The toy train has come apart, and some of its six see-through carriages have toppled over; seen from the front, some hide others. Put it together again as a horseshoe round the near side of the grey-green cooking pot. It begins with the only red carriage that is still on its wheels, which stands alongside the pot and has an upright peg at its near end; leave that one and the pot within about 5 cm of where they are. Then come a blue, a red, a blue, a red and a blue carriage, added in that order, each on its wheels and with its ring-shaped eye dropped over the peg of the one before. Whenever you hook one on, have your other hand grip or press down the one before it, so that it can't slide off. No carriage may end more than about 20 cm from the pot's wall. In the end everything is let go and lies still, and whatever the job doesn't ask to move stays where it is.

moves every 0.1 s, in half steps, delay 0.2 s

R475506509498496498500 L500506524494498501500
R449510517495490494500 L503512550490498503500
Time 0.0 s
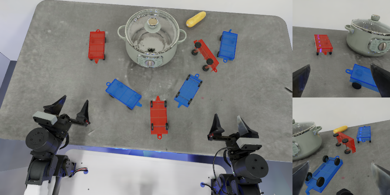C571 R573660292496516599597524500088 L438660307527518594596484475088

R438512522495488492500 L505510568488496505500
R438510524495488490500 L505498574490496505500
R438508524495486492500 L503496574488494505500
R436506525495484490500 L504500576484494506500
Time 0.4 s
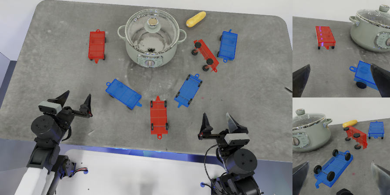C571 R562663295488521597598520508088 L439665316525529592596484479088

R432500527497480490500 L504506578481494508500
R436498525497480490500 L503510570479494508500
R436500525495478490500 L503514568477494508500
R430504525493474489500 L503518570473494509500
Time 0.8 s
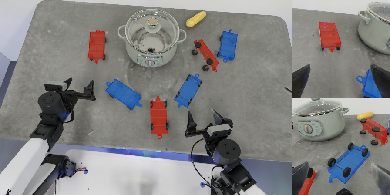C571 R550667299478529593597514519088 L439666330520541589598485485088

R438504520495476490500 L504518558475494507500
R438504518495476490500 L504520558473494507500
R434506521493476489500 L504522564471494509500
R442504518493478491500 L504520556475494507500
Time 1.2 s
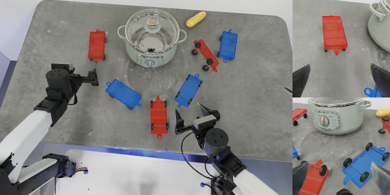C571 R539669303467536587594508532088 L440669342514555582599488490088

R444506518493476491500 L503524552473494507500
R440510518491474489500 L504524562471492509500
R443512516491476489500 L504524558473494509500
R443512514491476489500 L501528554473494507500
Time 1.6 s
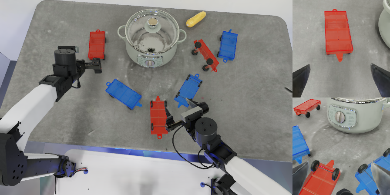C571 R528671306458543580589504545088 L440672355509569572600492496088

R441514516491476489500 L502528560473494507500
R439514514489476489500 L502528564473492507500
R435518517489474487500 L502528560475494507500
R430520519488472485500 L502530558477494506500
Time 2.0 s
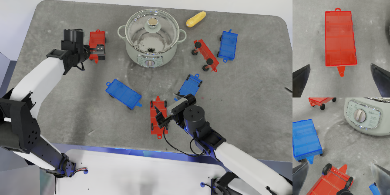C571 R517673310450551570582501557088 L441675368503579561600496500088

R437520514489476487500 L501528546481496506500
R437520512489478487500 L499532526486496503500
R433520517489478487500 L499534514490498503500
R429522517489476487500 L499534514492498503500
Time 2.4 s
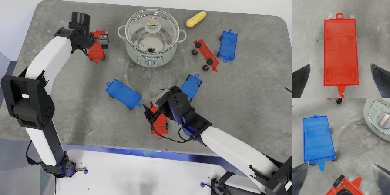C571 R505676314445560558572500569088 L442678378499585552600500503088

R457518508493484493500 L499526510
R464518504493488495500 L498516502
R463516508493490495500 L498510500
R457514510493488495500 L498510502
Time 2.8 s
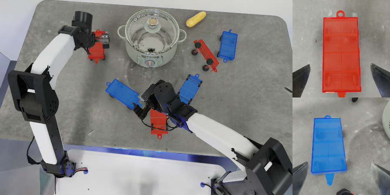C571 R495678317442566549564499577088 L442682380497587549600501504088

R465514508495490494500 L498510500
R472514505495492494500 L500510500
R480518502496494496500 L500510500
R486520501496496498500 L500510500
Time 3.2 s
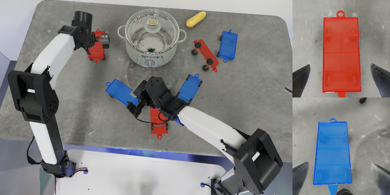C571 R489679319442568544560499580088 L442681380497587549600501504088

R486520499498496498500 L500510500
R486518501 L500510500
R484516504500496498500 L500508500
R486514503 L500506500
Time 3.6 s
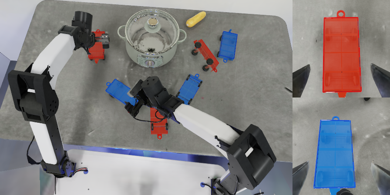C571 R487682319442570542558500581088 L442682380497587549600501504088

R490510501
R494508501
R496506502
R496506502
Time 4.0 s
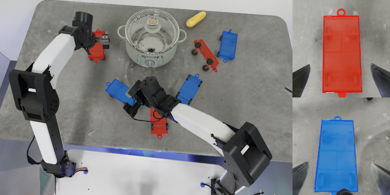C571 R485684319442570541557499582088 L442683380497588548600501504088

R496506500
R496506500
R496504500
R496504500
R496504500
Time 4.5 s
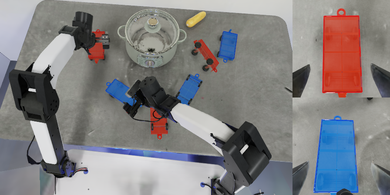C571 R485684320442570541557499582088 L442683380497588548600501504088

R498502500
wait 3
R488516505 L503518506
R479528510 L505534510
R485522508 L505530508
R489518507 L503528506
R489516509 L501526508
R491522507 L501530506
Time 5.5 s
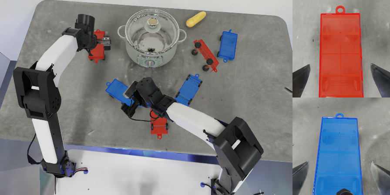C571 R482688321442571540556499583088 L442687382497588548600501504088

R492518505 L500526504
R493512507 L500518504
R493510507 L498518504
R494512505 L498518504
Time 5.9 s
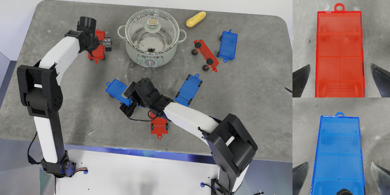C571 R481692322442571540556499583088 L442691383497587548600501504088

R494512505 L498520504
R496512504 L498518502
R498508504498500500460 L498512500500500500460
R498504502498500500460 L498506500500500500460
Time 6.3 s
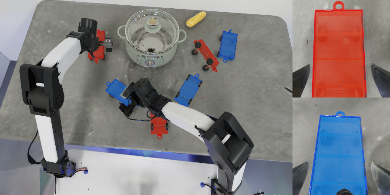C571 R480694322442571540556499583088 L443694384497587548600501504088

R500502500498500500460 L498504498500500500460
R502502500498500500460 L498504498500500500460
R502502500500500500460 L498504498500500500460
R502502500500500500460 L498504498498502500460
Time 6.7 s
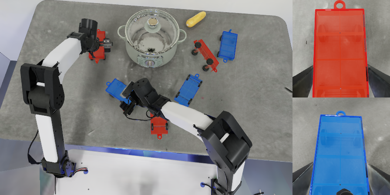C571 R479694323442571540556499583071 L443695385497587549600501504071

L498504496
L498504496
L498504496
L498504496
L498504496
L498504496
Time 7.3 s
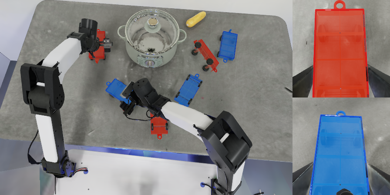C571 R479694323441570540556499583071 L443695385497587549600501504071

L498504496
L498504498
L498504498
L500504498
L498504498
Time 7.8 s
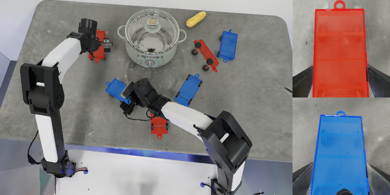C571 R479694323441570540556499583071 L442695385497587549600501504071

L498504496
L500504498
L500504498
L498504498
L498504496
L498504498
L500504498
L500504498
L498504498
L500504498
L498502498
L498504498
L500504496
L500504496
R496482504498504500490 L498504498
R495464507498508500490 L498504498
R484460522500520500490 L500504498
R469458535502530502490 L500504498
R462468542502540502490 L498504496
R468482539500542502490 L498504496
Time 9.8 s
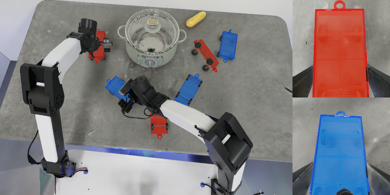C571 R478690325446572543562499579071 L442695385497587549600500504071

R479488530500532502490 L500504498
R483488526500526502490 L500504498
R483486526502522502490 L498504498
R480486524502520502490 L498504496
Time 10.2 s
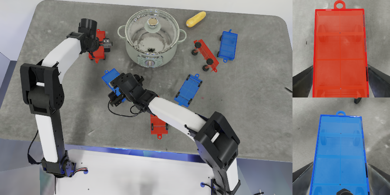C571 R473688330456572553576499565071 L442695385497587549600500504071

R484486520502518502490 L500504496
R486490518502516504490 L500504498
R486492518502512504490 L498504498
R484494518502510504490 L498502498
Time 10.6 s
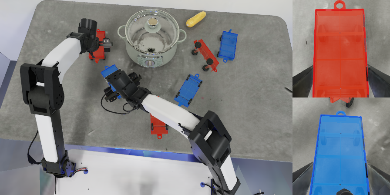C571 R471687334463573557583498556071 L442695385497587549600500504071

R486492518504510502490 L500504498
R487492513504508502490 L500504496
R491492509502506502490 L498504498
R493490507 L500504498
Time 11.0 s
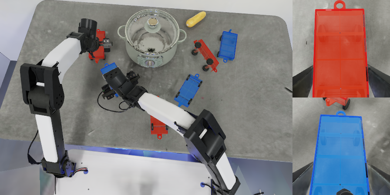C571 R469687336466573559585498552071 L442695385498587549600500504071

R494490505 L500504496
R494490505504502504490 L498504496
R494490505504502504490 L500504498
R493490507504502504490 L500504498
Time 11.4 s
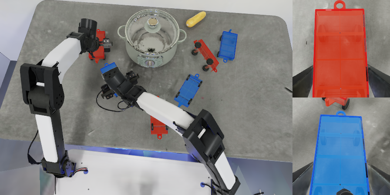C571 R469688336467573559586498551071 L442695385498587549600500504071

R493488507504502504490 L498504498
R493488507504502504490 L498504496
R493488507504502504490 L500504496
R493486507504502504490 L500504498
R493486507504502504490 L498504498
R492490505 L500502498
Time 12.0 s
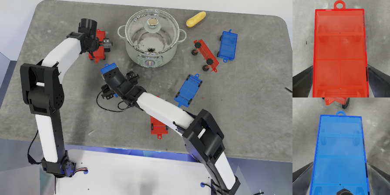C571 R469688336467573559586498551071 L442695385498587549600500504071

R492490505 L500504498
R494492505 L500504496
R494492505 L498504498
R494494505 L498504498
R494494505 L500504498
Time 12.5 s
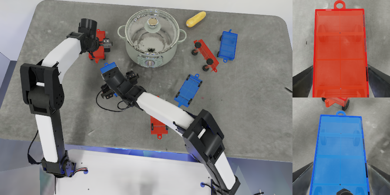C571 R468687337466573560586498551071 L442695385498587549600500504071

R494492505 L500504496
R494492505 L500504496
R496494502 L498504498
R496496502 L500504498
R496496502 L500504498
R496496502 L498504498
R496496502 L498504496
R496496502 L500504498
R479498510 L500504498
R462500518 L498504498
R469500513 L498504498
R475504509 L500504496
R475502513 L500504498
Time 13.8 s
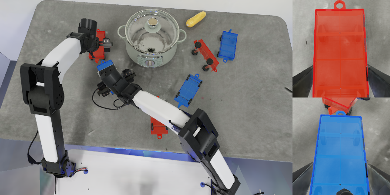C571 R464687339466572561586498551071 L442695385498587549600500504071

R473504513 L498504498
R479506508 L498504496
R488502505 L500504496
R490502505 L500504498
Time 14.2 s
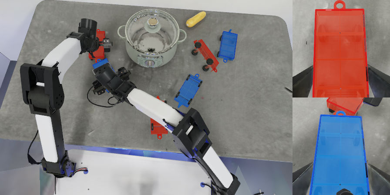C571 R459688341466572560586498551071 L442695385498587549600500504071

R489502507 L500504498
R484504506 L498504496
R484506506 L498504496
R486504505 L500504498
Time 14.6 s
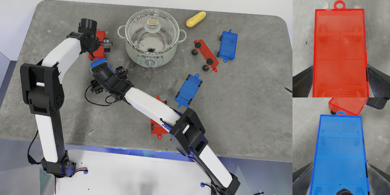C571 R457688342466572561586498551071 L442695385498587549600500504071

R492502503 L500504498
L500504498
L500504496
L498504496
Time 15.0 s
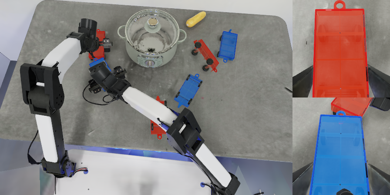C571 R455689343466572560586498551071 L442695385498587549600500504071

L498504498
L500504498
L500504498
L500504498
L498504498
L500504496
L500504496
L500502498
L500504498
L498504496
L500502498
L500504498
L500504496
L500502498
L498504498
L498504498
L500502498
L500502498
L498504496
L498504498
L500502498
R502502498 L500502498
R504506496 L498504496
R502504496 L498504496
R500494500 L500504498
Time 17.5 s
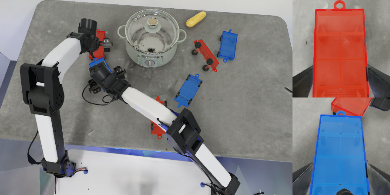C571 R455690343467572560586498550071 L442695385498587549600500504071

R500492500 L500504498
R500492500 L500502498
R500492500 L498502498
R500492500 L498504496
R500492500 L500504496
R500492500 L500504498
R500490500 L498504498
R500490500 L498504498
R500492500 L500502498
R500492500 L500502498
R500492500 L498504496
R500492500 L498504496
R500490500
R500492500
R500496500
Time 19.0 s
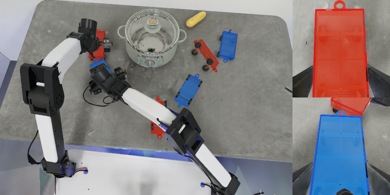C571 R456690343467572560586498550071 L442695385498587549600500504071

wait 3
R498500500
R496502502
R496508502
R496514502
R498522502
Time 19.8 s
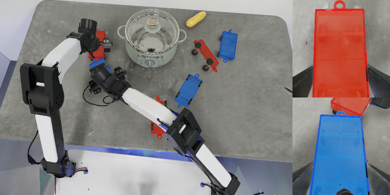C571 R455689343466572561586498550071 L442695385498587549600501504071

R498524500
R498526500
R500528502
R502526502
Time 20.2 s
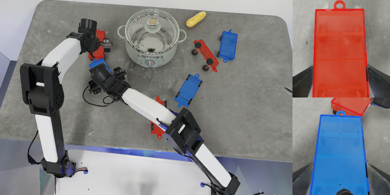C571 R455691343466571561586498550071 L442695385497587549600501504071

R504524500 L506500499
R504524500 L506500499
R504524500 L506500499
R504522500 L506500499
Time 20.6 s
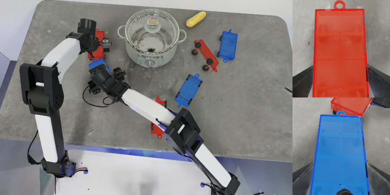C571 R454691343465570562586499550071 L441695385497587549600501505071

R504522500 L506500499
R504524500 L506500499
R504524500 L506500499
R504522500 L506500499
R504522500 L504500500
R504522500 L504500500
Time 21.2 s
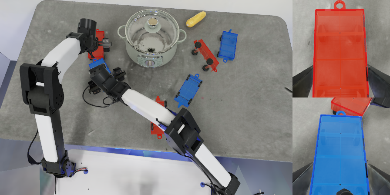C571 R454691343465570562586499550071 L441695385497587549600501505071

R504524500 L504500500
R506524499 L504500500
R504520498 L506500497
R504520498 L504500498
R504520498 L504500498
R504520498 L504500498
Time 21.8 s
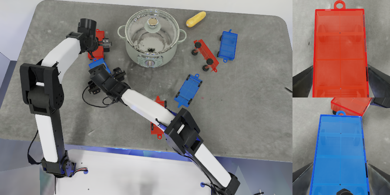C571 R454691343466570562587498550071 L441695385497587549600501504071

R504520498 L504500498
R504520496 L504500498
R504522496 L504500498
R504520496 L504500500
R504520498 L504500500
R502518496 L504500500
R502518496 L504500498
R504518496
R502518496 L504500500
R502520496
R502526496 L504500498
R502530496
R502532498
R502534498 L504500498
R500528498 L504502498
R502524498
R502524498 L504500498
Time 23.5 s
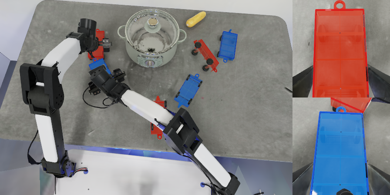C571 R454693343466570563587498550071 L441695385497587549600502504071

R502524498 L504500498
R502522498
R502522498 L504502498
R502524498
R502524498 L504500498
R502522498
R502524498
R502524498
R502522498
R502520498492498497490
R500516498487498495490
R502514498483498494490 L504502498
R502512498483498494490 L504502498
R502518498490498497490 L504502496
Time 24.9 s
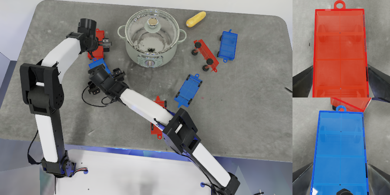C571 R454693343468573561587498549071 L441695385496587550600502504071

R502524500494498499490 L506502495
R500526500 L506502497
R500530500 L504502498
R500528500 L506502495
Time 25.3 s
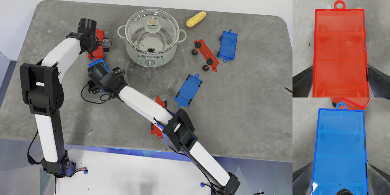C571 R454693343469576557587498550071 L441695385496587550600502504071

R500528500 L506502495
R500528500 L504502498
R500528500 L504502498
R500528500 L506502495
R500526500 L506502495
R500526502 L506502497
R500528500 L506502495
R500524500492498497490 L506502495
R502520500487498495490 L506502497
R504520496485498493490 L508502495
R504518496485498493490 L507502493
R504520496487498495490 L507504493
R504526498492498499490 L507504493
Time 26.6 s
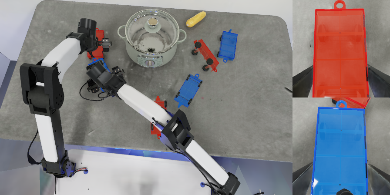C571 R454693344471579554587498550071 L441695386495586550600503505071

R504528498494498499490 L507502493
R502530500 L507502493
R502528500 L507504493
R502528500 L507504493
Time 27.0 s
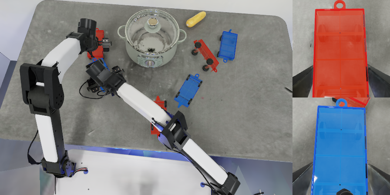C571 R454694344471580552587499550071 L441695386495586550600503505071

R502528500 L507502493
R502528500 L507502493
R502528498 L507504493
R502528500 L507504493
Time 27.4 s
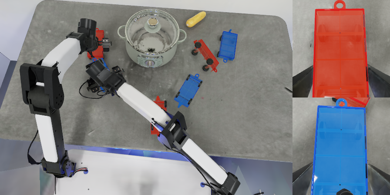C571 R454694344471581552587499550071 L441695386495586550600503505071

R502528500 L507504493
R502528498 L507504493
R504524498491498495490 L507504493
R508522495492498497490 L507502493
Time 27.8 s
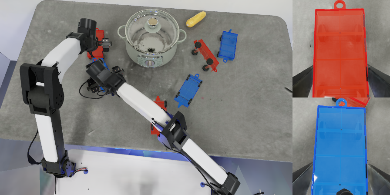C571 R454694344471580552587499550071 L441695386495586550600503505071

R507522493492496497490 L507504493
R506522495494496497490 L507504493
R506524495494498497490 L507504493
R506524495494498497490 L507504493
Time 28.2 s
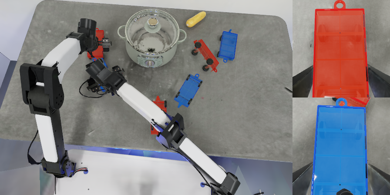C571 R454694344471581551587500550071 L441695386495586550600503505071

R506524495494498497490 L507504493
R506522495494498497490 L507504493
R506524495494498497490 L507502493
R506524495495498494490 L507502493
R507526491493498495490 L507504493
R509530489491498493490 L507504493
R509530489491498493490 L507502493
R509530489491498493490 L507502493
R509530491491498493490 L507504493
R509530491491498493490 L507504493
R509530489491498495490 L508502495
R509530489491498495490 L507504493
R509530491491498493490 L507504493
R509530491491498495490 L508502495
R511530487491498493490 L508502495
R512532483489498493490 L508502495
R516532478487498491490 L507504493
R516532476487498491490 L508502495
R516532478487498493490 L508502495
R512530483489498493490 L504502500
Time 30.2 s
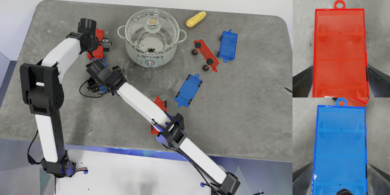C571 R454694343471582550587500550071 L441695385495587550600503505071

R509530485491498495490
R509530485491498495490
R509530487491498495490
R509530487491498495490
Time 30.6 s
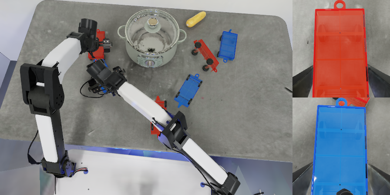C571 R455694342472583549587500550071 L442695384496587548600502504071

R509530487491498495490
R509530487491498493490
R509530487491498493490
R509530487491498493490
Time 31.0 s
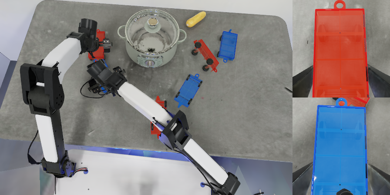C571 R455694342472582549587500550071 L442695384497587548600502504071

R511530489491500495490
R511530489491500495490
R509530489491498495490
R509530487491498493490
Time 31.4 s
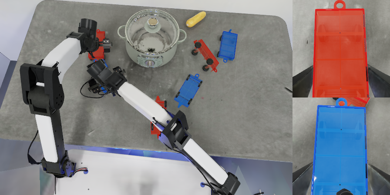C571 R455694342472582549587500550071 L442695384497587548600501504071

R509530487489498493490
R509530487491498493490
R511530487491498493490
R511530487491498495490
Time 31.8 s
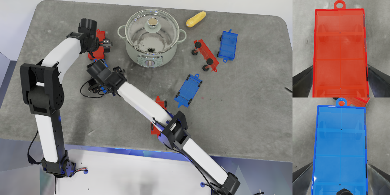C571 R455694342472583549587500550071 L442695384497587548600501504071

R511530489491498495490
R509530487491498493490
R509530487491498493490
R509530487491498493490
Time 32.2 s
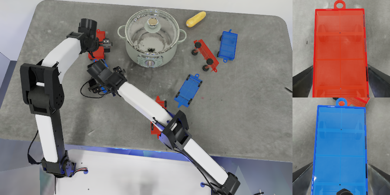C571 R455694342472582549587500550071 L442695384497587548600501504071

R509530487491498495490
R509530487491498495490
R509530489491498493490
R509530487491498493490
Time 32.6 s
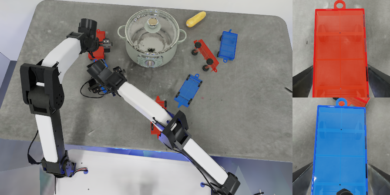C571 R455694342472582549587500550071 L442695384497587548600501504071

R511530487491498493490
R511530487491498493490
R511530489491498495490
R511530489491500495490
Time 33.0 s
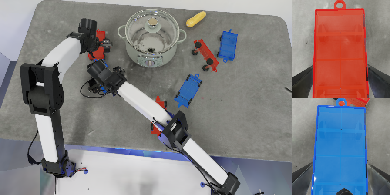C571 R455694342472582549587500550071 L442695384497587548600501504071

R509530487491498493490
R509530487491498493490
R509530487491498493490
R509530487491498493490
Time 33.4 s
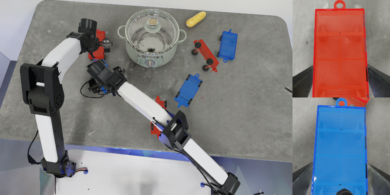C571 R455694342472582549587500550071 L442695384497587548600501504071

R511530489491498493490
R511530489491500495490
R511530489491498495490
R509530487491498495490
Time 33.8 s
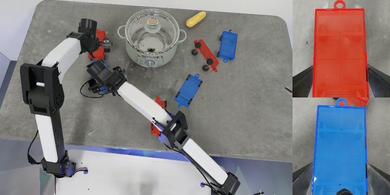C571 R455694342472582549587500550071 L442695384497587548600501504071

R509530487491498493490
R509530487491498493490
R509530487491498493490
R509530487491498493490
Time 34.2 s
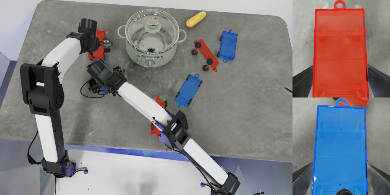C571 R455694342472582549587500550071 L442695384497587548600501504071

R511530489491500493490
R511530489491500495490
R511530489491498495490
R509530489491498495490
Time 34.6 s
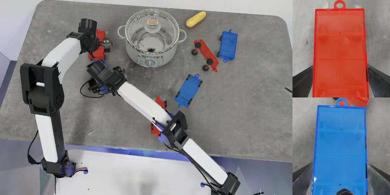C571 R455694342472582549587500550071 L442695384497587548600501504071

R509530487491498493490
R509530485491498493490
R509530487491498493490
R511530489491498493490
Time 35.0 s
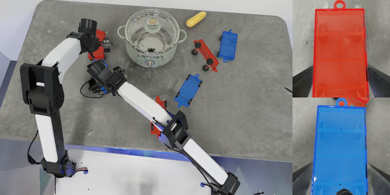C571 R455694342472582549587500550071 L442695384497587548600501504071

R511530489491498493490
R511530487491498495490
R509530487491498495490
R509530487491498493490
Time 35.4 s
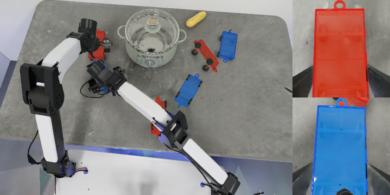C571 R455694342472582549587500550071 L442695384497587548600501504071

R509530487491498493490
R511530487491498493490
R511530489491498493490
R509530487491498493490
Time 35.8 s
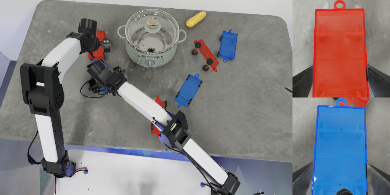C571 R455694342472582549587500550071 L442695384497587548600501504071

R509530487491498493490
R511530487491498495490
R511530489491500495490
R509530487491498493490
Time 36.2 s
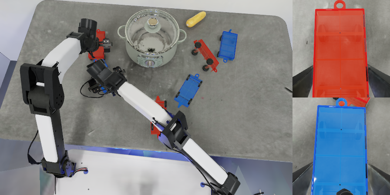C571 R455694342472582549587500550071 L442695384497587548600501504071

R509530487491498493490
R511530489491498493490
R511530489491500495490
R511530487491498493490
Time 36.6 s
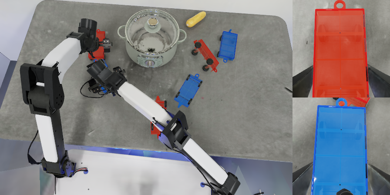C571 R455694342472582549587500550071 L442695384497587548600501504071

R509530487491498493490
R509530487491498493490
R511530489491498493490
R511530489491500495490
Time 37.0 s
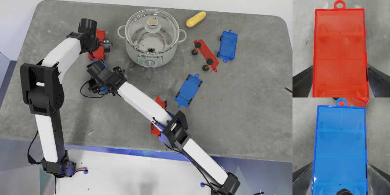C571 R455694342472582549587500550071 L442695384497587548600501504071

R511530487491498495490
R509530487491498493490
R509530487491498493490
R511530487491498493490
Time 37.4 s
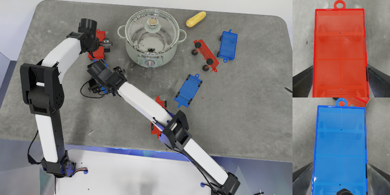C571 R455694342472582549587500550071 L442695384497587548600501504071

R511530489491500493490
R511530489491498493490
R511530487491498493490
R509530487491498495490
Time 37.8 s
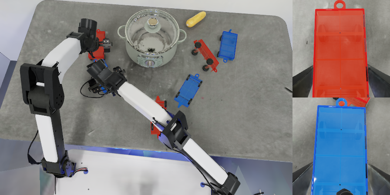C571 R455694342472582549587500550071 L442695384497587548600501504071

R509530487491498495490
R509530487491498493490
R509530487491498493490
R511530489491498493490
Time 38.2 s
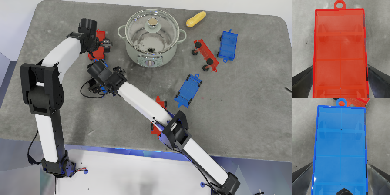C571 R455694342472582549587500550071 L442695384497587548600501504071

R511530489491500493490
R511530487491498493490
R511530487491498495490
R511532489491500495507
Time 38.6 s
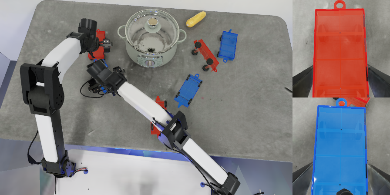C571 R455694342472583549587500550071 L442695384497587548600501504071

R509536489491498493500
R509540489491498493500
R509542487491498493500
R509540487491498493500
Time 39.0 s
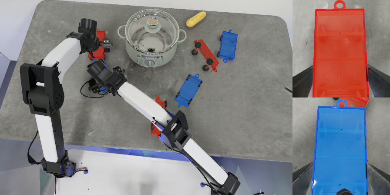C571 R455694342471582549587500550072 L442695385497587549600501503071

R511534487491498493500
R513534487491498493500
R513536487491498493500
R511534487489498493500
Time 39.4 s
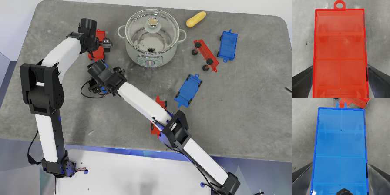C571 R455695343471582549587500550071 L442695385497587549600501503071

R511534487489498491500
R511534487489498493500
R511534487491498493500
R511534485491498493500
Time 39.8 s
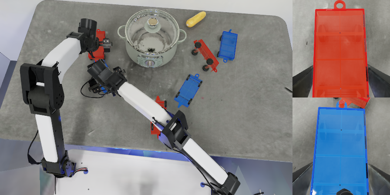C571 R455695343471582549587500550071 L442695385497587549600501503071

R511534487491498493500
R511534487491498493500
R511534487491498493500
R509528489491498493516
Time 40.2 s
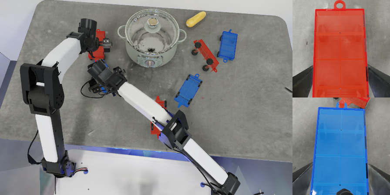C571 R455695343471582549587500550071 L442695385497587549600501503071

R509524491491498493516
R509516493493500493511
R500492500 L500500500500500500517
R500492500 L500500500500500500517
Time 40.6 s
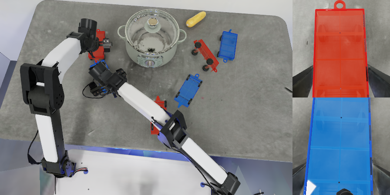C571 R456700341474585545586500551086 L442695385497587549600501504071

R502500496 L500498500502500500515
R502502496 L497486510506500499500
L496478517510500499500
L496476517510500501500
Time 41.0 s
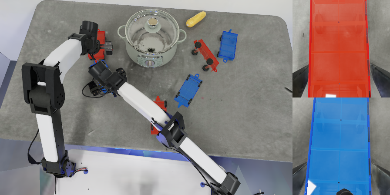C571 R456699341474585545586500550087 L443698382497589545600501504086

L496476517510500501500
L496474517510500501500
L496474519510500501500
L496474519510500501500
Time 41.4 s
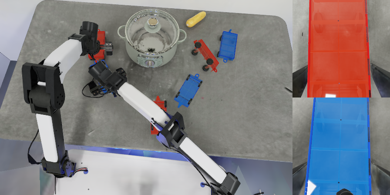C571 R456699341474585545586500550087 L443699382498589545600501504087

L496474519510500501500
L496474519510500501500
L496474519510500501500
L496476517508498501500
L495482511506498501500
L496492504
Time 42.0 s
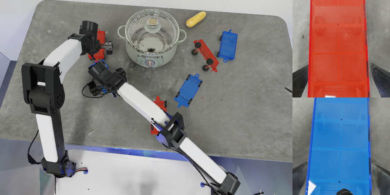C571 R456699341474585545586500551087 L443697383498588547600501504087

L496496502
hold
hold
hold
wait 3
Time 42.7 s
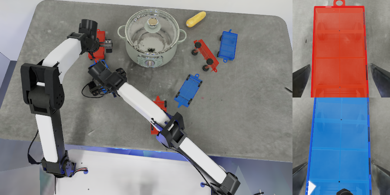C571 R456699341474585545586499550087 L442696384497588548600501504087

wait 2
R502472498
R504444496
R513426489506496503500
R519418486511494505500
R519444486511494505500
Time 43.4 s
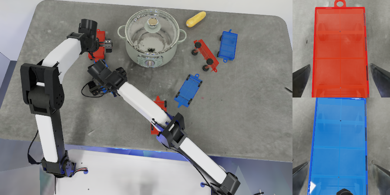C571 R457694340474585545586499551087 L442695384497587548600501505087

R508444495517494512500
R517446486521490512500
R535444472525488510500
R534432474530486515500
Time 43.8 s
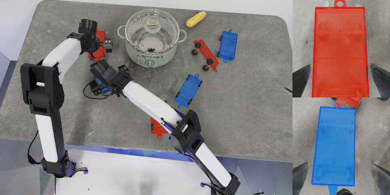C571 R461685337471583548585499553087 L442695384497587548600501505087

R538428478534484519500 L502476496
R550436475538482518500 L503450490
R557438488540480518500 L509438471
R559438504540480520500 L519444454502500500500
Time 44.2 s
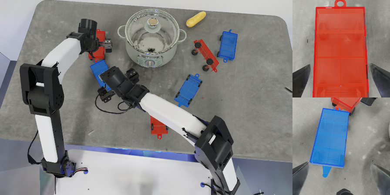C571 R470676330462572558581495559087 L442693384497588548600501505087

R537454508528484515500 L518470460
R529462513525488512500 L521486454
R531466513525486512500 L522492439500500500500
R540466516527484511500 L529486431504500500500
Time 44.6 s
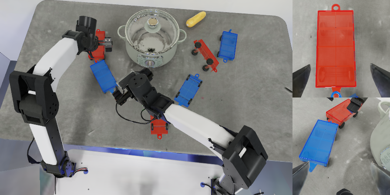C571 R481669330451556567576490564087 L445684377497587550600501504087

R525468513521488510500 L522486460
R524470514521488510500 L520488462
R527474513523486510500 L523490445504498500500
R538470522525486512500 L531488431506500499500
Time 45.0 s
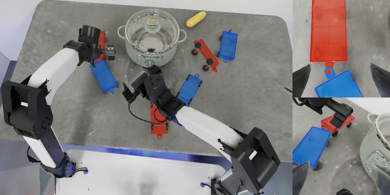C571 R487666332444545569572485568087 L449682366497586551600501504087

R526472515521488510500 L522488458
R524472516521486510500 L520490460
R528474517523484510500 L527492447504498500500
R539472526527486511500 L537490432504500500500
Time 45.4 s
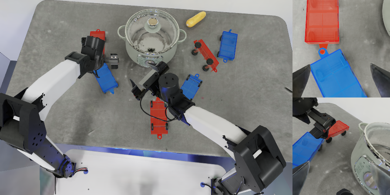C571 R494664336438534570569482570087 L453680356497585553600501503087

R524480516521490508500 L524492457
R524480516521488508500 L524492459504498500500
R530480519523484510500 L533494448506498499500
R543480530527486509500 L548492437506500499500
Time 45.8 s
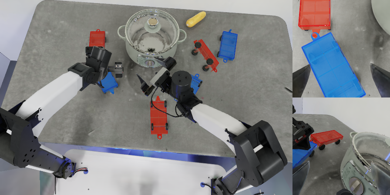C571 R500661341432522570566477571087 L458678346497584555600501503087

R526482515521488506500 L530494461
R526480515521488508500 L531498465504496500500
R534480523523486510500 L540500458504496502500
R550480535527486509500 L555500446504498502500
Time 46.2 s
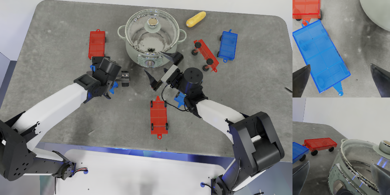C571 R506660346427511568563472572087 L465677337498582558600501502087

R530478521521488506500 L533498465
R526480517519488506500 L533500469504496500500
R530480521519488506500 L545502465506496501500
R547484531519490508500 L562506456
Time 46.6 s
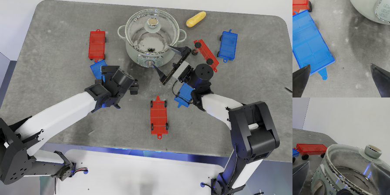C571 R513658352423499564561466572087 L474677329498580560600501502087

R532486519513492505500 L539504472
R521488508510492503500 L540500478504496500500
R515488509508492503500 L552500477506498499500
R524490514508492503500 L569504467506500499500
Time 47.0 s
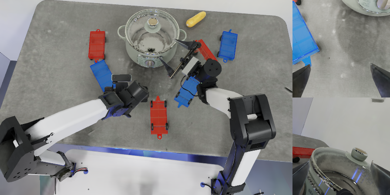C571 R520656358421491561559462571087 L483678323497579561600501502087

R521494510504496504500 L542502480
R508496499 L542504482
R500496496 L552504481504496502500
R497498494 L567508471
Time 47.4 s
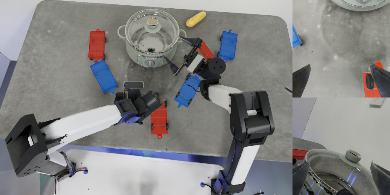C571 R524655361420487558558460571087 L494679318498577563600501502087

R497498494 L540504480504498504500
R497498494 L533502485
R497498494 L535502486
R498498496 L538504482
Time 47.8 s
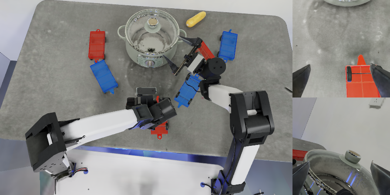C571 R524655361420486558558460571087 L504681314498576565600501502087

R497500494 L529504485502498502500
R497500494 L521502490
R499500494 L515506492
R499500494 L511508493
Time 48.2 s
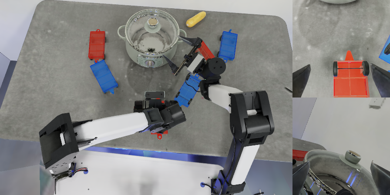C571 R524655361420486558558460571087 L511681311498576565600501502087

R500500496 L508510495
R500500496 L508510495
R499500494 L508510497
R499500494 L510510497
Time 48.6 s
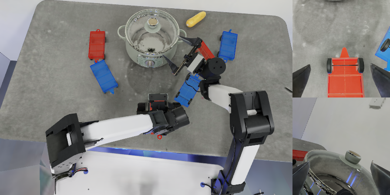C571 R524655361420486558558460571087 L513683310497576565600501503087

R500500496 L506504497
R500500496
R500498496
R499498494
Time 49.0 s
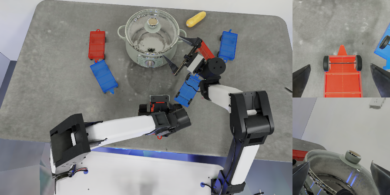C571 R524655361420486558558460571087 L515685309497576565600501503087

R499500494
R500500496
R500498496
R499498494
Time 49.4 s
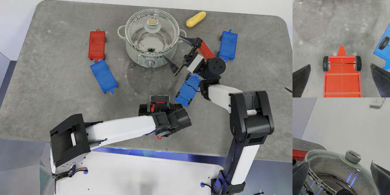C571 R524655361420486558558460571087 L515685309497575566600501503087

R499500494
R500500496
R500498496
R500498496
R499498494
R499498494
R500498496
R500500496
R499500494
R499498494
R499498494
R500500496
R499500494
R499500494
R500498496
R500498496
R499500494
R499500494 L503516508
R500498496 L505532514
R500498496 L505528514
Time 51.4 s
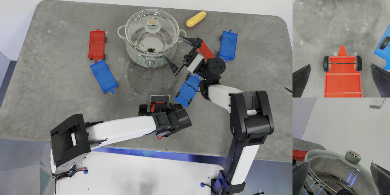C571 R524655361420486558558460571087 L515685309497575566600502503087

R499500494 L501524512
R499500494 L501524512
R500498496 L499528512
R500498496 L499524508
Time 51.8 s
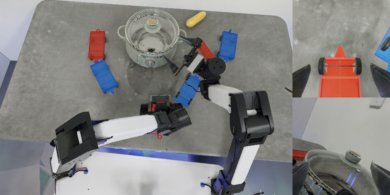C571 R524655361420486558558460571087 L516689312497575566600501504087

R499500494 L499518506
R499500494 L499516506
R500500496 L499518506
R500498496 L499520506
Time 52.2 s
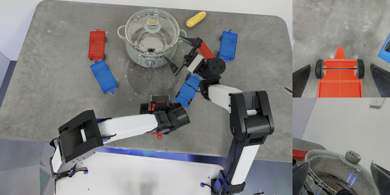C571 R524655361420486558558460571087 L516693313496575567600501504087

R500498496 L499518506
R499500494 L500512502500502500460
R499500494 L500508500500502500460
R500498496 L500506498498502500460
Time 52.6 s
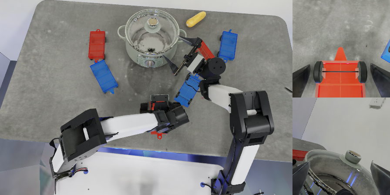C571 R524655361420486558558460571087 L515695314496574567600501504080

R500498496 L500506498498502500460
R499500494 L498506498498502500460
R499500494 L498506498498502500460
R500498496 L498504500
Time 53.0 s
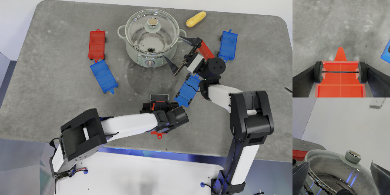C571 R524655361420486558558460571087 L516695315497574567600501504069

R500500496 L498506498
R499500494 L498506498
R499498494 L498506498
R499498494 L498506498
R500500496 L498506498
R500500496 L498504498
R499498494 L498504500
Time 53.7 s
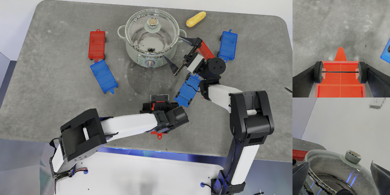C571 R524655361420486558558460571087 L516695315497574567600501504069

R499498494 L498504500
R500500496 L498504498
R500500496 L498504498
R499498494 L498504498
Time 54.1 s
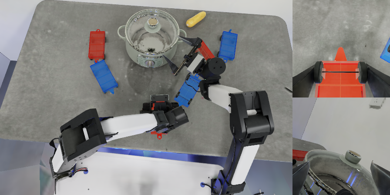C571 R524655361420486558558460571087 L516695315497574567600500503069

R499498494 L498504498
R500498496 L498504498
R500500496 L498504498
R499500494 L498504498
R499498494 L498504498
R500498496 L498504498
R500500496
R499500494
R499498494
R500498496
R500500496
R499500494
R499498494
R500498496 L500486500498500498490
R500500496 L498470500494498497490
R500498496 L494462501485496489490
R499500494 L494456503482494482490
R499500494 L495452509477492474490
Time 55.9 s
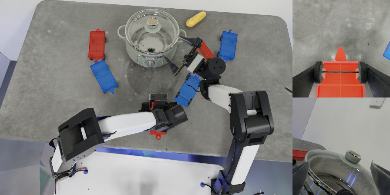C571 R524655361420486558558460571087 L514695314497578562600501503069

R500498496 L495454509475492472490
R500498496 L495458509471490471490
R499500494 L495460507471490471490
R499500494 L495462507471490471490
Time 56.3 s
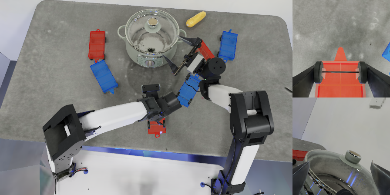C571 R524655361420486558558460571087 L511690314505588546599490509069

R500498496 L497462506471492471490
R500498496 L497462506471492471490
R499500494 L497462506473490471490
R503492470 L497462506473490471490
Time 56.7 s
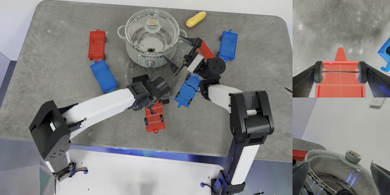C571 R524655361420486558558460571087 L508686314518595526595477519069

R506484443 L497462508473492471490
R509472427 L499466508475492474490
R510468423 L501468508480494478490
R510472421 L501470506482494480490
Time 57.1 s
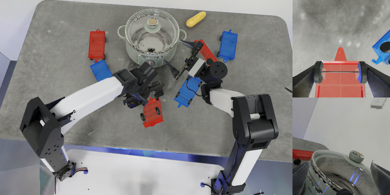C571 R525654354419487558558461572087 L505683314533594506589467531069

R507482449 L503476508492496485490
R505482449 L503476508493496487490
R505482435 L503474508488496485490
R506474421 L497472510484494482490
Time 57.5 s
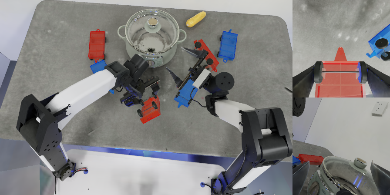C571 R526649343419486558558460571087 L504681314542590495584463539069

R503482447 L501478510493496487490
R499486448 L503478508491496487490
R494486436 L501478506488496485490
R490478421 L497476508484494482490
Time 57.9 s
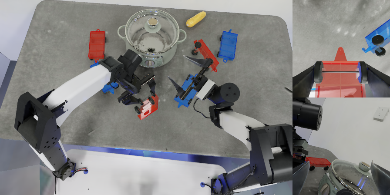C571 R527646332419486557557460572087 L503678314550586487580460546069

R495488448 L501478508491498487490
R485494453 L501478508489498487490
R472496445 L499474508486496485490
R465490433 L495474509484496482490
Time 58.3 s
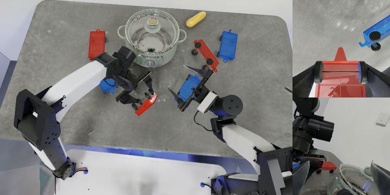C571 R525643320419486557557460572087 L502676314558579479574460554069

R458496442 L495472507484496482490
R447504451 L495472507484496482490
R443506457 L495470507484496482490
R448506465 L495472507486498481490
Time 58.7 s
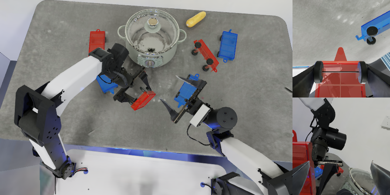C571 R517641309418486556557460572087 L500674315566569471568461562069

R457504472 L496474504488498485490
R466502477 L496476504491500487490
R474500481 L498478504495500490490
R480500486 L498482504497500492490
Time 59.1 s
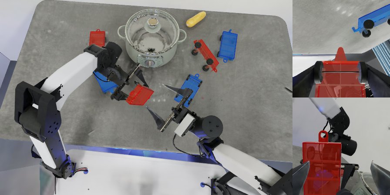C571 R506643303419486556557460572087 L498671315573559466562463569069

R483498494504500498500 L500482504499500494490
R486494499 L501484506501500494490
R486492501 L500484504501500494490
R488494499 L500484504501502494490
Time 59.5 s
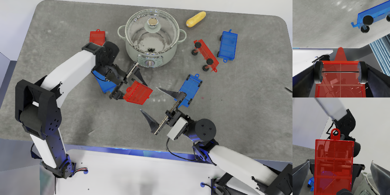C571 R502644301419487557557460572087 L497669315576554464560464572069

R488492499 L500484504499502494490
R488494499 L498486504499500494490
R492494499 L500486504
R498494498 L502490504
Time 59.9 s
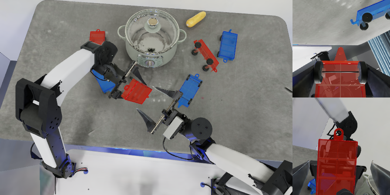C571 R499643302419487557556459572087 L496668316578550462558465573069

R502494498 L504492502
R502496498 L504492502
R502494496 L504492502
R502494496 L504492502
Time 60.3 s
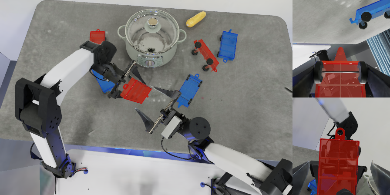C571 R498643302419487557556459572087 L496668316579549462557465574069

R502494496 L504492502
R502494496 L504492502
R502492498 L502492502
R502494498 L502494502
R502494496
R504494496
R504494496
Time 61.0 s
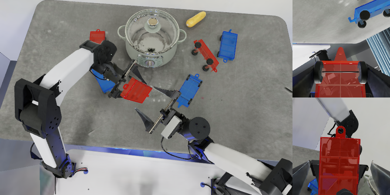C571 R498643302419487557556459572087 L496667316579549463558463573069

R504494496
R504494496
R504494496
R502494498
R502494498
R504494496
R504494496
R504496496
R502496496
R502496496
R502496498
R504496498
R504496496
R502494496
R504494496
R489494507502498504500
R475494515503498506500
R479492510503498506500
R483486508503498506500
R483486510
R483488510
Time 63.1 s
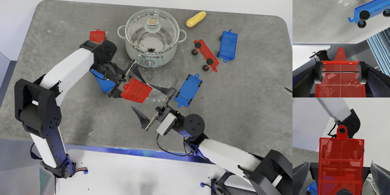C571 R494644305418486556557460572087 L497667316579550463558463573069

R487490507
R488492505
R490494505
R490494505
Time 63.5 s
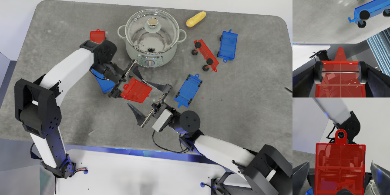C571 R491642307419485556557460572087 L497667316579550463558463573069

R488494505
R490496503
R496496500500498500460
R500496498502498500460
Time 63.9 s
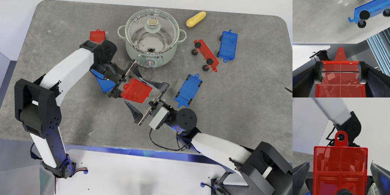C571 R489642308419485556557460572087 L497667316579550463558463573069

R502496498502498502460
R502496498502498502460
R502494498500500500460
R502494496500500500460
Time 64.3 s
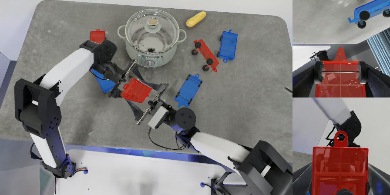C571 R488642309419484556557460572071 L496667316578550463558463573069

R502496496
R502496496
R502496496
R502496496
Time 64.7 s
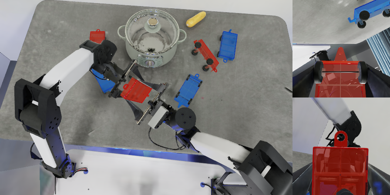C571 R488642309419485556557460572071 L496667316579550463558463573069

R502496496
R502496496
R502496496
R502496496
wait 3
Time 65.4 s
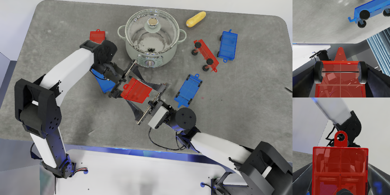C571 R489642309419485556557461572071 L497667316579549463558463573069

L498502502500500500519
L498502502500500500519
L498502500500500500516
hold
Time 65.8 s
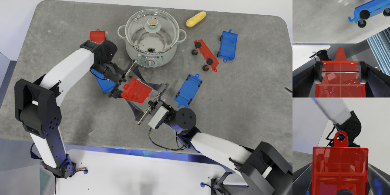C571 R489642309419485556557461572071 L497666316579549463558463573077

hold
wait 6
R504512500498500496490 L479490510500500502500
R508524499493498493490 L460480520502500504500
R499536506486498483490 L443486532508502515500
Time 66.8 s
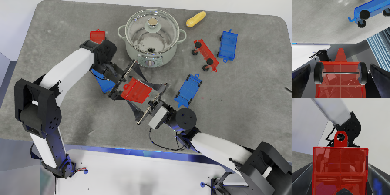C571 R489641308419485556557460572071 L496666316579549463558463573086

R489542513480500478490 L435500537513506525500
R484544520475500470490 L435516537518508534500
R482546518472500467490 L439524534518508538500
R484546516470500465490 L445526534520508538500
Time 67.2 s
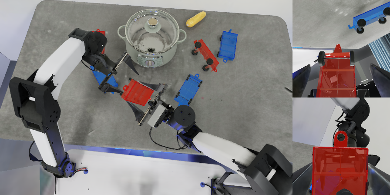C571 R488647309417497556552462576071 L486664323573558465562464570086

R485548514470500465490 L447528534520506538500
R487544513470500465490 L449526533520506538500
R487542511470500465490 L451524535520506538500
R489546511470500463490 L449524535520506540500
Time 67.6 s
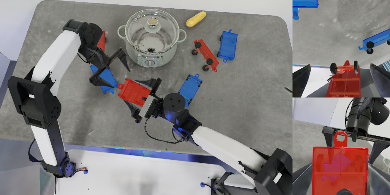C571 R485653312419523553545466583071 L477668329557577471572471563086

R489546509470500463490 L449524535520506540500
R491544509470500463490 L449524535520506540500
R491542507470498463490 L450524537522506538500
R493542507470498465490 L448526541522508538500
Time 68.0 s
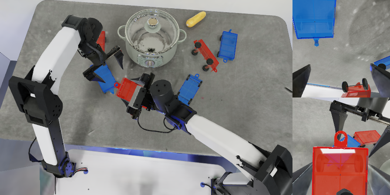C571 R482659315426549547539473588071 L468672336536591480580481557086

R493544507468498465490 L444524546522506540500
R493544507468500463490 L444526546522506536500
R494542505470500465490 L446522546519506532500
R500532498479498476490 L463516532512504521500
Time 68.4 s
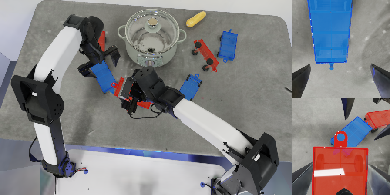C571 R479665318438570536533482593071 L459676342514598490585493552086

R498534500479498476490 L472524523508502515500
R493534507477498472490 L480528518507500511500
R496530504482498478490 L484524516507500509500
R502532496484498480490 L489512511505500508500
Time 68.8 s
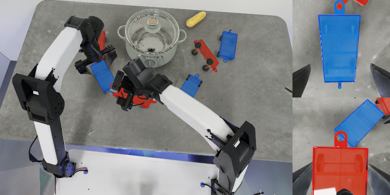C571 R477670320450583525531490595071 L453680346503600496587499550086

R496526500486498481490 L493504509
R494526503486498483490 L494502505
R502526498486498485490 L496502504
R504522498491500487490 L496502504
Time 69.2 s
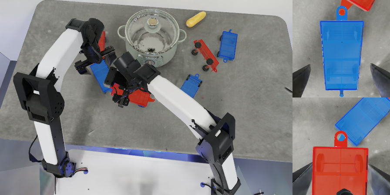C571 R476674321459590517530496595071 L452682347501600498587501550086

R502520500493500489490 L496502504
R500522500493498491490 L496502504
R500524498491498491490 L496500504
R500518498493498493490
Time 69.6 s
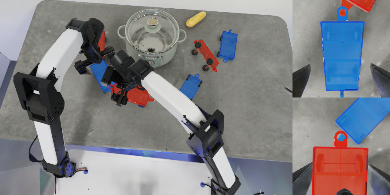C571 R475677322465593513530498595071 L451682348500600498587501550086

R502512496495498494490
R504508496
R504508496
R502508496
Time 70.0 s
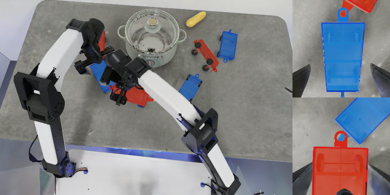C571 R475679322467594510530500595071 L451682348499600498587502550086

R502508496
R502506498
R502506498
R502506496
R502508496
R502508496
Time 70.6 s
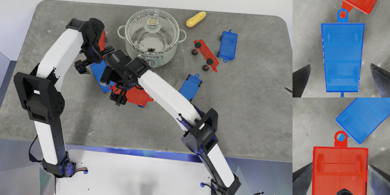C571 R475679322467594510530500596071 L451682348499600498587502550086

R502508496
R504508498
R504508498
R504508498
R502508498
R502508498
R504508496
R504508496
R504508496
R502504498
R502504498
R502504498
R502504498
R502504498
R502506498
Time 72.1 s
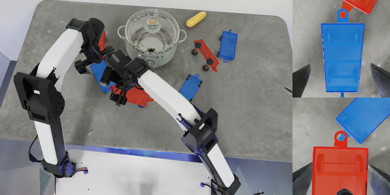C571 R475679322468594510530500596071 L451682348499600498587502550086

R502506498
R502506498 L504520500
R502506498 L506538499
R500504500 L506532499
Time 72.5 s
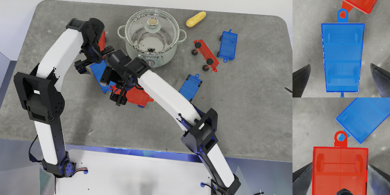C571 R475679322468594510529500596071 L451682348499600499587502550086

L504528502
L504528502
R502504498 L502530500
R502506498 L502526500500502500500
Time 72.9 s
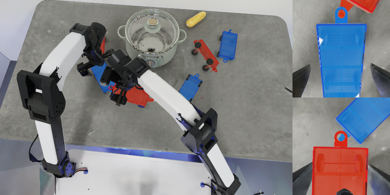C571 R475679322468594510529500596071 L451688348499600498587502549086

R502504498 L502520500
R502504498 L502518500
L502518500
L502520500
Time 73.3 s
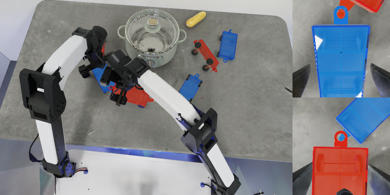C571 R475679322468594509529501596071 L452692348499600498587502549086

L502518498
L502512498500500500460
L500506498500500500460
L500504498500500500460
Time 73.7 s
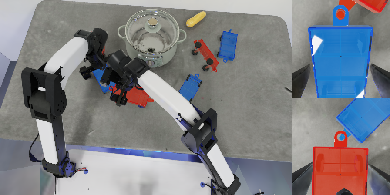C571 R475680321468594509529501596071 L452695348499600498587502549080

L500504498500500500460
L502504498500500500460
L500504498500500500460
hold
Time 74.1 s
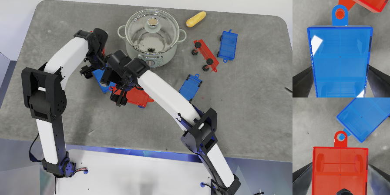C571 R475680321468594509529501596071 L452695348499600499587502549071

hold
hold
hold
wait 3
R498514502
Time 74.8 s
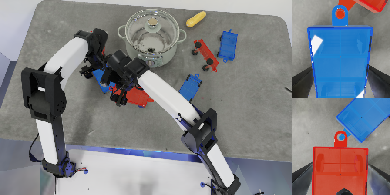C571 R475680321468594509529501596071 L452695348499600499587501549071

R498528502
R498532502
R498524504
R496514504
R498512504
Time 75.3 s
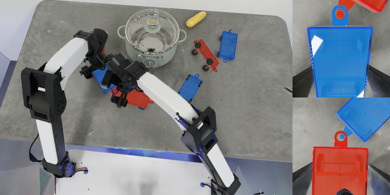C571 R475685321469595508529501596071 L452695348499600499587501549071

R498512504
R500514504
R500516502
R500512502
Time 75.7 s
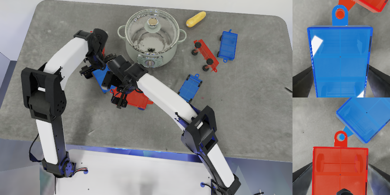C571 R475688321469595509529501596071 L452695348499600499587501549071

R500504504
hold
hold
hold
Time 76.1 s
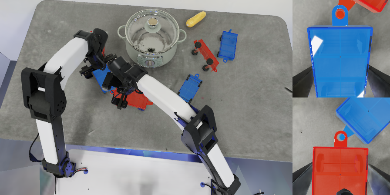C571 R475690321469594509529501596071 L452695348499600499587501549071

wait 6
R500502500
R498506500
R498512500
R498514500
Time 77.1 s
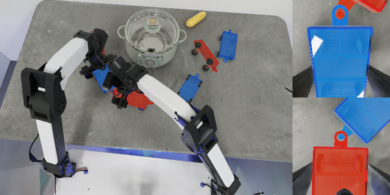C571 R475690322468594509529500596071 L452695348499600499587501549071

R500516500
R498516500
R498516500
R498518500
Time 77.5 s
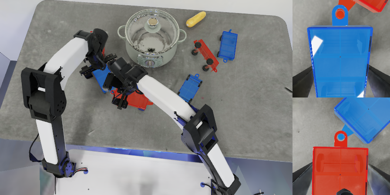C571 R475692322468594509529500596071 L452695348499600499587501549071

R500520498
R500516498
R498508500
R498504500
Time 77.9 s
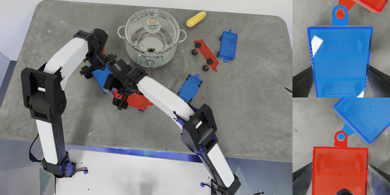C571 R475694322468594509529500596071 L452695348499600499587501549071

R500504500
R500504498
R500504500
R500504500
R500504500
R500504500
R500504498
R500504498
R500504498
R498504500
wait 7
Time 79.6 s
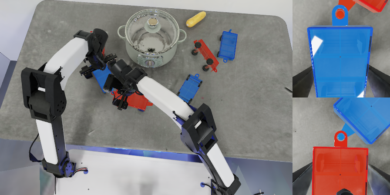C571 R475695322468594509529500596071 L452695348499600499587501549071

R500500498500500500517
R502500498500500500517
R500500498500500500515
hold
hold
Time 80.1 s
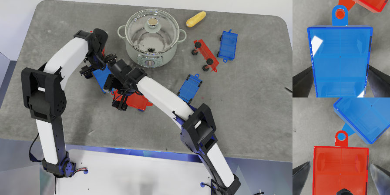C571 R475695322468594509529501596086 L452695348499600499587501549071

hold
hold
L500502500500500500517
L502502498498500500517
L500502498498500500515
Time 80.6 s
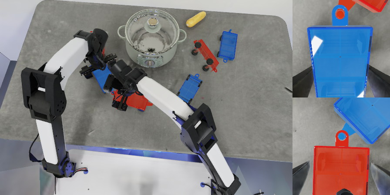C571 R475695322468594509529501596087 L452695348499600499587501549071

hold
L502494502
L502494502
L500494502
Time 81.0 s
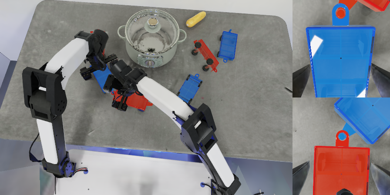C571 R475695322468594509529501596087 L452697348499600498587502549087

L500492502
L502492502
L502492502
L502492502
L502492502
L502492502
L500494502
L500496502
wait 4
R504474500 L502472500
R508446497 L504448500502502498500
R529436485500506502500 L519444492504506498500
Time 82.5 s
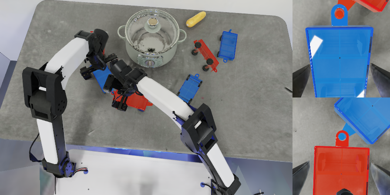C571 R475695322468594509529501596087 L452696348499600498587502549087

R548444475500512502500 L537452484504510500500
R540468480500512502500 L535472484502508500500
R544482481502516502500 L541484484504510500500
R554488474504518504500 L546490481508512501500
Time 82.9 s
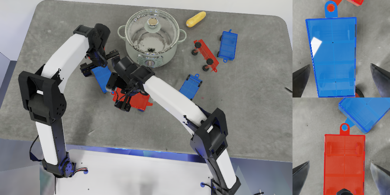C571 R480684318467594510532500595087 L456687347500600501589500545087

R565484471504522504500 L562490478510516501500
R543484486507516505500 L545494485508512499500
R543488484505518506500 L543496488508512499500
R554490476505522506500 L549498485510516501500
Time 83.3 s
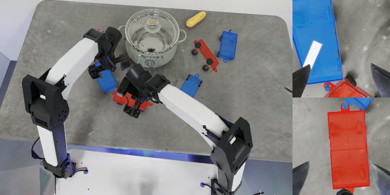C571 R490681312467593515540499592087 L466684343500600504593499537087

R565484471507526505500 L566496479514522501500
R545486485506520503500 L547498487510516499500
R545488483504520504500 L541498490510514499500
R556490476505524506500 L543498488512516501500
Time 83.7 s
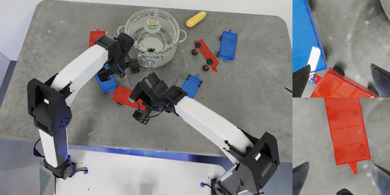C571 R500678306467592521550498586087 L476684340501600510596497527087

R567484469507528507500 L558496482514522501500
R547486483507522505500 L543496490510518499500
R547488483505524506500 L537498492510516499500
R556490476505526506500 L543498490512518501500
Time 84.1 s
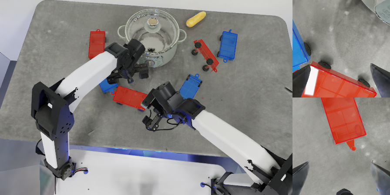C571 R510676301467590528561498580087 L485683336503599516599495516087

R567484469507530505500 L556496482514524501500
R549488483504522504500 L541496488510518499500
R548488481504522504500 L537496492510516499500
R559490472504524504500 L543496490512518501500
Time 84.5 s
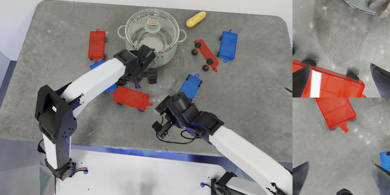C571 R520674295468588535571498571087 L493683334505598521600494504087

R571486467505528506500 L556496482514524501500
R552492479502522504500 L541498488512518499500
R552492477502520502500 L537502492512518501500
R559490472504522504500 L545500491512520501500
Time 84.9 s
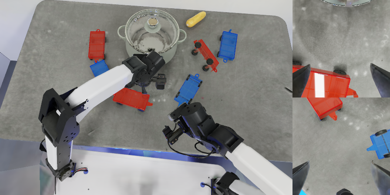C571 R530672290470586542579498561087 L502682331508596527599494492087

R571486465504524504500 L561498484514524501500
R552492477502518502500 L545498489510516499500
R552494475502516500500 L549496491512518499500
R559490470502516502500 L561496488514522499500
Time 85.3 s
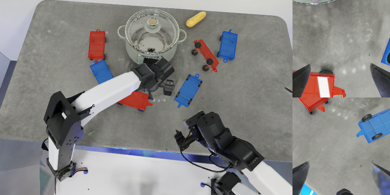C571 R540669284472584547586499552087 L510682327511594531598495479087

R563488467502518502500 L569496483514524499500
R550494473500512500500 L570496481514524499500
R540496478500508500500 L571494483514522499500
R534496480500506500500 L572494481514522499500
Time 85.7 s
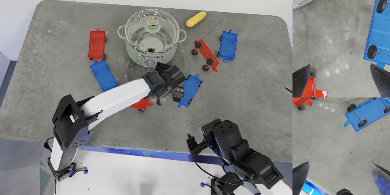C571 R550667279476582551590500543087 L521682324516592536594496466087

R521496486 L549496487510516499500
R509500493 L539498492508512499500
R504500498 L538498496508508499500
L541500492508510499500
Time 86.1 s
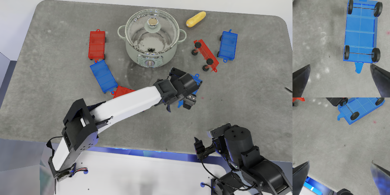C571 R555667276477582552592500539087 L532681320521590539589498455087

L537500488506508499500
L530498495504506500500
L516498498
L510506499502504502500
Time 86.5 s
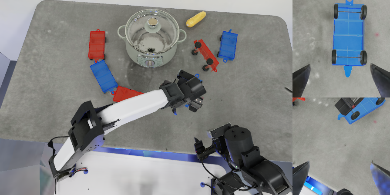C571 R555667276477582552592500540087 L539681318523588541587500451087

L510510499
L514514497
L516512496504504500500
L518510498
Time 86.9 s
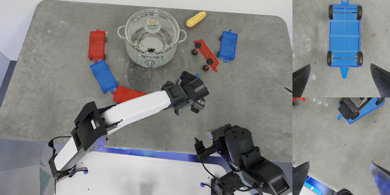C571 R555667276477582552592500540087 L540682318523588541586501449087

L514508501
L508506501
L506500503
L506500503
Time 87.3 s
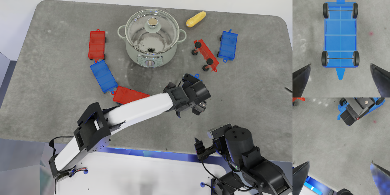C571 R555667276477582552592500540087 L542684317523588541586501448087

L504502504
L504502502
L504502502
L504502502
L504502502
L504502502
L504502502
L504502502
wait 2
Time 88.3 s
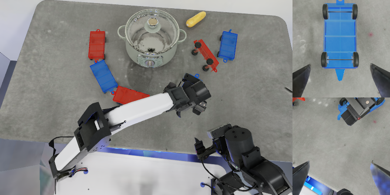C571 R555667276477582552592500540087 L543684317524588542586501448087

hold
L503518508
L503534512
L501530510
L501528510500502500500
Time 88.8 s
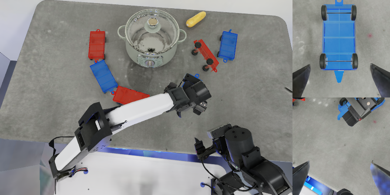C571 R555667276477582552592500540087 L543685318525587542585501448087

L503524510
L503528508
L503524506
L503518506
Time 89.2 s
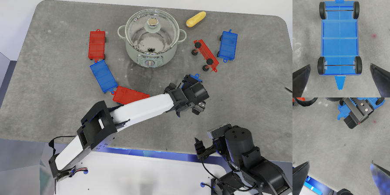C571 R555667276477582552592500540087 L544690319525587543585502447087

L502516504
L502518504
L502520504
L500518504
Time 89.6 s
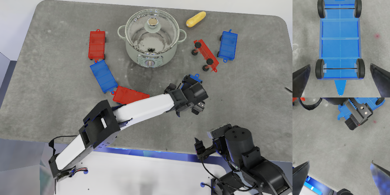C571 R555667276477582552592500540087 L544693320525587543585502447087

L498512502498500500460
L498506500498500498460
L498504500498500498460
L498504500498500500460
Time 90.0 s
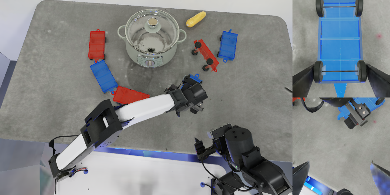C571 R555667276477582552592500540087 L545695321525587543585502447071

L498504498496500500460
L498504498496500500460
L498506498
L498506498
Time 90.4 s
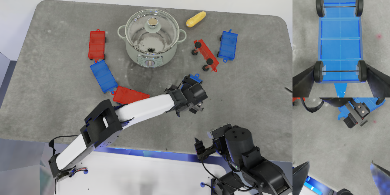C571 R555667276477582552592500540087 L545695321525587543585502447069

L498504500
L498504500
L498504498
L498504498
L498504498
L498506498
L498504498
L498504498
L498504498
L498504498
L500504498
L498504500
L498504500
L498504498
L498504498
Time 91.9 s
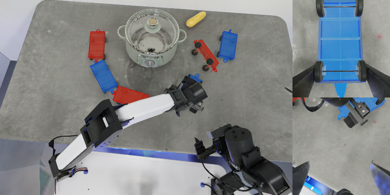C571 R555667276477582552592500540087 L545695321525587542585501447069

L498504498
L498504498
L498504498
L498504498
L500504498
L500504498
L500504498
L498504498
R500474500501498510500 L496480496500502496490
R498448500500494518500 L491454495499502492490
R490426503499488530500 L477430488500504480490
R484424504497482534500 L467410487503504466490
R473432513498480538500 L469404491506504455490
R464440520498478540500 L477410494505504451490
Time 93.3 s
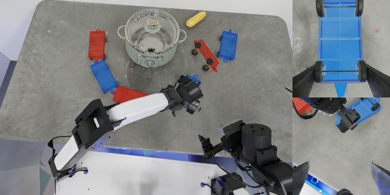C571 R556657277467579552591512540087 L540690318530587538584494446069

R461450528498480542500 L479420492505504451490
R459454530500480542500 L479422492505504451490
R459460534500482544500 L479422492505504451490
R460460538502482544500 L481420494505504451490
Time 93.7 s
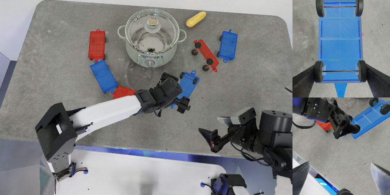C571 R550647281443569545580535548087 L532677315553577536578473444069

R460464540502484542500 L479422492505504451490
R458464540502484542500 L477424490505504451490
R458466542500486544500 L475426488505504449490
R460472540498484544500 L473426489505504449490
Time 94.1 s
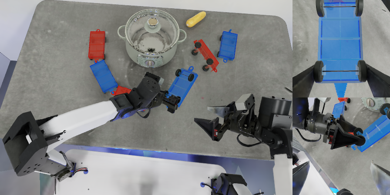C571 R544641289423551538564554555087 L526668312572561534567452443069

R460472540498484544500 L469426489505504449490
R458472542498484544500 L467424487505504449490
R458470544498484544500 L462426484505504451490
R458468546500484544500 L458426480507504451490
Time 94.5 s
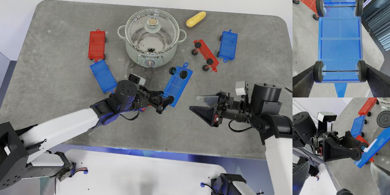C571 R537638297410530531542569559087 L519660309586540532551435443069

R457466549500486542500 L452428479507504451490
R457462549500486540500 L449430477505504451490
R471468531501490528500 L466442483507502465490
R474472523500492522500 L470448485507502471490
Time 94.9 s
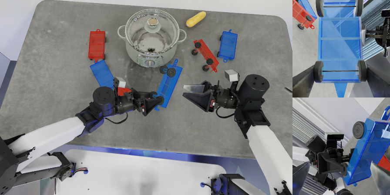C571 R529635306403505522518578560087 L510652306594516530531424443069

R474478523498492518500 L468454485506502475490
R475482527498494518500 L466458485506502477490
R480480524500496516500 L473460487508500479490
R487488513499498510500 L483468492507500485490
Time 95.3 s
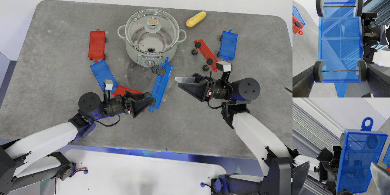C571 R524631311402491516503580560087 L504647303596502528518420443069

R487492509499500506500 L487470493507500487490
R485494508 L485472491507500489490
R485496512498500504500 L483472492507498489490
R485498512 L483472492507498489490
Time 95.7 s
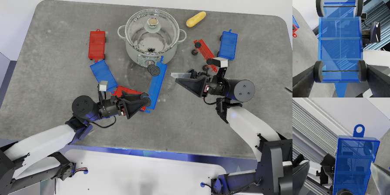C571 R521629313402486515498579561087 L501645302596495528513419443069

R485498512498500504500 L485474491507500489490
R483498510 L485474491507500489490
R489500509 L489474493507500491490
R495500507 L491478495507498493490
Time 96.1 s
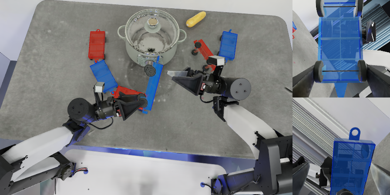C571 R518628314402484514496579561087 L499643301596492528510418443069

R499502506 L496480496506498495490
R499502506 L496482498506498495490
R499502506 L498484500506498495490
R498502504 L498482500508498495490
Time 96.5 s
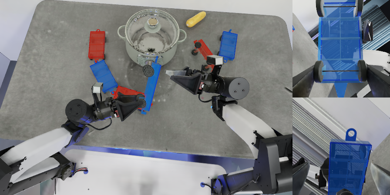C571 R517628315402484514495579561087 L498642300596491527508419443069

R498502504 L496480498508498495490
R498502504 L496478498508498495490
R498502504 L498480498508498495490
R498504504 L498482498508498495490
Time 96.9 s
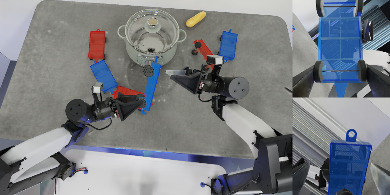C571 R517628315402484514495580560087 L498643300596491527508418443069

R498504504 L498480498508498495490
L498480498508498495490
L498480498508498495490
L498482498508498495490
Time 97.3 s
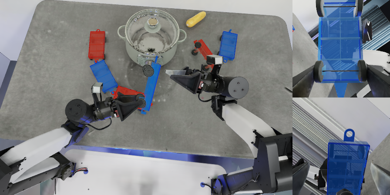C571 R517628315402484514496580560087 L498642300596491527508418443069

L498482498508498495490
L498484498506498495490
L498486498506498497490
L498488500
L498490500
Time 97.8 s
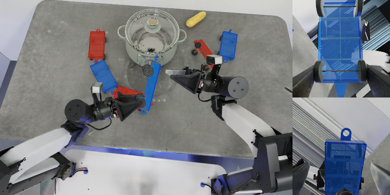C571 R517628316402484515496580560087 L498641300596489527508419442069

L498490500
L498490500
L498490500
L498490500
L498490500
L498490500
L500490500
L500494500
hold
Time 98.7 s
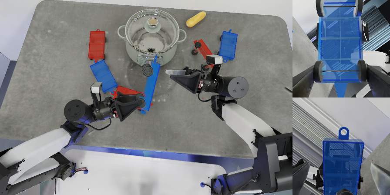C571 R517628316402484515495580560087 L497641300595489528508420441069

hold
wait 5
R482498502
R466498505
R472500505
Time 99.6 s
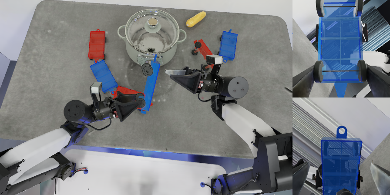C571 R517628316402484514495580560087 L497640300595488528507420440069

R479500506
R477498506500500500500
R474498505
R480498504
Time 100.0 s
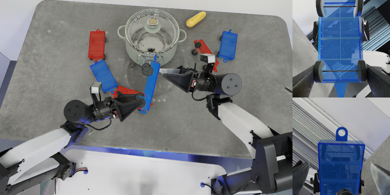C571 R511628316402483514495580560087 L497640300595488528507420440069

R484498504
R486498503
R486500503
R484500502
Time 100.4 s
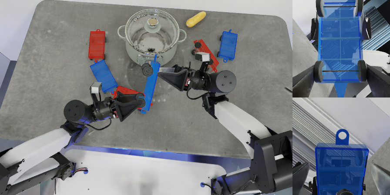C571 R508627317402483514495580560087 L497640300595488528507420440069

R486500501
R494500501500498500460
R498500502500500500460
R500500500500500500460
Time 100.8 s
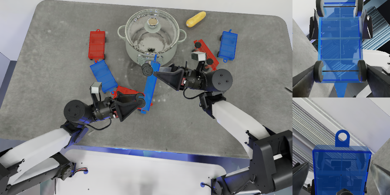C571 R505627317402483514495580560081 L497640300595488528507420440069

R502500500500500498460
R500500500500500498460
R500502500498500500460
hold
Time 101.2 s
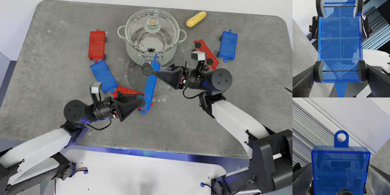C571 R505627317402483514495580560071 L497640300595488528507420440069

hold
hold
hold
hold
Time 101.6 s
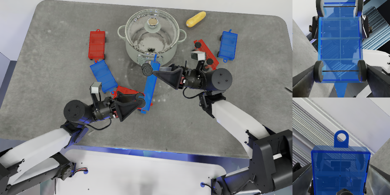C571 R505627317402483514495580560071 L497640300595488528507420440069

hold
hold
L500500500500500500519
L500500500500500500519
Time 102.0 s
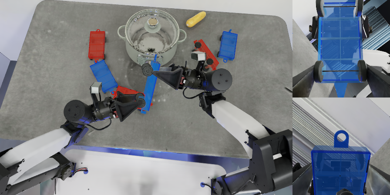C571 R505627317402483514495580560071 L497640300595488528507420440069

L500500500500500500516
hold
hold
hold
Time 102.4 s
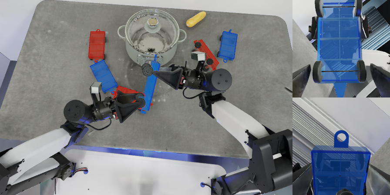C571 R505627317402483514495580560071 L497640300595488528507420440086

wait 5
R512504497504496496490 L479504496498500500500
R522510496505494491490 L457508490496500500500
R521522486512488483490 L455520494484494506500
R514532478518484476490 L466530501475490511500
R507538473521480472490 L475540513463484516500
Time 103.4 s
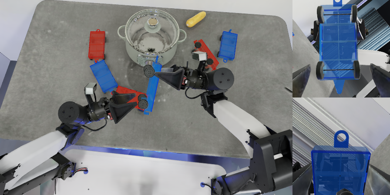C571 R507629317402487512496580560071 L492640299595488530508420440086

R507540473523478470490 L480546518457482516500
R508542475523478468490 L484544522455480517500
R509544473523476468490 L486540524457478516500
R511546469521476468490 L488536521459478516500
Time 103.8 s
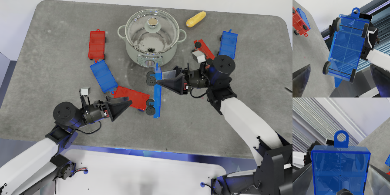C571 R509634314400503500503572569071 L488645301592502539520412458086

R513546467521476470490 L488536521459478516500
R511542471523476470490 L490534519459478516500
R510536475523474470490 L490532517459478516500
R508534477523474470490 L490532517459478516500
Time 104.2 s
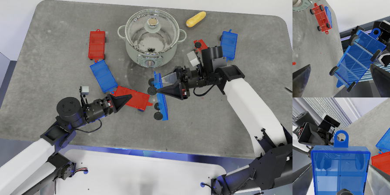C571 R510642310404525489507562578071 L486651305585522548533407483086

R508532479521476470490 L490534517459478516500
R508530483521476472490 L489532515459476516500
R509530487519476472490 L487530513459476516500
R509532489519476470490 L487530513459476516500
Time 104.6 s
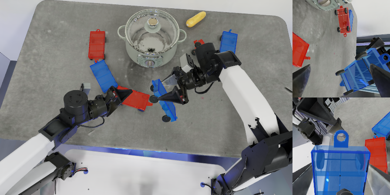C571 R512648307414546480506549587071 L485656308576542551543410510086

R507532491519478470490 L487532513460478518500
R507532493519478470490 L487530513460478518500
R508532497517478470490 L487530513459476516500
R508532499517478470490 L487530511461476516500
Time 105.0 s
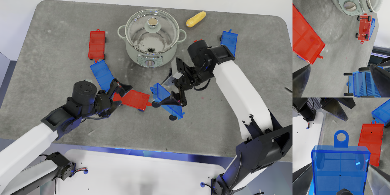C571 R513654307428565477502536593071 L483660311564561547549421537086

R508532501517478470490 L487530511462476518500
R506532503517478470490 L485530512462476518500
R507532505517478470490 L485530512460476518500
R507532505517478470490 L483532510460474518500
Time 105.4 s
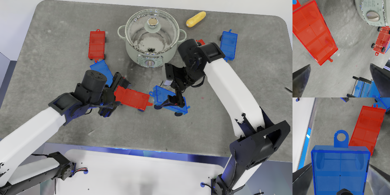C571 R515660307446581478495524597071 L482665313551577538550437560086

R509532507517478470490 L483530510462474518500
R509534511517478468490 L481532512460476518500
R507534513517478468490 L481532512460476518500
R508536515517478468490 L481534510460476518500
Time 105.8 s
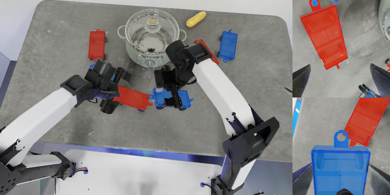C571 R516666310466593483486513598071 L481670316539589524546459579086

R508536515517478470490 L483534508460476518500
R505524512510486481490 L484524502473484513500
R505522510509490485490 L486522499477486510500
R505522510507490487490 L488520503479486510500
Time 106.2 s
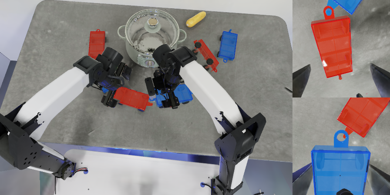C571 R517672313487599491475506597071 L479675320527596508539481590086

R503524508507488487490 L488524505479486510500
R502518504503492490490 L488516499483490508500
R502516502501494494490 L490514497488492505500
R500516500501496494490 L491516495490494505500
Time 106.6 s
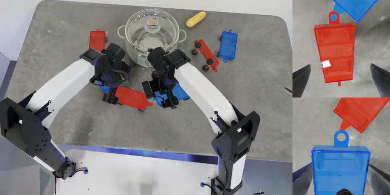C571 R518676315496600497470502595071 L478678322523597500533492594086

R500518500501496494490 L493520495490494505500
R500518500501494494490 L492522497488494505500
R502516500500494496490 L492518499490494505500
R500510498 L494512497492494505500
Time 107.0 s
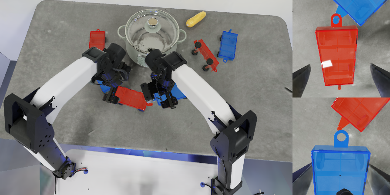C571 R518678316500600499467501595071 L478680322522598496532497595086

R500508496 L493506495494496505500
R500506496 L493504495496496504500
R499506494 L493506493496498504500
R499504494 L493506493496498504500
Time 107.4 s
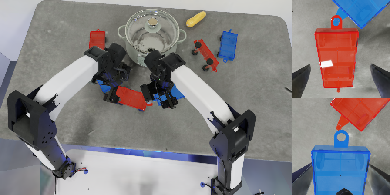C571 R518679316501600500466500594071 L478682322521598495530499595086

R499504494 L493506495496498504500
R499504494 L493506495496498504500
R499504494 L493506495496498504500
R499504494 L493506495496498504500
R500504496 L493506495496498504500
R500502496 L493504495
R500502496 L496502496
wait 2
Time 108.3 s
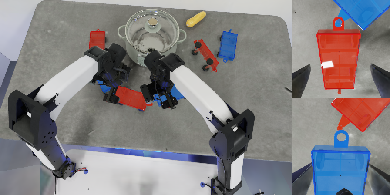C571 R518680316502600500465501594071 L477682322520598494530500595086

L504520496
L507538493
L508532495498502500500
L506528499
L504526500
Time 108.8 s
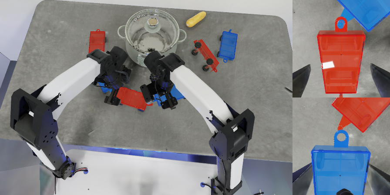C571 R518680316501600499465501594071 L478686321519598493530501595086

L506530497
L506524499
L504520500
L502518500
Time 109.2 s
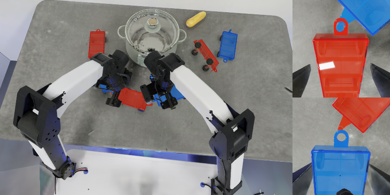C571 R518680316501600499465501594071 L479691321519598493530501595086

L502518498
L502518498
L502518498
L502512498500500500460
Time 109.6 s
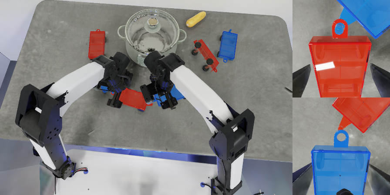C571 R518680316501600499465501594071 L479694321519598493531501595086

L502506498500500500460
L500502500500500500460
L500502500500500500460
L500502498500500500460
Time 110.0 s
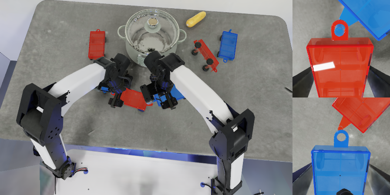C571 R518680316501600499465501594071 L480695321519598493531501595071

L500502498500500500460
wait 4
R500514500
R500528498
R498522502
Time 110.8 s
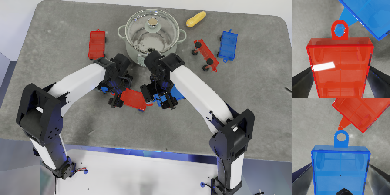C571 R518680316501600499465502594071 L480695321519598493531501595071

R496518504
R496518504
R498518504
R497514506
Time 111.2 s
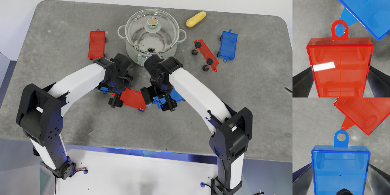C571 R519685315502600498465503594071 L480695321519598493531501595071

R498510504
R498510504
R498512504
R498514504
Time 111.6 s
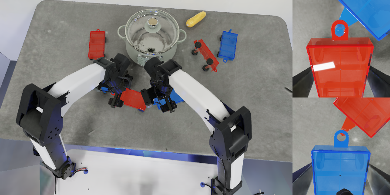C571 R519688315502600498465502594071 L480695321519598493531501595071

R498510504
R496504504
R496502504
R498502504
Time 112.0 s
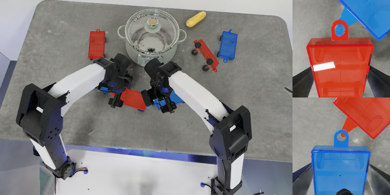C571 R519690315502600498465502594071 L480695321519598493531501595071

R498502504
hold
hold
hold
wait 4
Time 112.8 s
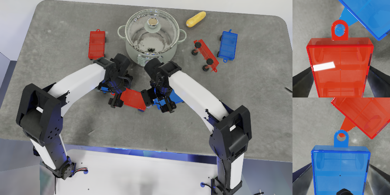C571 R519690315501600499465501594071 L480695321519598493531501595071

hold
R498502500
R498508500
R498512500
R498514500
R498512500
R500512500
R500514500
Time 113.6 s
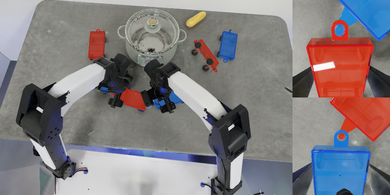C571 R518692315501600499465502594071 L480695321519598493531501595071

R500514500
R500514500
R500508500
R500504500
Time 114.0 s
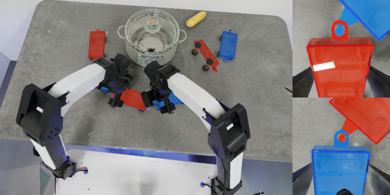C571 R518695315501600499465501594071 L480695321519598493531501595071

hold
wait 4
R500502500500500498518
R500502500500500498518
R500502500500500498515
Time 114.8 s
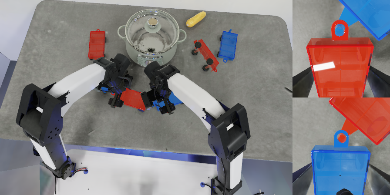C571 R518695315501600499465501594071 L480695321519598493531501595071

hold
hold
hold
hold
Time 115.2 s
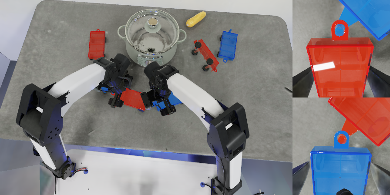C571 R518696315501600499465502594087 L480695321519598493531501595071

L500500500500500500518
L500500500500500500518
L500500500500500500515
L501494506
L501494506
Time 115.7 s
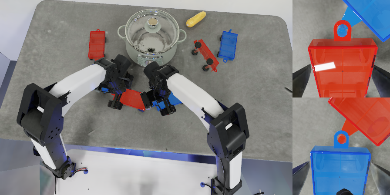C571 R518696315502600499465502594087 L479696320519598492531502595086

L501496506
L500496504
L501494506
L501494506
L501494506
L501494506
L500494504
L498498502
L498498502
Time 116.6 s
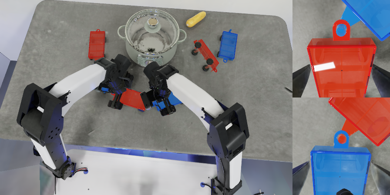C571 R518695315502600499465502594087 L480696320519598492531501595087

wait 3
R502474500 L500474502
R502450502500502500500 L500450502
R519440512500512504500 L504450500506510499500
R536446522501520506500 L506464497508520503500
R554462533501530508500 L512476495511530505500
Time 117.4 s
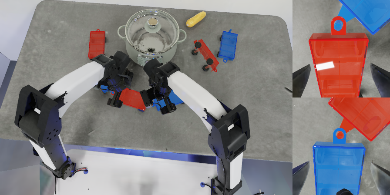C571 R518690316501600500465501594087 L480690321520598494531500595087

R558474540503536510500 L516476498515534505500
R539486528501528508500 L510484499512526503500
R535490531501528510500 L512486501514528503500
R538490534503534512500 L514484503517534504500
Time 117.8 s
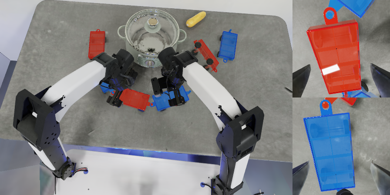C571 R528683323498600502483498598087 L482686320517598497545495589087

R550488541503542514481 L520482502521540504500
R551486543505544514481 L520482502522542504500
R544486542506542516488 L521486504522542504500
R542488542506542516500 L521488504521542506500
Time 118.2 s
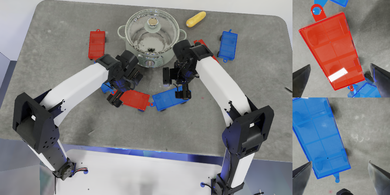C571 R537681329493600504504497600075 L485683320515599503562488577087

R542488542508542515500 L520490502521542506500
R542488542508544515500 L521490504521542504500
R544488542508544515500 L521488506522542502500
R544486542505544514500 L521492504522542504500
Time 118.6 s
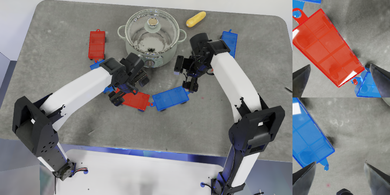C571 R546679336487599510530495595068 L488681320514598511580482558087

R545486544505542514500 L520492502522542504500
R545490546505542514500 L522490504522542504500
R547494546506544516500 L521490506522542504500
R549492547506544516500 L523490506522542504500
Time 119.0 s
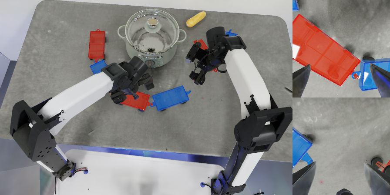C571 R555676343484597517554494584068 L492679320516597518592478534087

R553490551506544516500 L522490504522542504500
R558490552505542514500 L522488504522542504500
R538494534505528510500 L517492504516528502500
R537494532503524508500 L517492504516528502500
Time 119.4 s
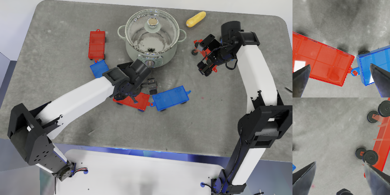C571 R565674351482595525575497566068 L495678320520595525597478507087

R545492544503526510500 L519492504518532502500
R533496533503520508500 L516490502514526501500
R530514519501516506500 L519490504514528501500
R520524520500512504500 L522490504518534502500
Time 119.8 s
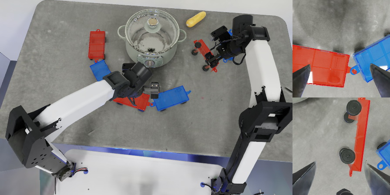C571 R573672358482594530585499553068 L498677320523593530597480488087

R514520519502508504500 L528488501522540502500
R507510513 L528486503522542502500
R503502508 L528486503522542502500
R501502506 L530486503522542502500
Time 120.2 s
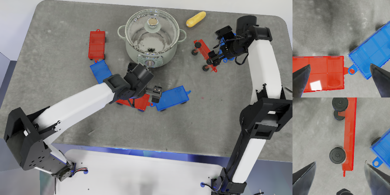C571 R577675360483594531588500548068 L501676320527590533593484468087

R501502506 L534484501522544502500
R501498506 L534484501520540502500
R501498506 L526488499514530501500
R501498506 L524488500512524499500
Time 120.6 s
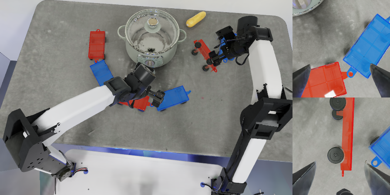C571 R577675360483594531588501548068 L505674320533587536583492445087

R501498506 L524488500510520497500
R501498506 L526488499510522497500
R501498506 L522488500508518497500
R501500506 L524490502510518497500
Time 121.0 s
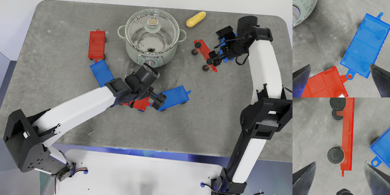C571 R577675360483594531588501548068 L508673320537585537575497433087

R501500506 L526492499510520497500
R501500506 L522492500508514497500
R500500504 L516494500504508498500
R500500504 L512494501502504496500
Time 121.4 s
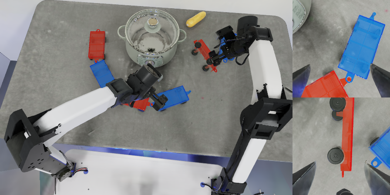C571 R577675360483593531588501547068 L510672320539584537568500427087

R502500504 L510494501502504496500
R500500504 L510494501
R500500504 L510494501
R500500504 L510494501
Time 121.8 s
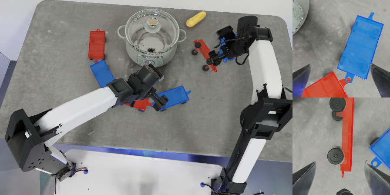C571 R577675360483593531588501547068 L510672320540584537567501426087

R500500504 L510494501
R500500504 L510494501
L508496501
L504496502
hold
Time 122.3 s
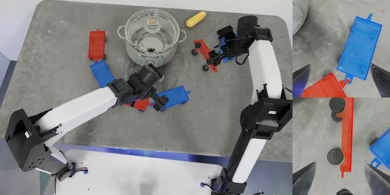C571 R577675360482593532588501547068 L511672320541584537566500425087

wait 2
R498518502
R496534504
R499528506
R497524508
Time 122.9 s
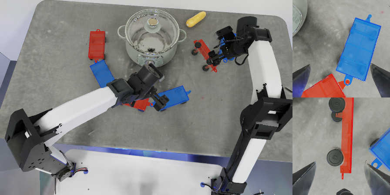C571 R577677361482593532588501547068 L511671320542583537566500425087

R495526509
R494530505
R496526504
R496520504
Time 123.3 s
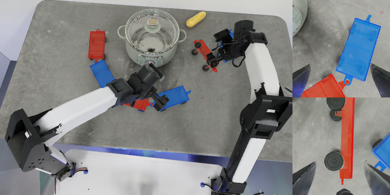C571 R577682362482593532588501547068 L512671320542583537566500425087

R496518504
R496520504
R496520504
R496518502
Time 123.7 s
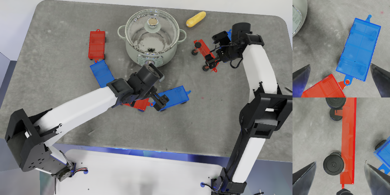C571 R576685362482593533588501547068 L512671320542583537566500425087

R498512502498500500460
R498508500498500500460
R498504500498500500460
R500504500500500498460
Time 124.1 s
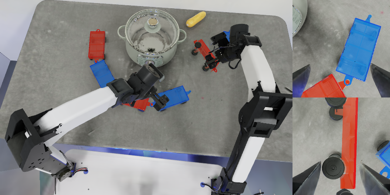C571 R576687363482593532588501547050 L512671320542583537566500425087

R500504498500500498460
R500504500500500498460
hold
hold
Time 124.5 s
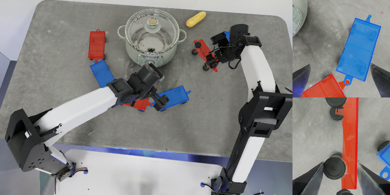C571 R576687363482593532588501547046 L512671320542583537566500425087

hold
hold
hold
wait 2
R501484494500502498490
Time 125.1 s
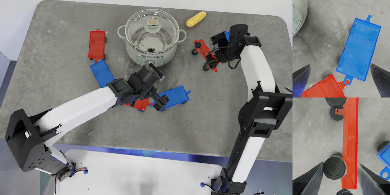C571 R576687363482593532588500547046 L512671320542583537566500425087

R503466488499504494490
R505466467501508486490
R509468455506512479490
R511478449509516471490
R515484450513518467490
R515486454512520463490
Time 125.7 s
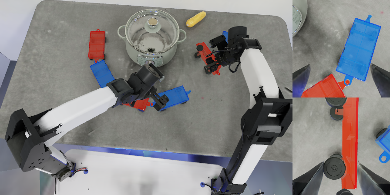C571 R577684355494595532590491542046 L512671320542583537566500425087

R516484458514522462490
R516484460514522462490
R516484458514522462490
R518484460514522462490
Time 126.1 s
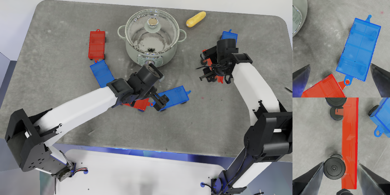C571 R578684345519591536589468532046 L512671320542583537566500425087

R518484458514524462490
R520482458514524462490
R520482456514524462490
R519482452514524462490
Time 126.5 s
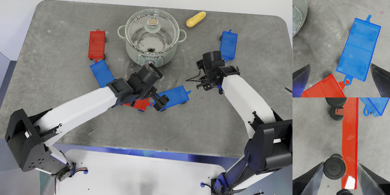C571 R580683336544582537582446520046 L512671320542583537566500425087

R519482450514522462490
R516482464512516475490
R515482468510512481490
R513484471508512483490
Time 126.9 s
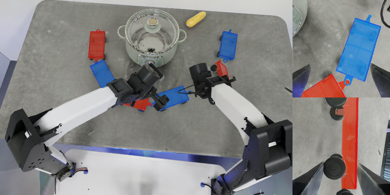C571 R582683328565568535570429509046 L512671320542583537566500425087

R511486469506510481490
R512486475506510483490
R510488483505508489490
R511492487505506491490
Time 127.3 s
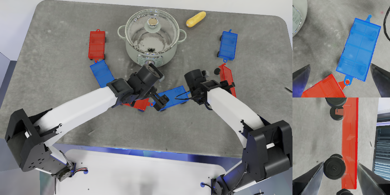C571 R583682323573560533563422503046 L512671320542583537566500425087

R511496485505504491490
R509498485505504491490
R507496487505504491490
R507494489505504491490
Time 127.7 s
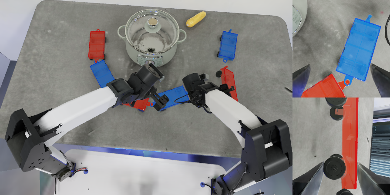C571 R584682320576557531560420501046 L512671320542583537566500425087

R507494491503504494490
R508492495504504496490
R508490497504502496490
R506488497504502496490
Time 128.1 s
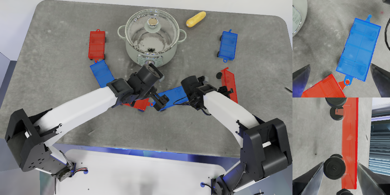C571 R584683318577555531558419499046 L512671320542583537566500425087

R506488497
R506488499
R506488499
R506488499
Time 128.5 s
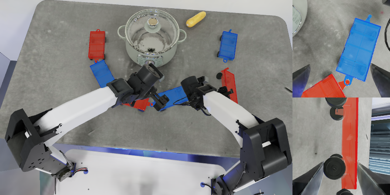C571 R584684318578555531558419499046 L512671320542583537566500425087

R506488499
R506488499
R506488499
R506488499
R506490499
R504492500
R502496500
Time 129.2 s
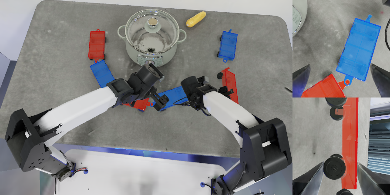C571 R584683318578554531557418498046 L512671320542583537566500425087

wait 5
R502516500500500502490
R502534500500500504490
R500532502
R498530502
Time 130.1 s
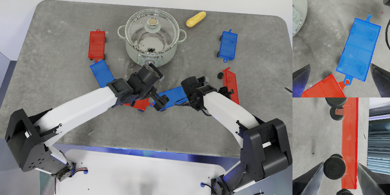C571 R585684318579553531557418497046 L512671320542583537566500425087

R496530502
R496526500
R496516500
R496508500
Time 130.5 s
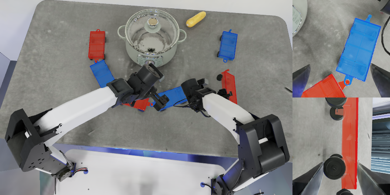C571 R585688318579553531557418496046 L512671320542583537566500425087

R496508498496498502521
R498508498496498502521
R498508498496498502518
R496508498
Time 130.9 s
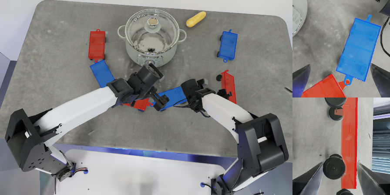C571 R585689318579553531557418496055 L512671320542583537566500425087

R496508500
R498506500
R496506498
R500516498497500514500
R502522500498500524500
R500522500500498524500
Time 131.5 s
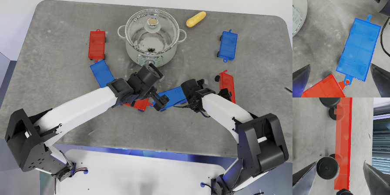C571 R585689318578554531558418497065 L512671320542583537566500425087

R500518502501496528522
R500516502499496534522
R492516503500496538513
R480516502500496538500
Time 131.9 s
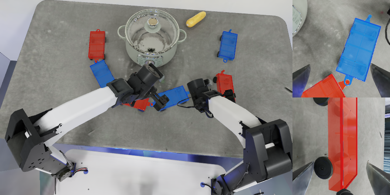C571 R586691318570564531569428495080 L512671320542583537566500425087

R476516502499496534500
R482512502498496520500
R488510501499496510500
R492506501499496506500
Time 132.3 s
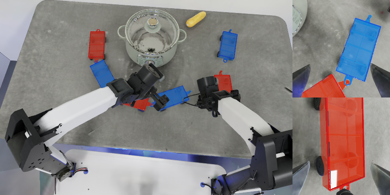C571 R585693318556576532581442494087 L512671320542583537566500425087

R492506501498496504500
R492506503
R494506503
R494506501
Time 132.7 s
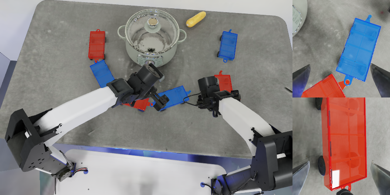C571 R585693318555577532582444494087 L512671320542583537566500425087

R494506503
R494506503
R494506503
R494506501
R494506503
R494504501
R494504501
R494506501
R494506501
R494504501
R494504501
R494504501
R494504501
R494504501
R496504500
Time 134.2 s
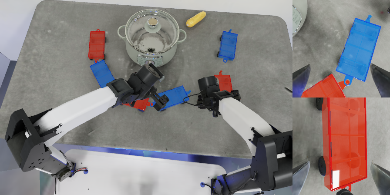C571 R585693318555577532583444495087 L512671320542583537566500425087

hold
hold
hold
R503490506498500504500
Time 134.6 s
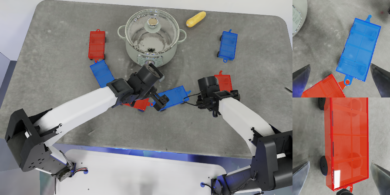C571 R584693318554578532583445495087 L512671320542583537566500425087

R507480509497500508500
R510478515494500519500
R510482517491500527500
R508488517490498535500
R506494518486496540500
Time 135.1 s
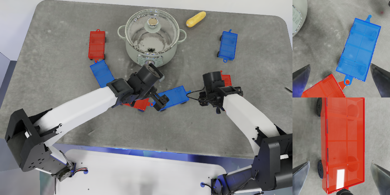C571 R585690320547583531587451496087 L512671320542583537566500425087

R504496516484496542500
R500496516484496544500
R500498518486498542500
R500500520486498540500
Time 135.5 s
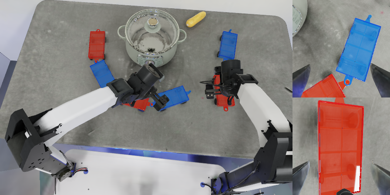C571 R587688325525594525597474499087 L512671320542583537566500425087

R499512514489496531500
R499520508492496521500
R498522504493498515500
R496518504497498508500
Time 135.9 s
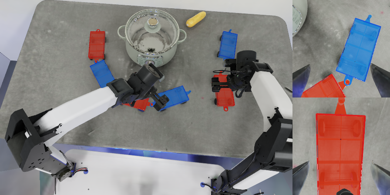C571 R589689329505598518600495499087 L512671320542583537566500425087

R498514500
R500514500
R500518500
R500520500
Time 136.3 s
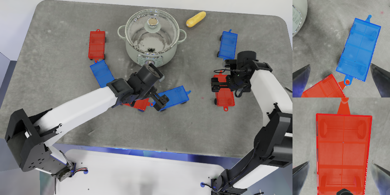C571 R588692329500599516600500500087 L512671320542583537566500425087

R500512500
R500506500500500502460
R500502500500500502460
R500502498500500502460
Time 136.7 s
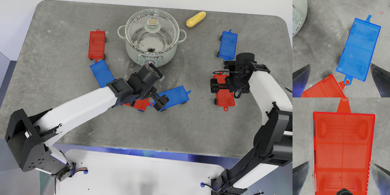C571 R588695330500599516600500500081 L512671320542583537566500425087

R498502498500500500460
R498502498500500500460
R500502498500500500460
hold
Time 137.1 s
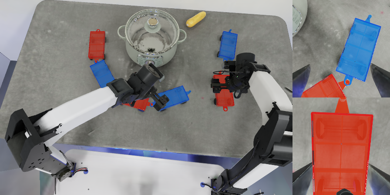C571 R588695330500599517600500500071 L512671320542583537566500425087

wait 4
R496484502498502500490 L526510501502508500500
R493466507498506500490 L553518503502516498500
R484464518500518502490 L572526501502530496500
R472472525500526502490 L576526500502538496500
R478486520498524500490 L556518500504530496500
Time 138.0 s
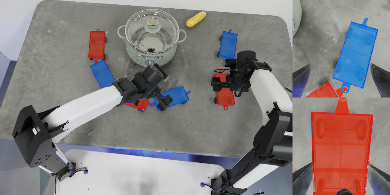C571 R587692331500599517600500498071 L517673321544583535561500421087

R476490523498530500490 L558518498504528496500
R475490527498536500490 L564520500504530496500
R478492520498530500490 L552518497502524496500
R476492523498532500490 L534526495500518498500
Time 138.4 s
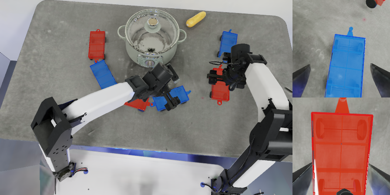C571 R583689335502599516599501483071 L529677322552581527546500411087

R476492525498538498490 L526530497502512500500
R480494520500530498490 L520526498500510500500
R484494516498526500490 L512514497
R488494517498524500490 L506502497
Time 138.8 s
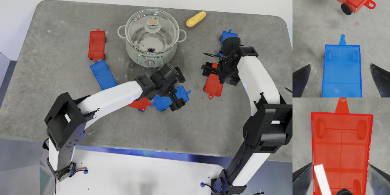C571 R578688340505599515594501465071 L535682322555580522537500407087

R488494517500522498490 L502502498
R485494512500518498490 L502504496
R489496511500514498490 L502504496
R493498511498512498490 L502504498
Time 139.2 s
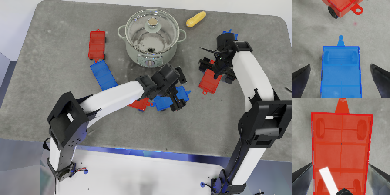C571 R575687343506599514588501453071 L536683322556580521536500407087

R493502509498510498490 L502504498
R491502509500510498490 L502504498
R493500509500508498490 L502504496
R498498504500506498490 L502504496
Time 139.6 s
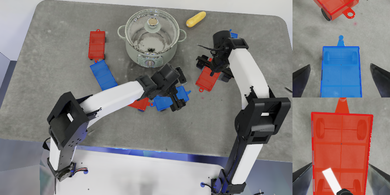C571 R572687346507599513585501448071 L536683322556580521536500407087

L500504498
R504498500 L500504498
R504498500 L500504498
R504498500 L500504498
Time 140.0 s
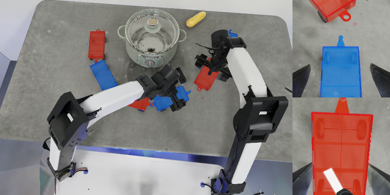C571 R571688346507599513584501446071 L536682322556580521535500406087

R504498500 L500504498
R504498500
R504498500
hold
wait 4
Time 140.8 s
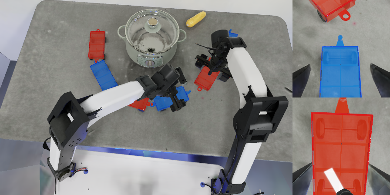C571 R572688346508599513584500445071 L536683322556580521535500406087

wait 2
L508516503
L517532506
L515526505
L515518505
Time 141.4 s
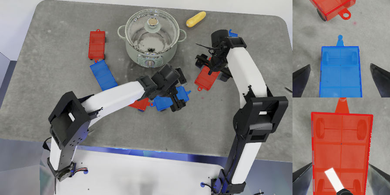C571 R572687346508599513584500445071 L536685322556580520535499406087

L517512506
L517518504
L514516503
L512510503
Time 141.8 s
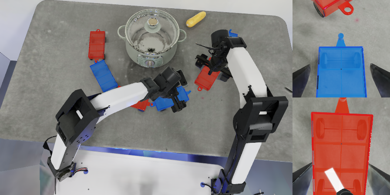C571 R572687346508599513584500445071 L538691323556581520535499406087

L511508505
L511508505
L510508503
L510508503
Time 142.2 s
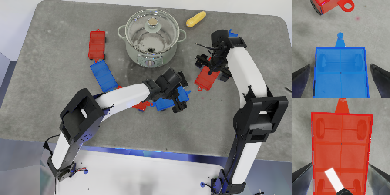C571 R572687346508599513584500445071 L540694323556581520534499406087

L508502503502500498460
L506498501502500498460
L504494502502500498460
L504496500502500500460
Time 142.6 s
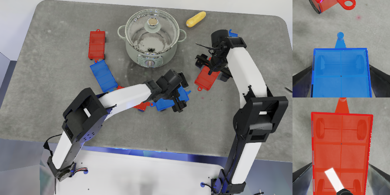C571 R572687346508599513584500445071 L541696324556580520534499406072

L504496500500500500460
L502496500500500500460
L502496500
L504496500
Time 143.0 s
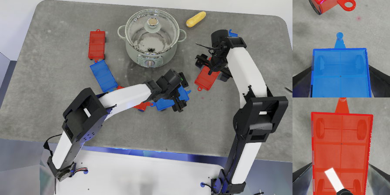C571 R572687346508599513584500445071 L541696324556580520534499406070

L504496500
L502496500
L502494500
L504494500
L504496500
L502496500
L504496500
L504494500
L504494500
L504496500
L504496500
L504496500
L504494500
L504494500
L502496500
L502496500
L502496500
L502496500
L502496500
L502496500
L502496500
hold
R486502499
R474504501
R468506501
R474504501
R488502501
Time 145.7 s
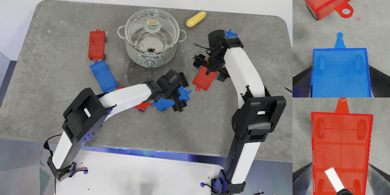C571 R569688346508599512584500446071 L541696324556580520534499406070

R492502501
R492506501
R488506501
R486508501
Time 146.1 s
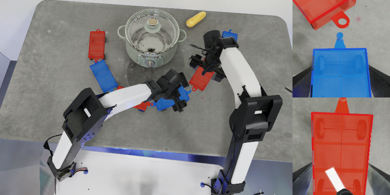C571 R566688346508599512584500445071 L541695324556580520534499406070

R486508499
R492506501
R498504500
hold
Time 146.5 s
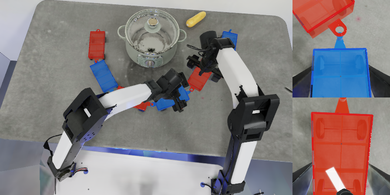C571 R563689346508599513584500445071 L541695324556580520534499406070

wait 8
R500502500
R500504498
R500508498
R500510500
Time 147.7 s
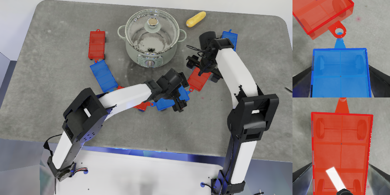C571 R563690346508599512584500445071 L541695324556580520534499406070

R498510502
R498510502
R500512500
R498512500
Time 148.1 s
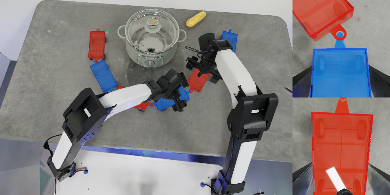C571 R563692346508599512584500445071 L541695324556580520534499406070

R498512500
R500512500
R500508500
hold
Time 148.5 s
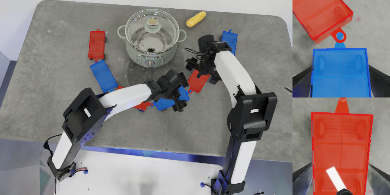C571 R563694346508599512584500445071 L541695324556580520534499406070

hold
hold
R498502500500500500517
R498502500500500500517
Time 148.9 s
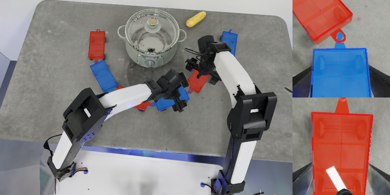C571 R563695346508599513584500445071 L541695324556580520534500406070

R500502500500500500515
hold
hold
hold
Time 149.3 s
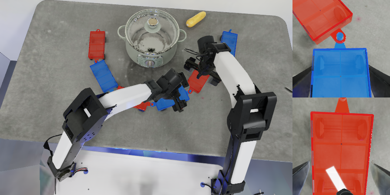C571 R563695346508599513584500445087 L541695324556580520534500406070

hold
L500500500500500500518
L500500500500500500518
L500500500500500500515
hold
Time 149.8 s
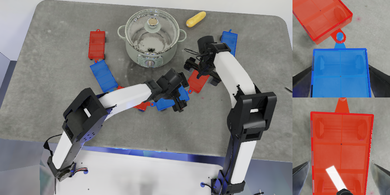C571 R563695346508599513584500445087 L541695324556580520534500406078

hold
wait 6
R500474500 L498478498
R500452500 L496456498
R513444511504496498500 L507444509506492495500
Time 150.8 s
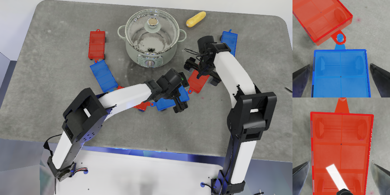C571 R563695346508599513584500445087 L541695324556580520534500406086

R528446517506494495500 L518450516507484491500
R545460532509488493500 L524470522509476489500
R561474542513484493500 L527478527509474487500
R557486543513484493500 L527482527509474487500
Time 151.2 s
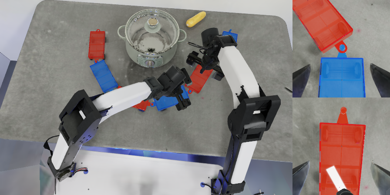C571 R565685349509598516585501447087 L543687325557578525539502408086

R555490547515482492500 L525490528509474487500
R555490551517480490500 L525492526511474487500
R554492553519480490500 L525492526511474487500
R556492555519480490500 L525492528511474487500
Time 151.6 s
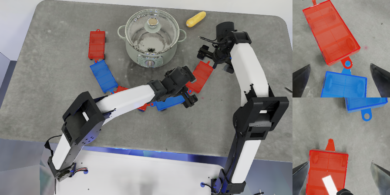C571 R577682356512596525589501454087 L547684329558572538552503415086

R560490556519480492500 L525494528509474487500
R558490554519480492500 L523494526509474487500
R551490551518482494500 L525492528511472487500
R543492548514484497500 L527492529511472487500
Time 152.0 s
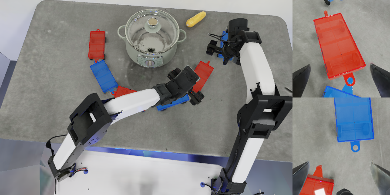C571 R588680365514592537593500464087 L552683333556565551564504424086

R532494541512486497500 L523494526509476489500
R517498524508490499500 L512498517505484491500
R508504517506492499500 L512498519505484493500
R506510518504494500500 L518496522505484491500
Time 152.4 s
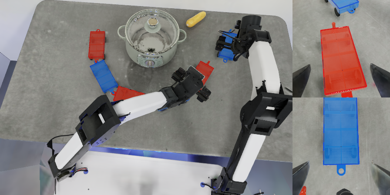C571 R597679372514589544595499470087 L556682337552559562575503433086

R506514516 L518498520505484493500
R505514514 L514500515505486493500
R503506512 L507506513504488496500
R501502510 L507512511504492498500
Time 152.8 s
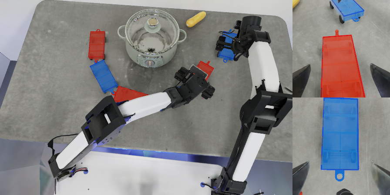C571 R598681374514588545596499472087 L560682340550555567580502440086

R497498506 L505514510504494498500
R497498506 L505516510504494498500
R497500506 L505510508502494498500
R497500506 L503506506
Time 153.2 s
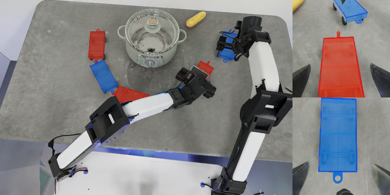C571 R599682374514588545596499472087 L561683341548553570582502443086

R497498506
R499500506
R499500506 L498504502
R497500506 L498504502
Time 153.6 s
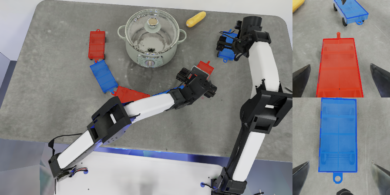C571 R599682375514588545596499472087 L562684342547552571583501444086

R497500506 L498504500
R497498506
R498500504
hold
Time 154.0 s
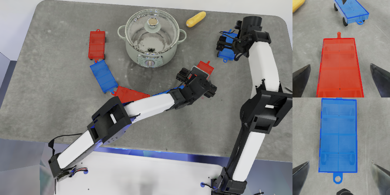C571 R599682375514588546596499472087 L562684342547552571583501444086

hold
hold
hold
hold
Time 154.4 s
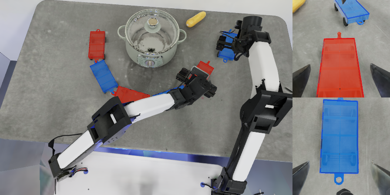C571 R598682375513588546596499473087 L561684342547552572583502445086

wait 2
R501518506 L505516508
R503534512 L507530513
R503530508 L505526512
R503526508 L504516516
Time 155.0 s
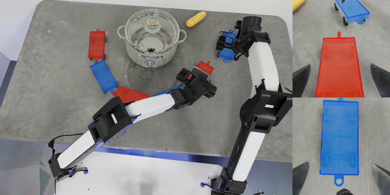C571 R599683376514587547596499473087 L562686343546552572583502445086

R503520510502498500500 L510506517
R503524510 L510510515
R503522508 L507514511
R503516506 L505508510
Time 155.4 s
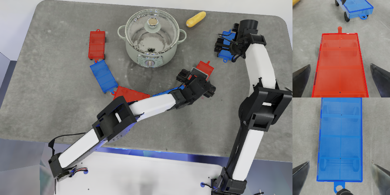C571 R599689377513588546597499474087 L563691345546552572584502446086

R503516506 L505504510
R503516506 L507504511
R500516504 L507506511
R500514504 L505508510
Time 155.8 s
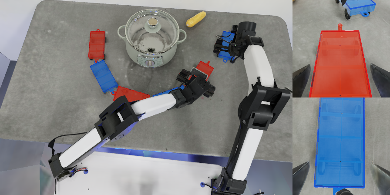C571 R599692378513587547597499474087 L564693346546552572584501446086

R500508504502500500460 L503504506500500500460
R500504502500500500460 L502498504500500500460
R500500500500500500460 L500496504500500500460
R500500500500500500460 L500496502500500500460
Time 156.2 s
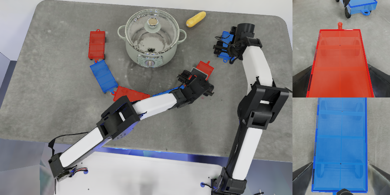C571 R599694379513587547597499474073 L564695347546552572584501446072

R500500500500500500460 L500494502502502498460
R500500500500500500460 L500496504502502500460
L500496502
L500496502
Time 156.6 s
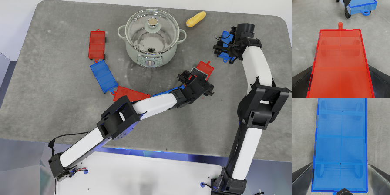C571 R599694379513587547597499474071 L564695347546552572584501446070

L500496502
L500496502
L500496502
L500496502
L500496502
L500496502
L500496502
hold
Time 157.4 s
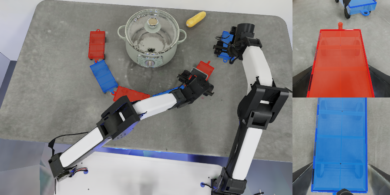C571 R599694379513587547597499474071 L564695347546552572584501445070

L500496502
L500496502
hold
L500496502
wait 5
R494478499500498500490
R490458499500496500490
R469450495498484500490
R455452494500474500490
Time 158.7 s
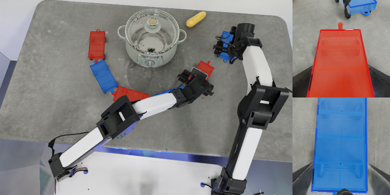C571 R599693379513588546597499475071 L564695347546552572584501445070

R457468494500478500490
R461476496500480500490
R469482493498482500490
R471482493498482500490
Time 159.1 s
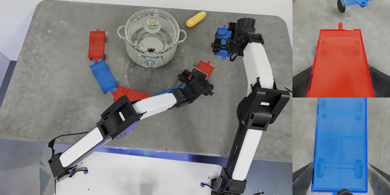C571 R593687378506588547599500487071 L564695347546552572584501445070

R471478495500484500490
R480478498502490500490
R484482500504494500490
R484486500502494500490
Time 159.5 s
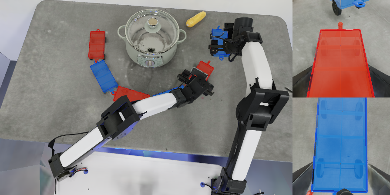C571 R588686377502589546600500496071 L564695347546552572584501445070

R482488500502494500490
R480486500502492500490
R480486498502492500490
R486488499
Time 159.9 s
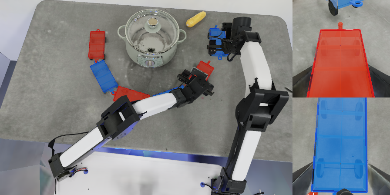C571 R586685377501589546600500499071 L564695347546552572584501445070

R492490499
R498490500
R498490500
R498490502
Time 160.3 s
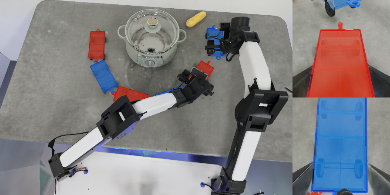C571 R584685376499589546600500502071 L564695347546552572584501445070

R498490502
R498490502
R498490500
R498490502
R498490502
R498492500
R498492500
R498492500
R498492500
R498492500
R498492500
R498494500
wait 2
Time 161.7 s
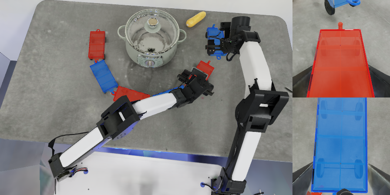C571 R584683376499588547600500502071 L564695347546552572584501445070

hold
R486506501
R472510501
R476510500
R482510502
R488510503
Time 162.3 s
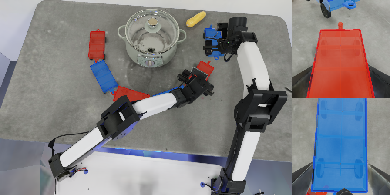C571 R580685376498589546600500504071 L564695347546552572584501445070

R492512503
R492510503
R494506503
R496508504
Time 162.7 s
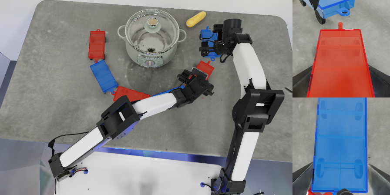C571 R578687376498589546600500504071 L564695347546552572584501445070

R496510502
R494512503
R496512502
R500506502
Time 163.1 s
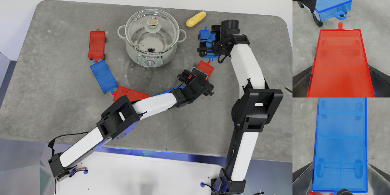C571 R576688376498588547600500504071 L564695347546552572584501445070

R504504502
R504504502
R504502502
R504502502
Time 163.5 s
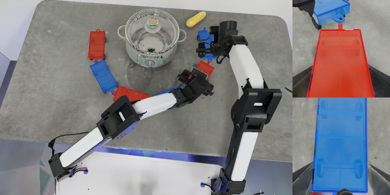C571 R575689376498588547600500504071 L564695347546552572584501445070

R504502502
R504502502
R504502502
R504502502
R504502502
R502502502
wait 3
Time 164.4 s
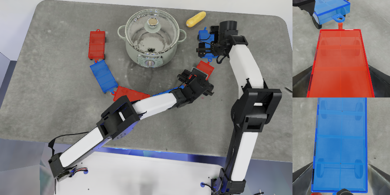C571 R576689376499588547600500503071 L564695347546552572584501445070

R502504500
R502504502
R502510500
R502514500
R502518500
R502518500
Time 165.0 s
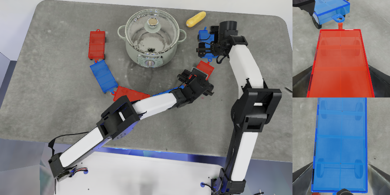C571 R576689377499588547600500503071 L564695347546552572584501445070

R502520498
R502520498
R502518500
R502518500
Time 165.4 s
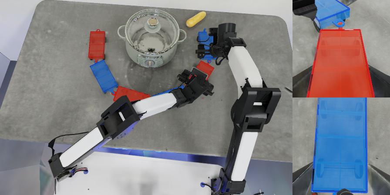C571 R576692376499588547600500503071 L564695347546552572584501445070

R502514500
R502510500
R502506500
R502506500
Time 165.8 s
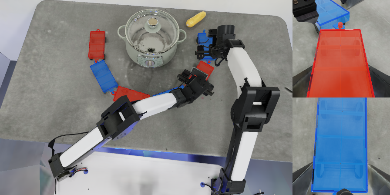C571 R576694376499588547600500503071 L564695347546552572584501445070

R502506498
R500504498
R500504498
R502504498
R502504498
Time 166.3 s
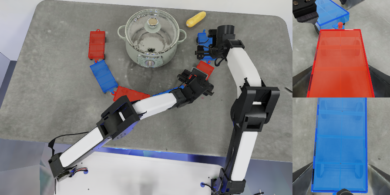C571 R576694377499588548600500503071 L564695347546552572584501445070

R500504496
R500504498
R500504498
R502504496
R502504496
R500504498
R500504496
R502504496
R502504496
R500504496
R500504498
R500504496
R502504496
R502502498
R500504496
R500504496
R500504496498500500517
R500504496498500500517
R500504496498500500515
R500502498
hold
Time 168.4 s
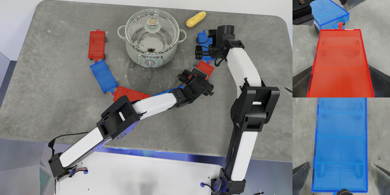C571 R576694377499588548600500503086 L564695347546552572584501445070

hold
hold
L500500500500500500518
L500500500500498500518
L500500500500500500515
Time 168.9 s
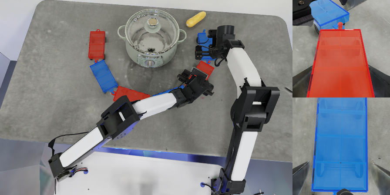C571 R576694376499588547600500503087 L564695347546552572584501445071

hold
L498506498
L498508498
L498508498
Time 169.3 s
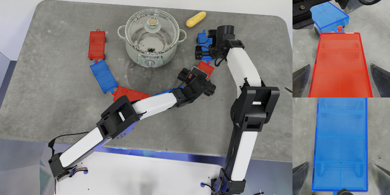C571 R576694376499588547600500503087 L565694348547551572584501445086

L498508498
L498508498
L498508498
L498508498
L498508498
L498508498
L498506498
L498504500
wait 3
R502476498 L498480496
R502452496 L495458492
R501430490 L490436485
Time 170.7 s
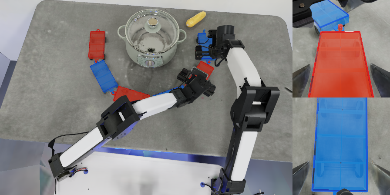C571 R576694376499588547600500503087 L564694347546552572584501445086

R500416484 L488428479
R500428480 L485446473
R500444478 L481462472
R498472484 L486484481
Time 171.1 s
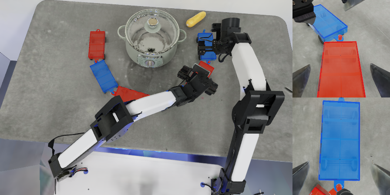C571 R576682375499588547600500503087 L563683345547552572583501444086

R499486492 L493492495
R502494498
R502494498 L498496502
R500494500
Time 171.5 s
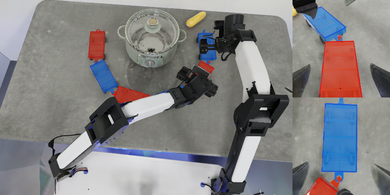C571 R576678373499588547600500503087 L561680341547552571583502444086

R500494500
R500494500
R500494500 L498496502
R500494500
R500494500
R500494500
R500494500
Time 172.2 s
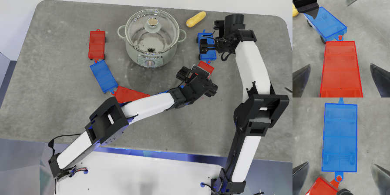C571 R576678373499588547600500503087 L561680342546552572583502445086

R500494500
hold
hold
hold
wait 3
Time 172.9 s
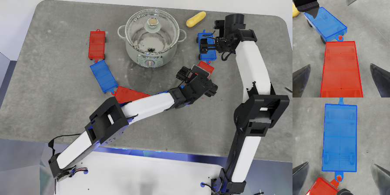C571 R576677373499588547600500503087 L561680342546552572583502445086

hold
hold
hold
hold
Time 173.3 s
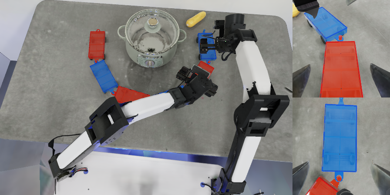C571 R576677373499588547600500503087 L561680342546552572583502445086

hold
hold
hold
hold
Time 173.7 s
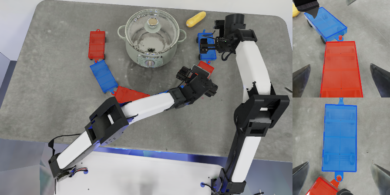C571 R576677373499588547600500503087 L561680342546552572583502445086

hold
hold
hold
hold
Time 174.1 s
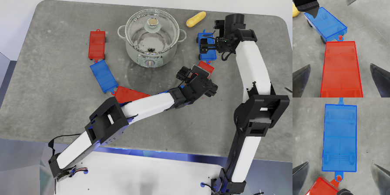C571 R576677373499588547600500503087 L561680342546552572583502445086

done
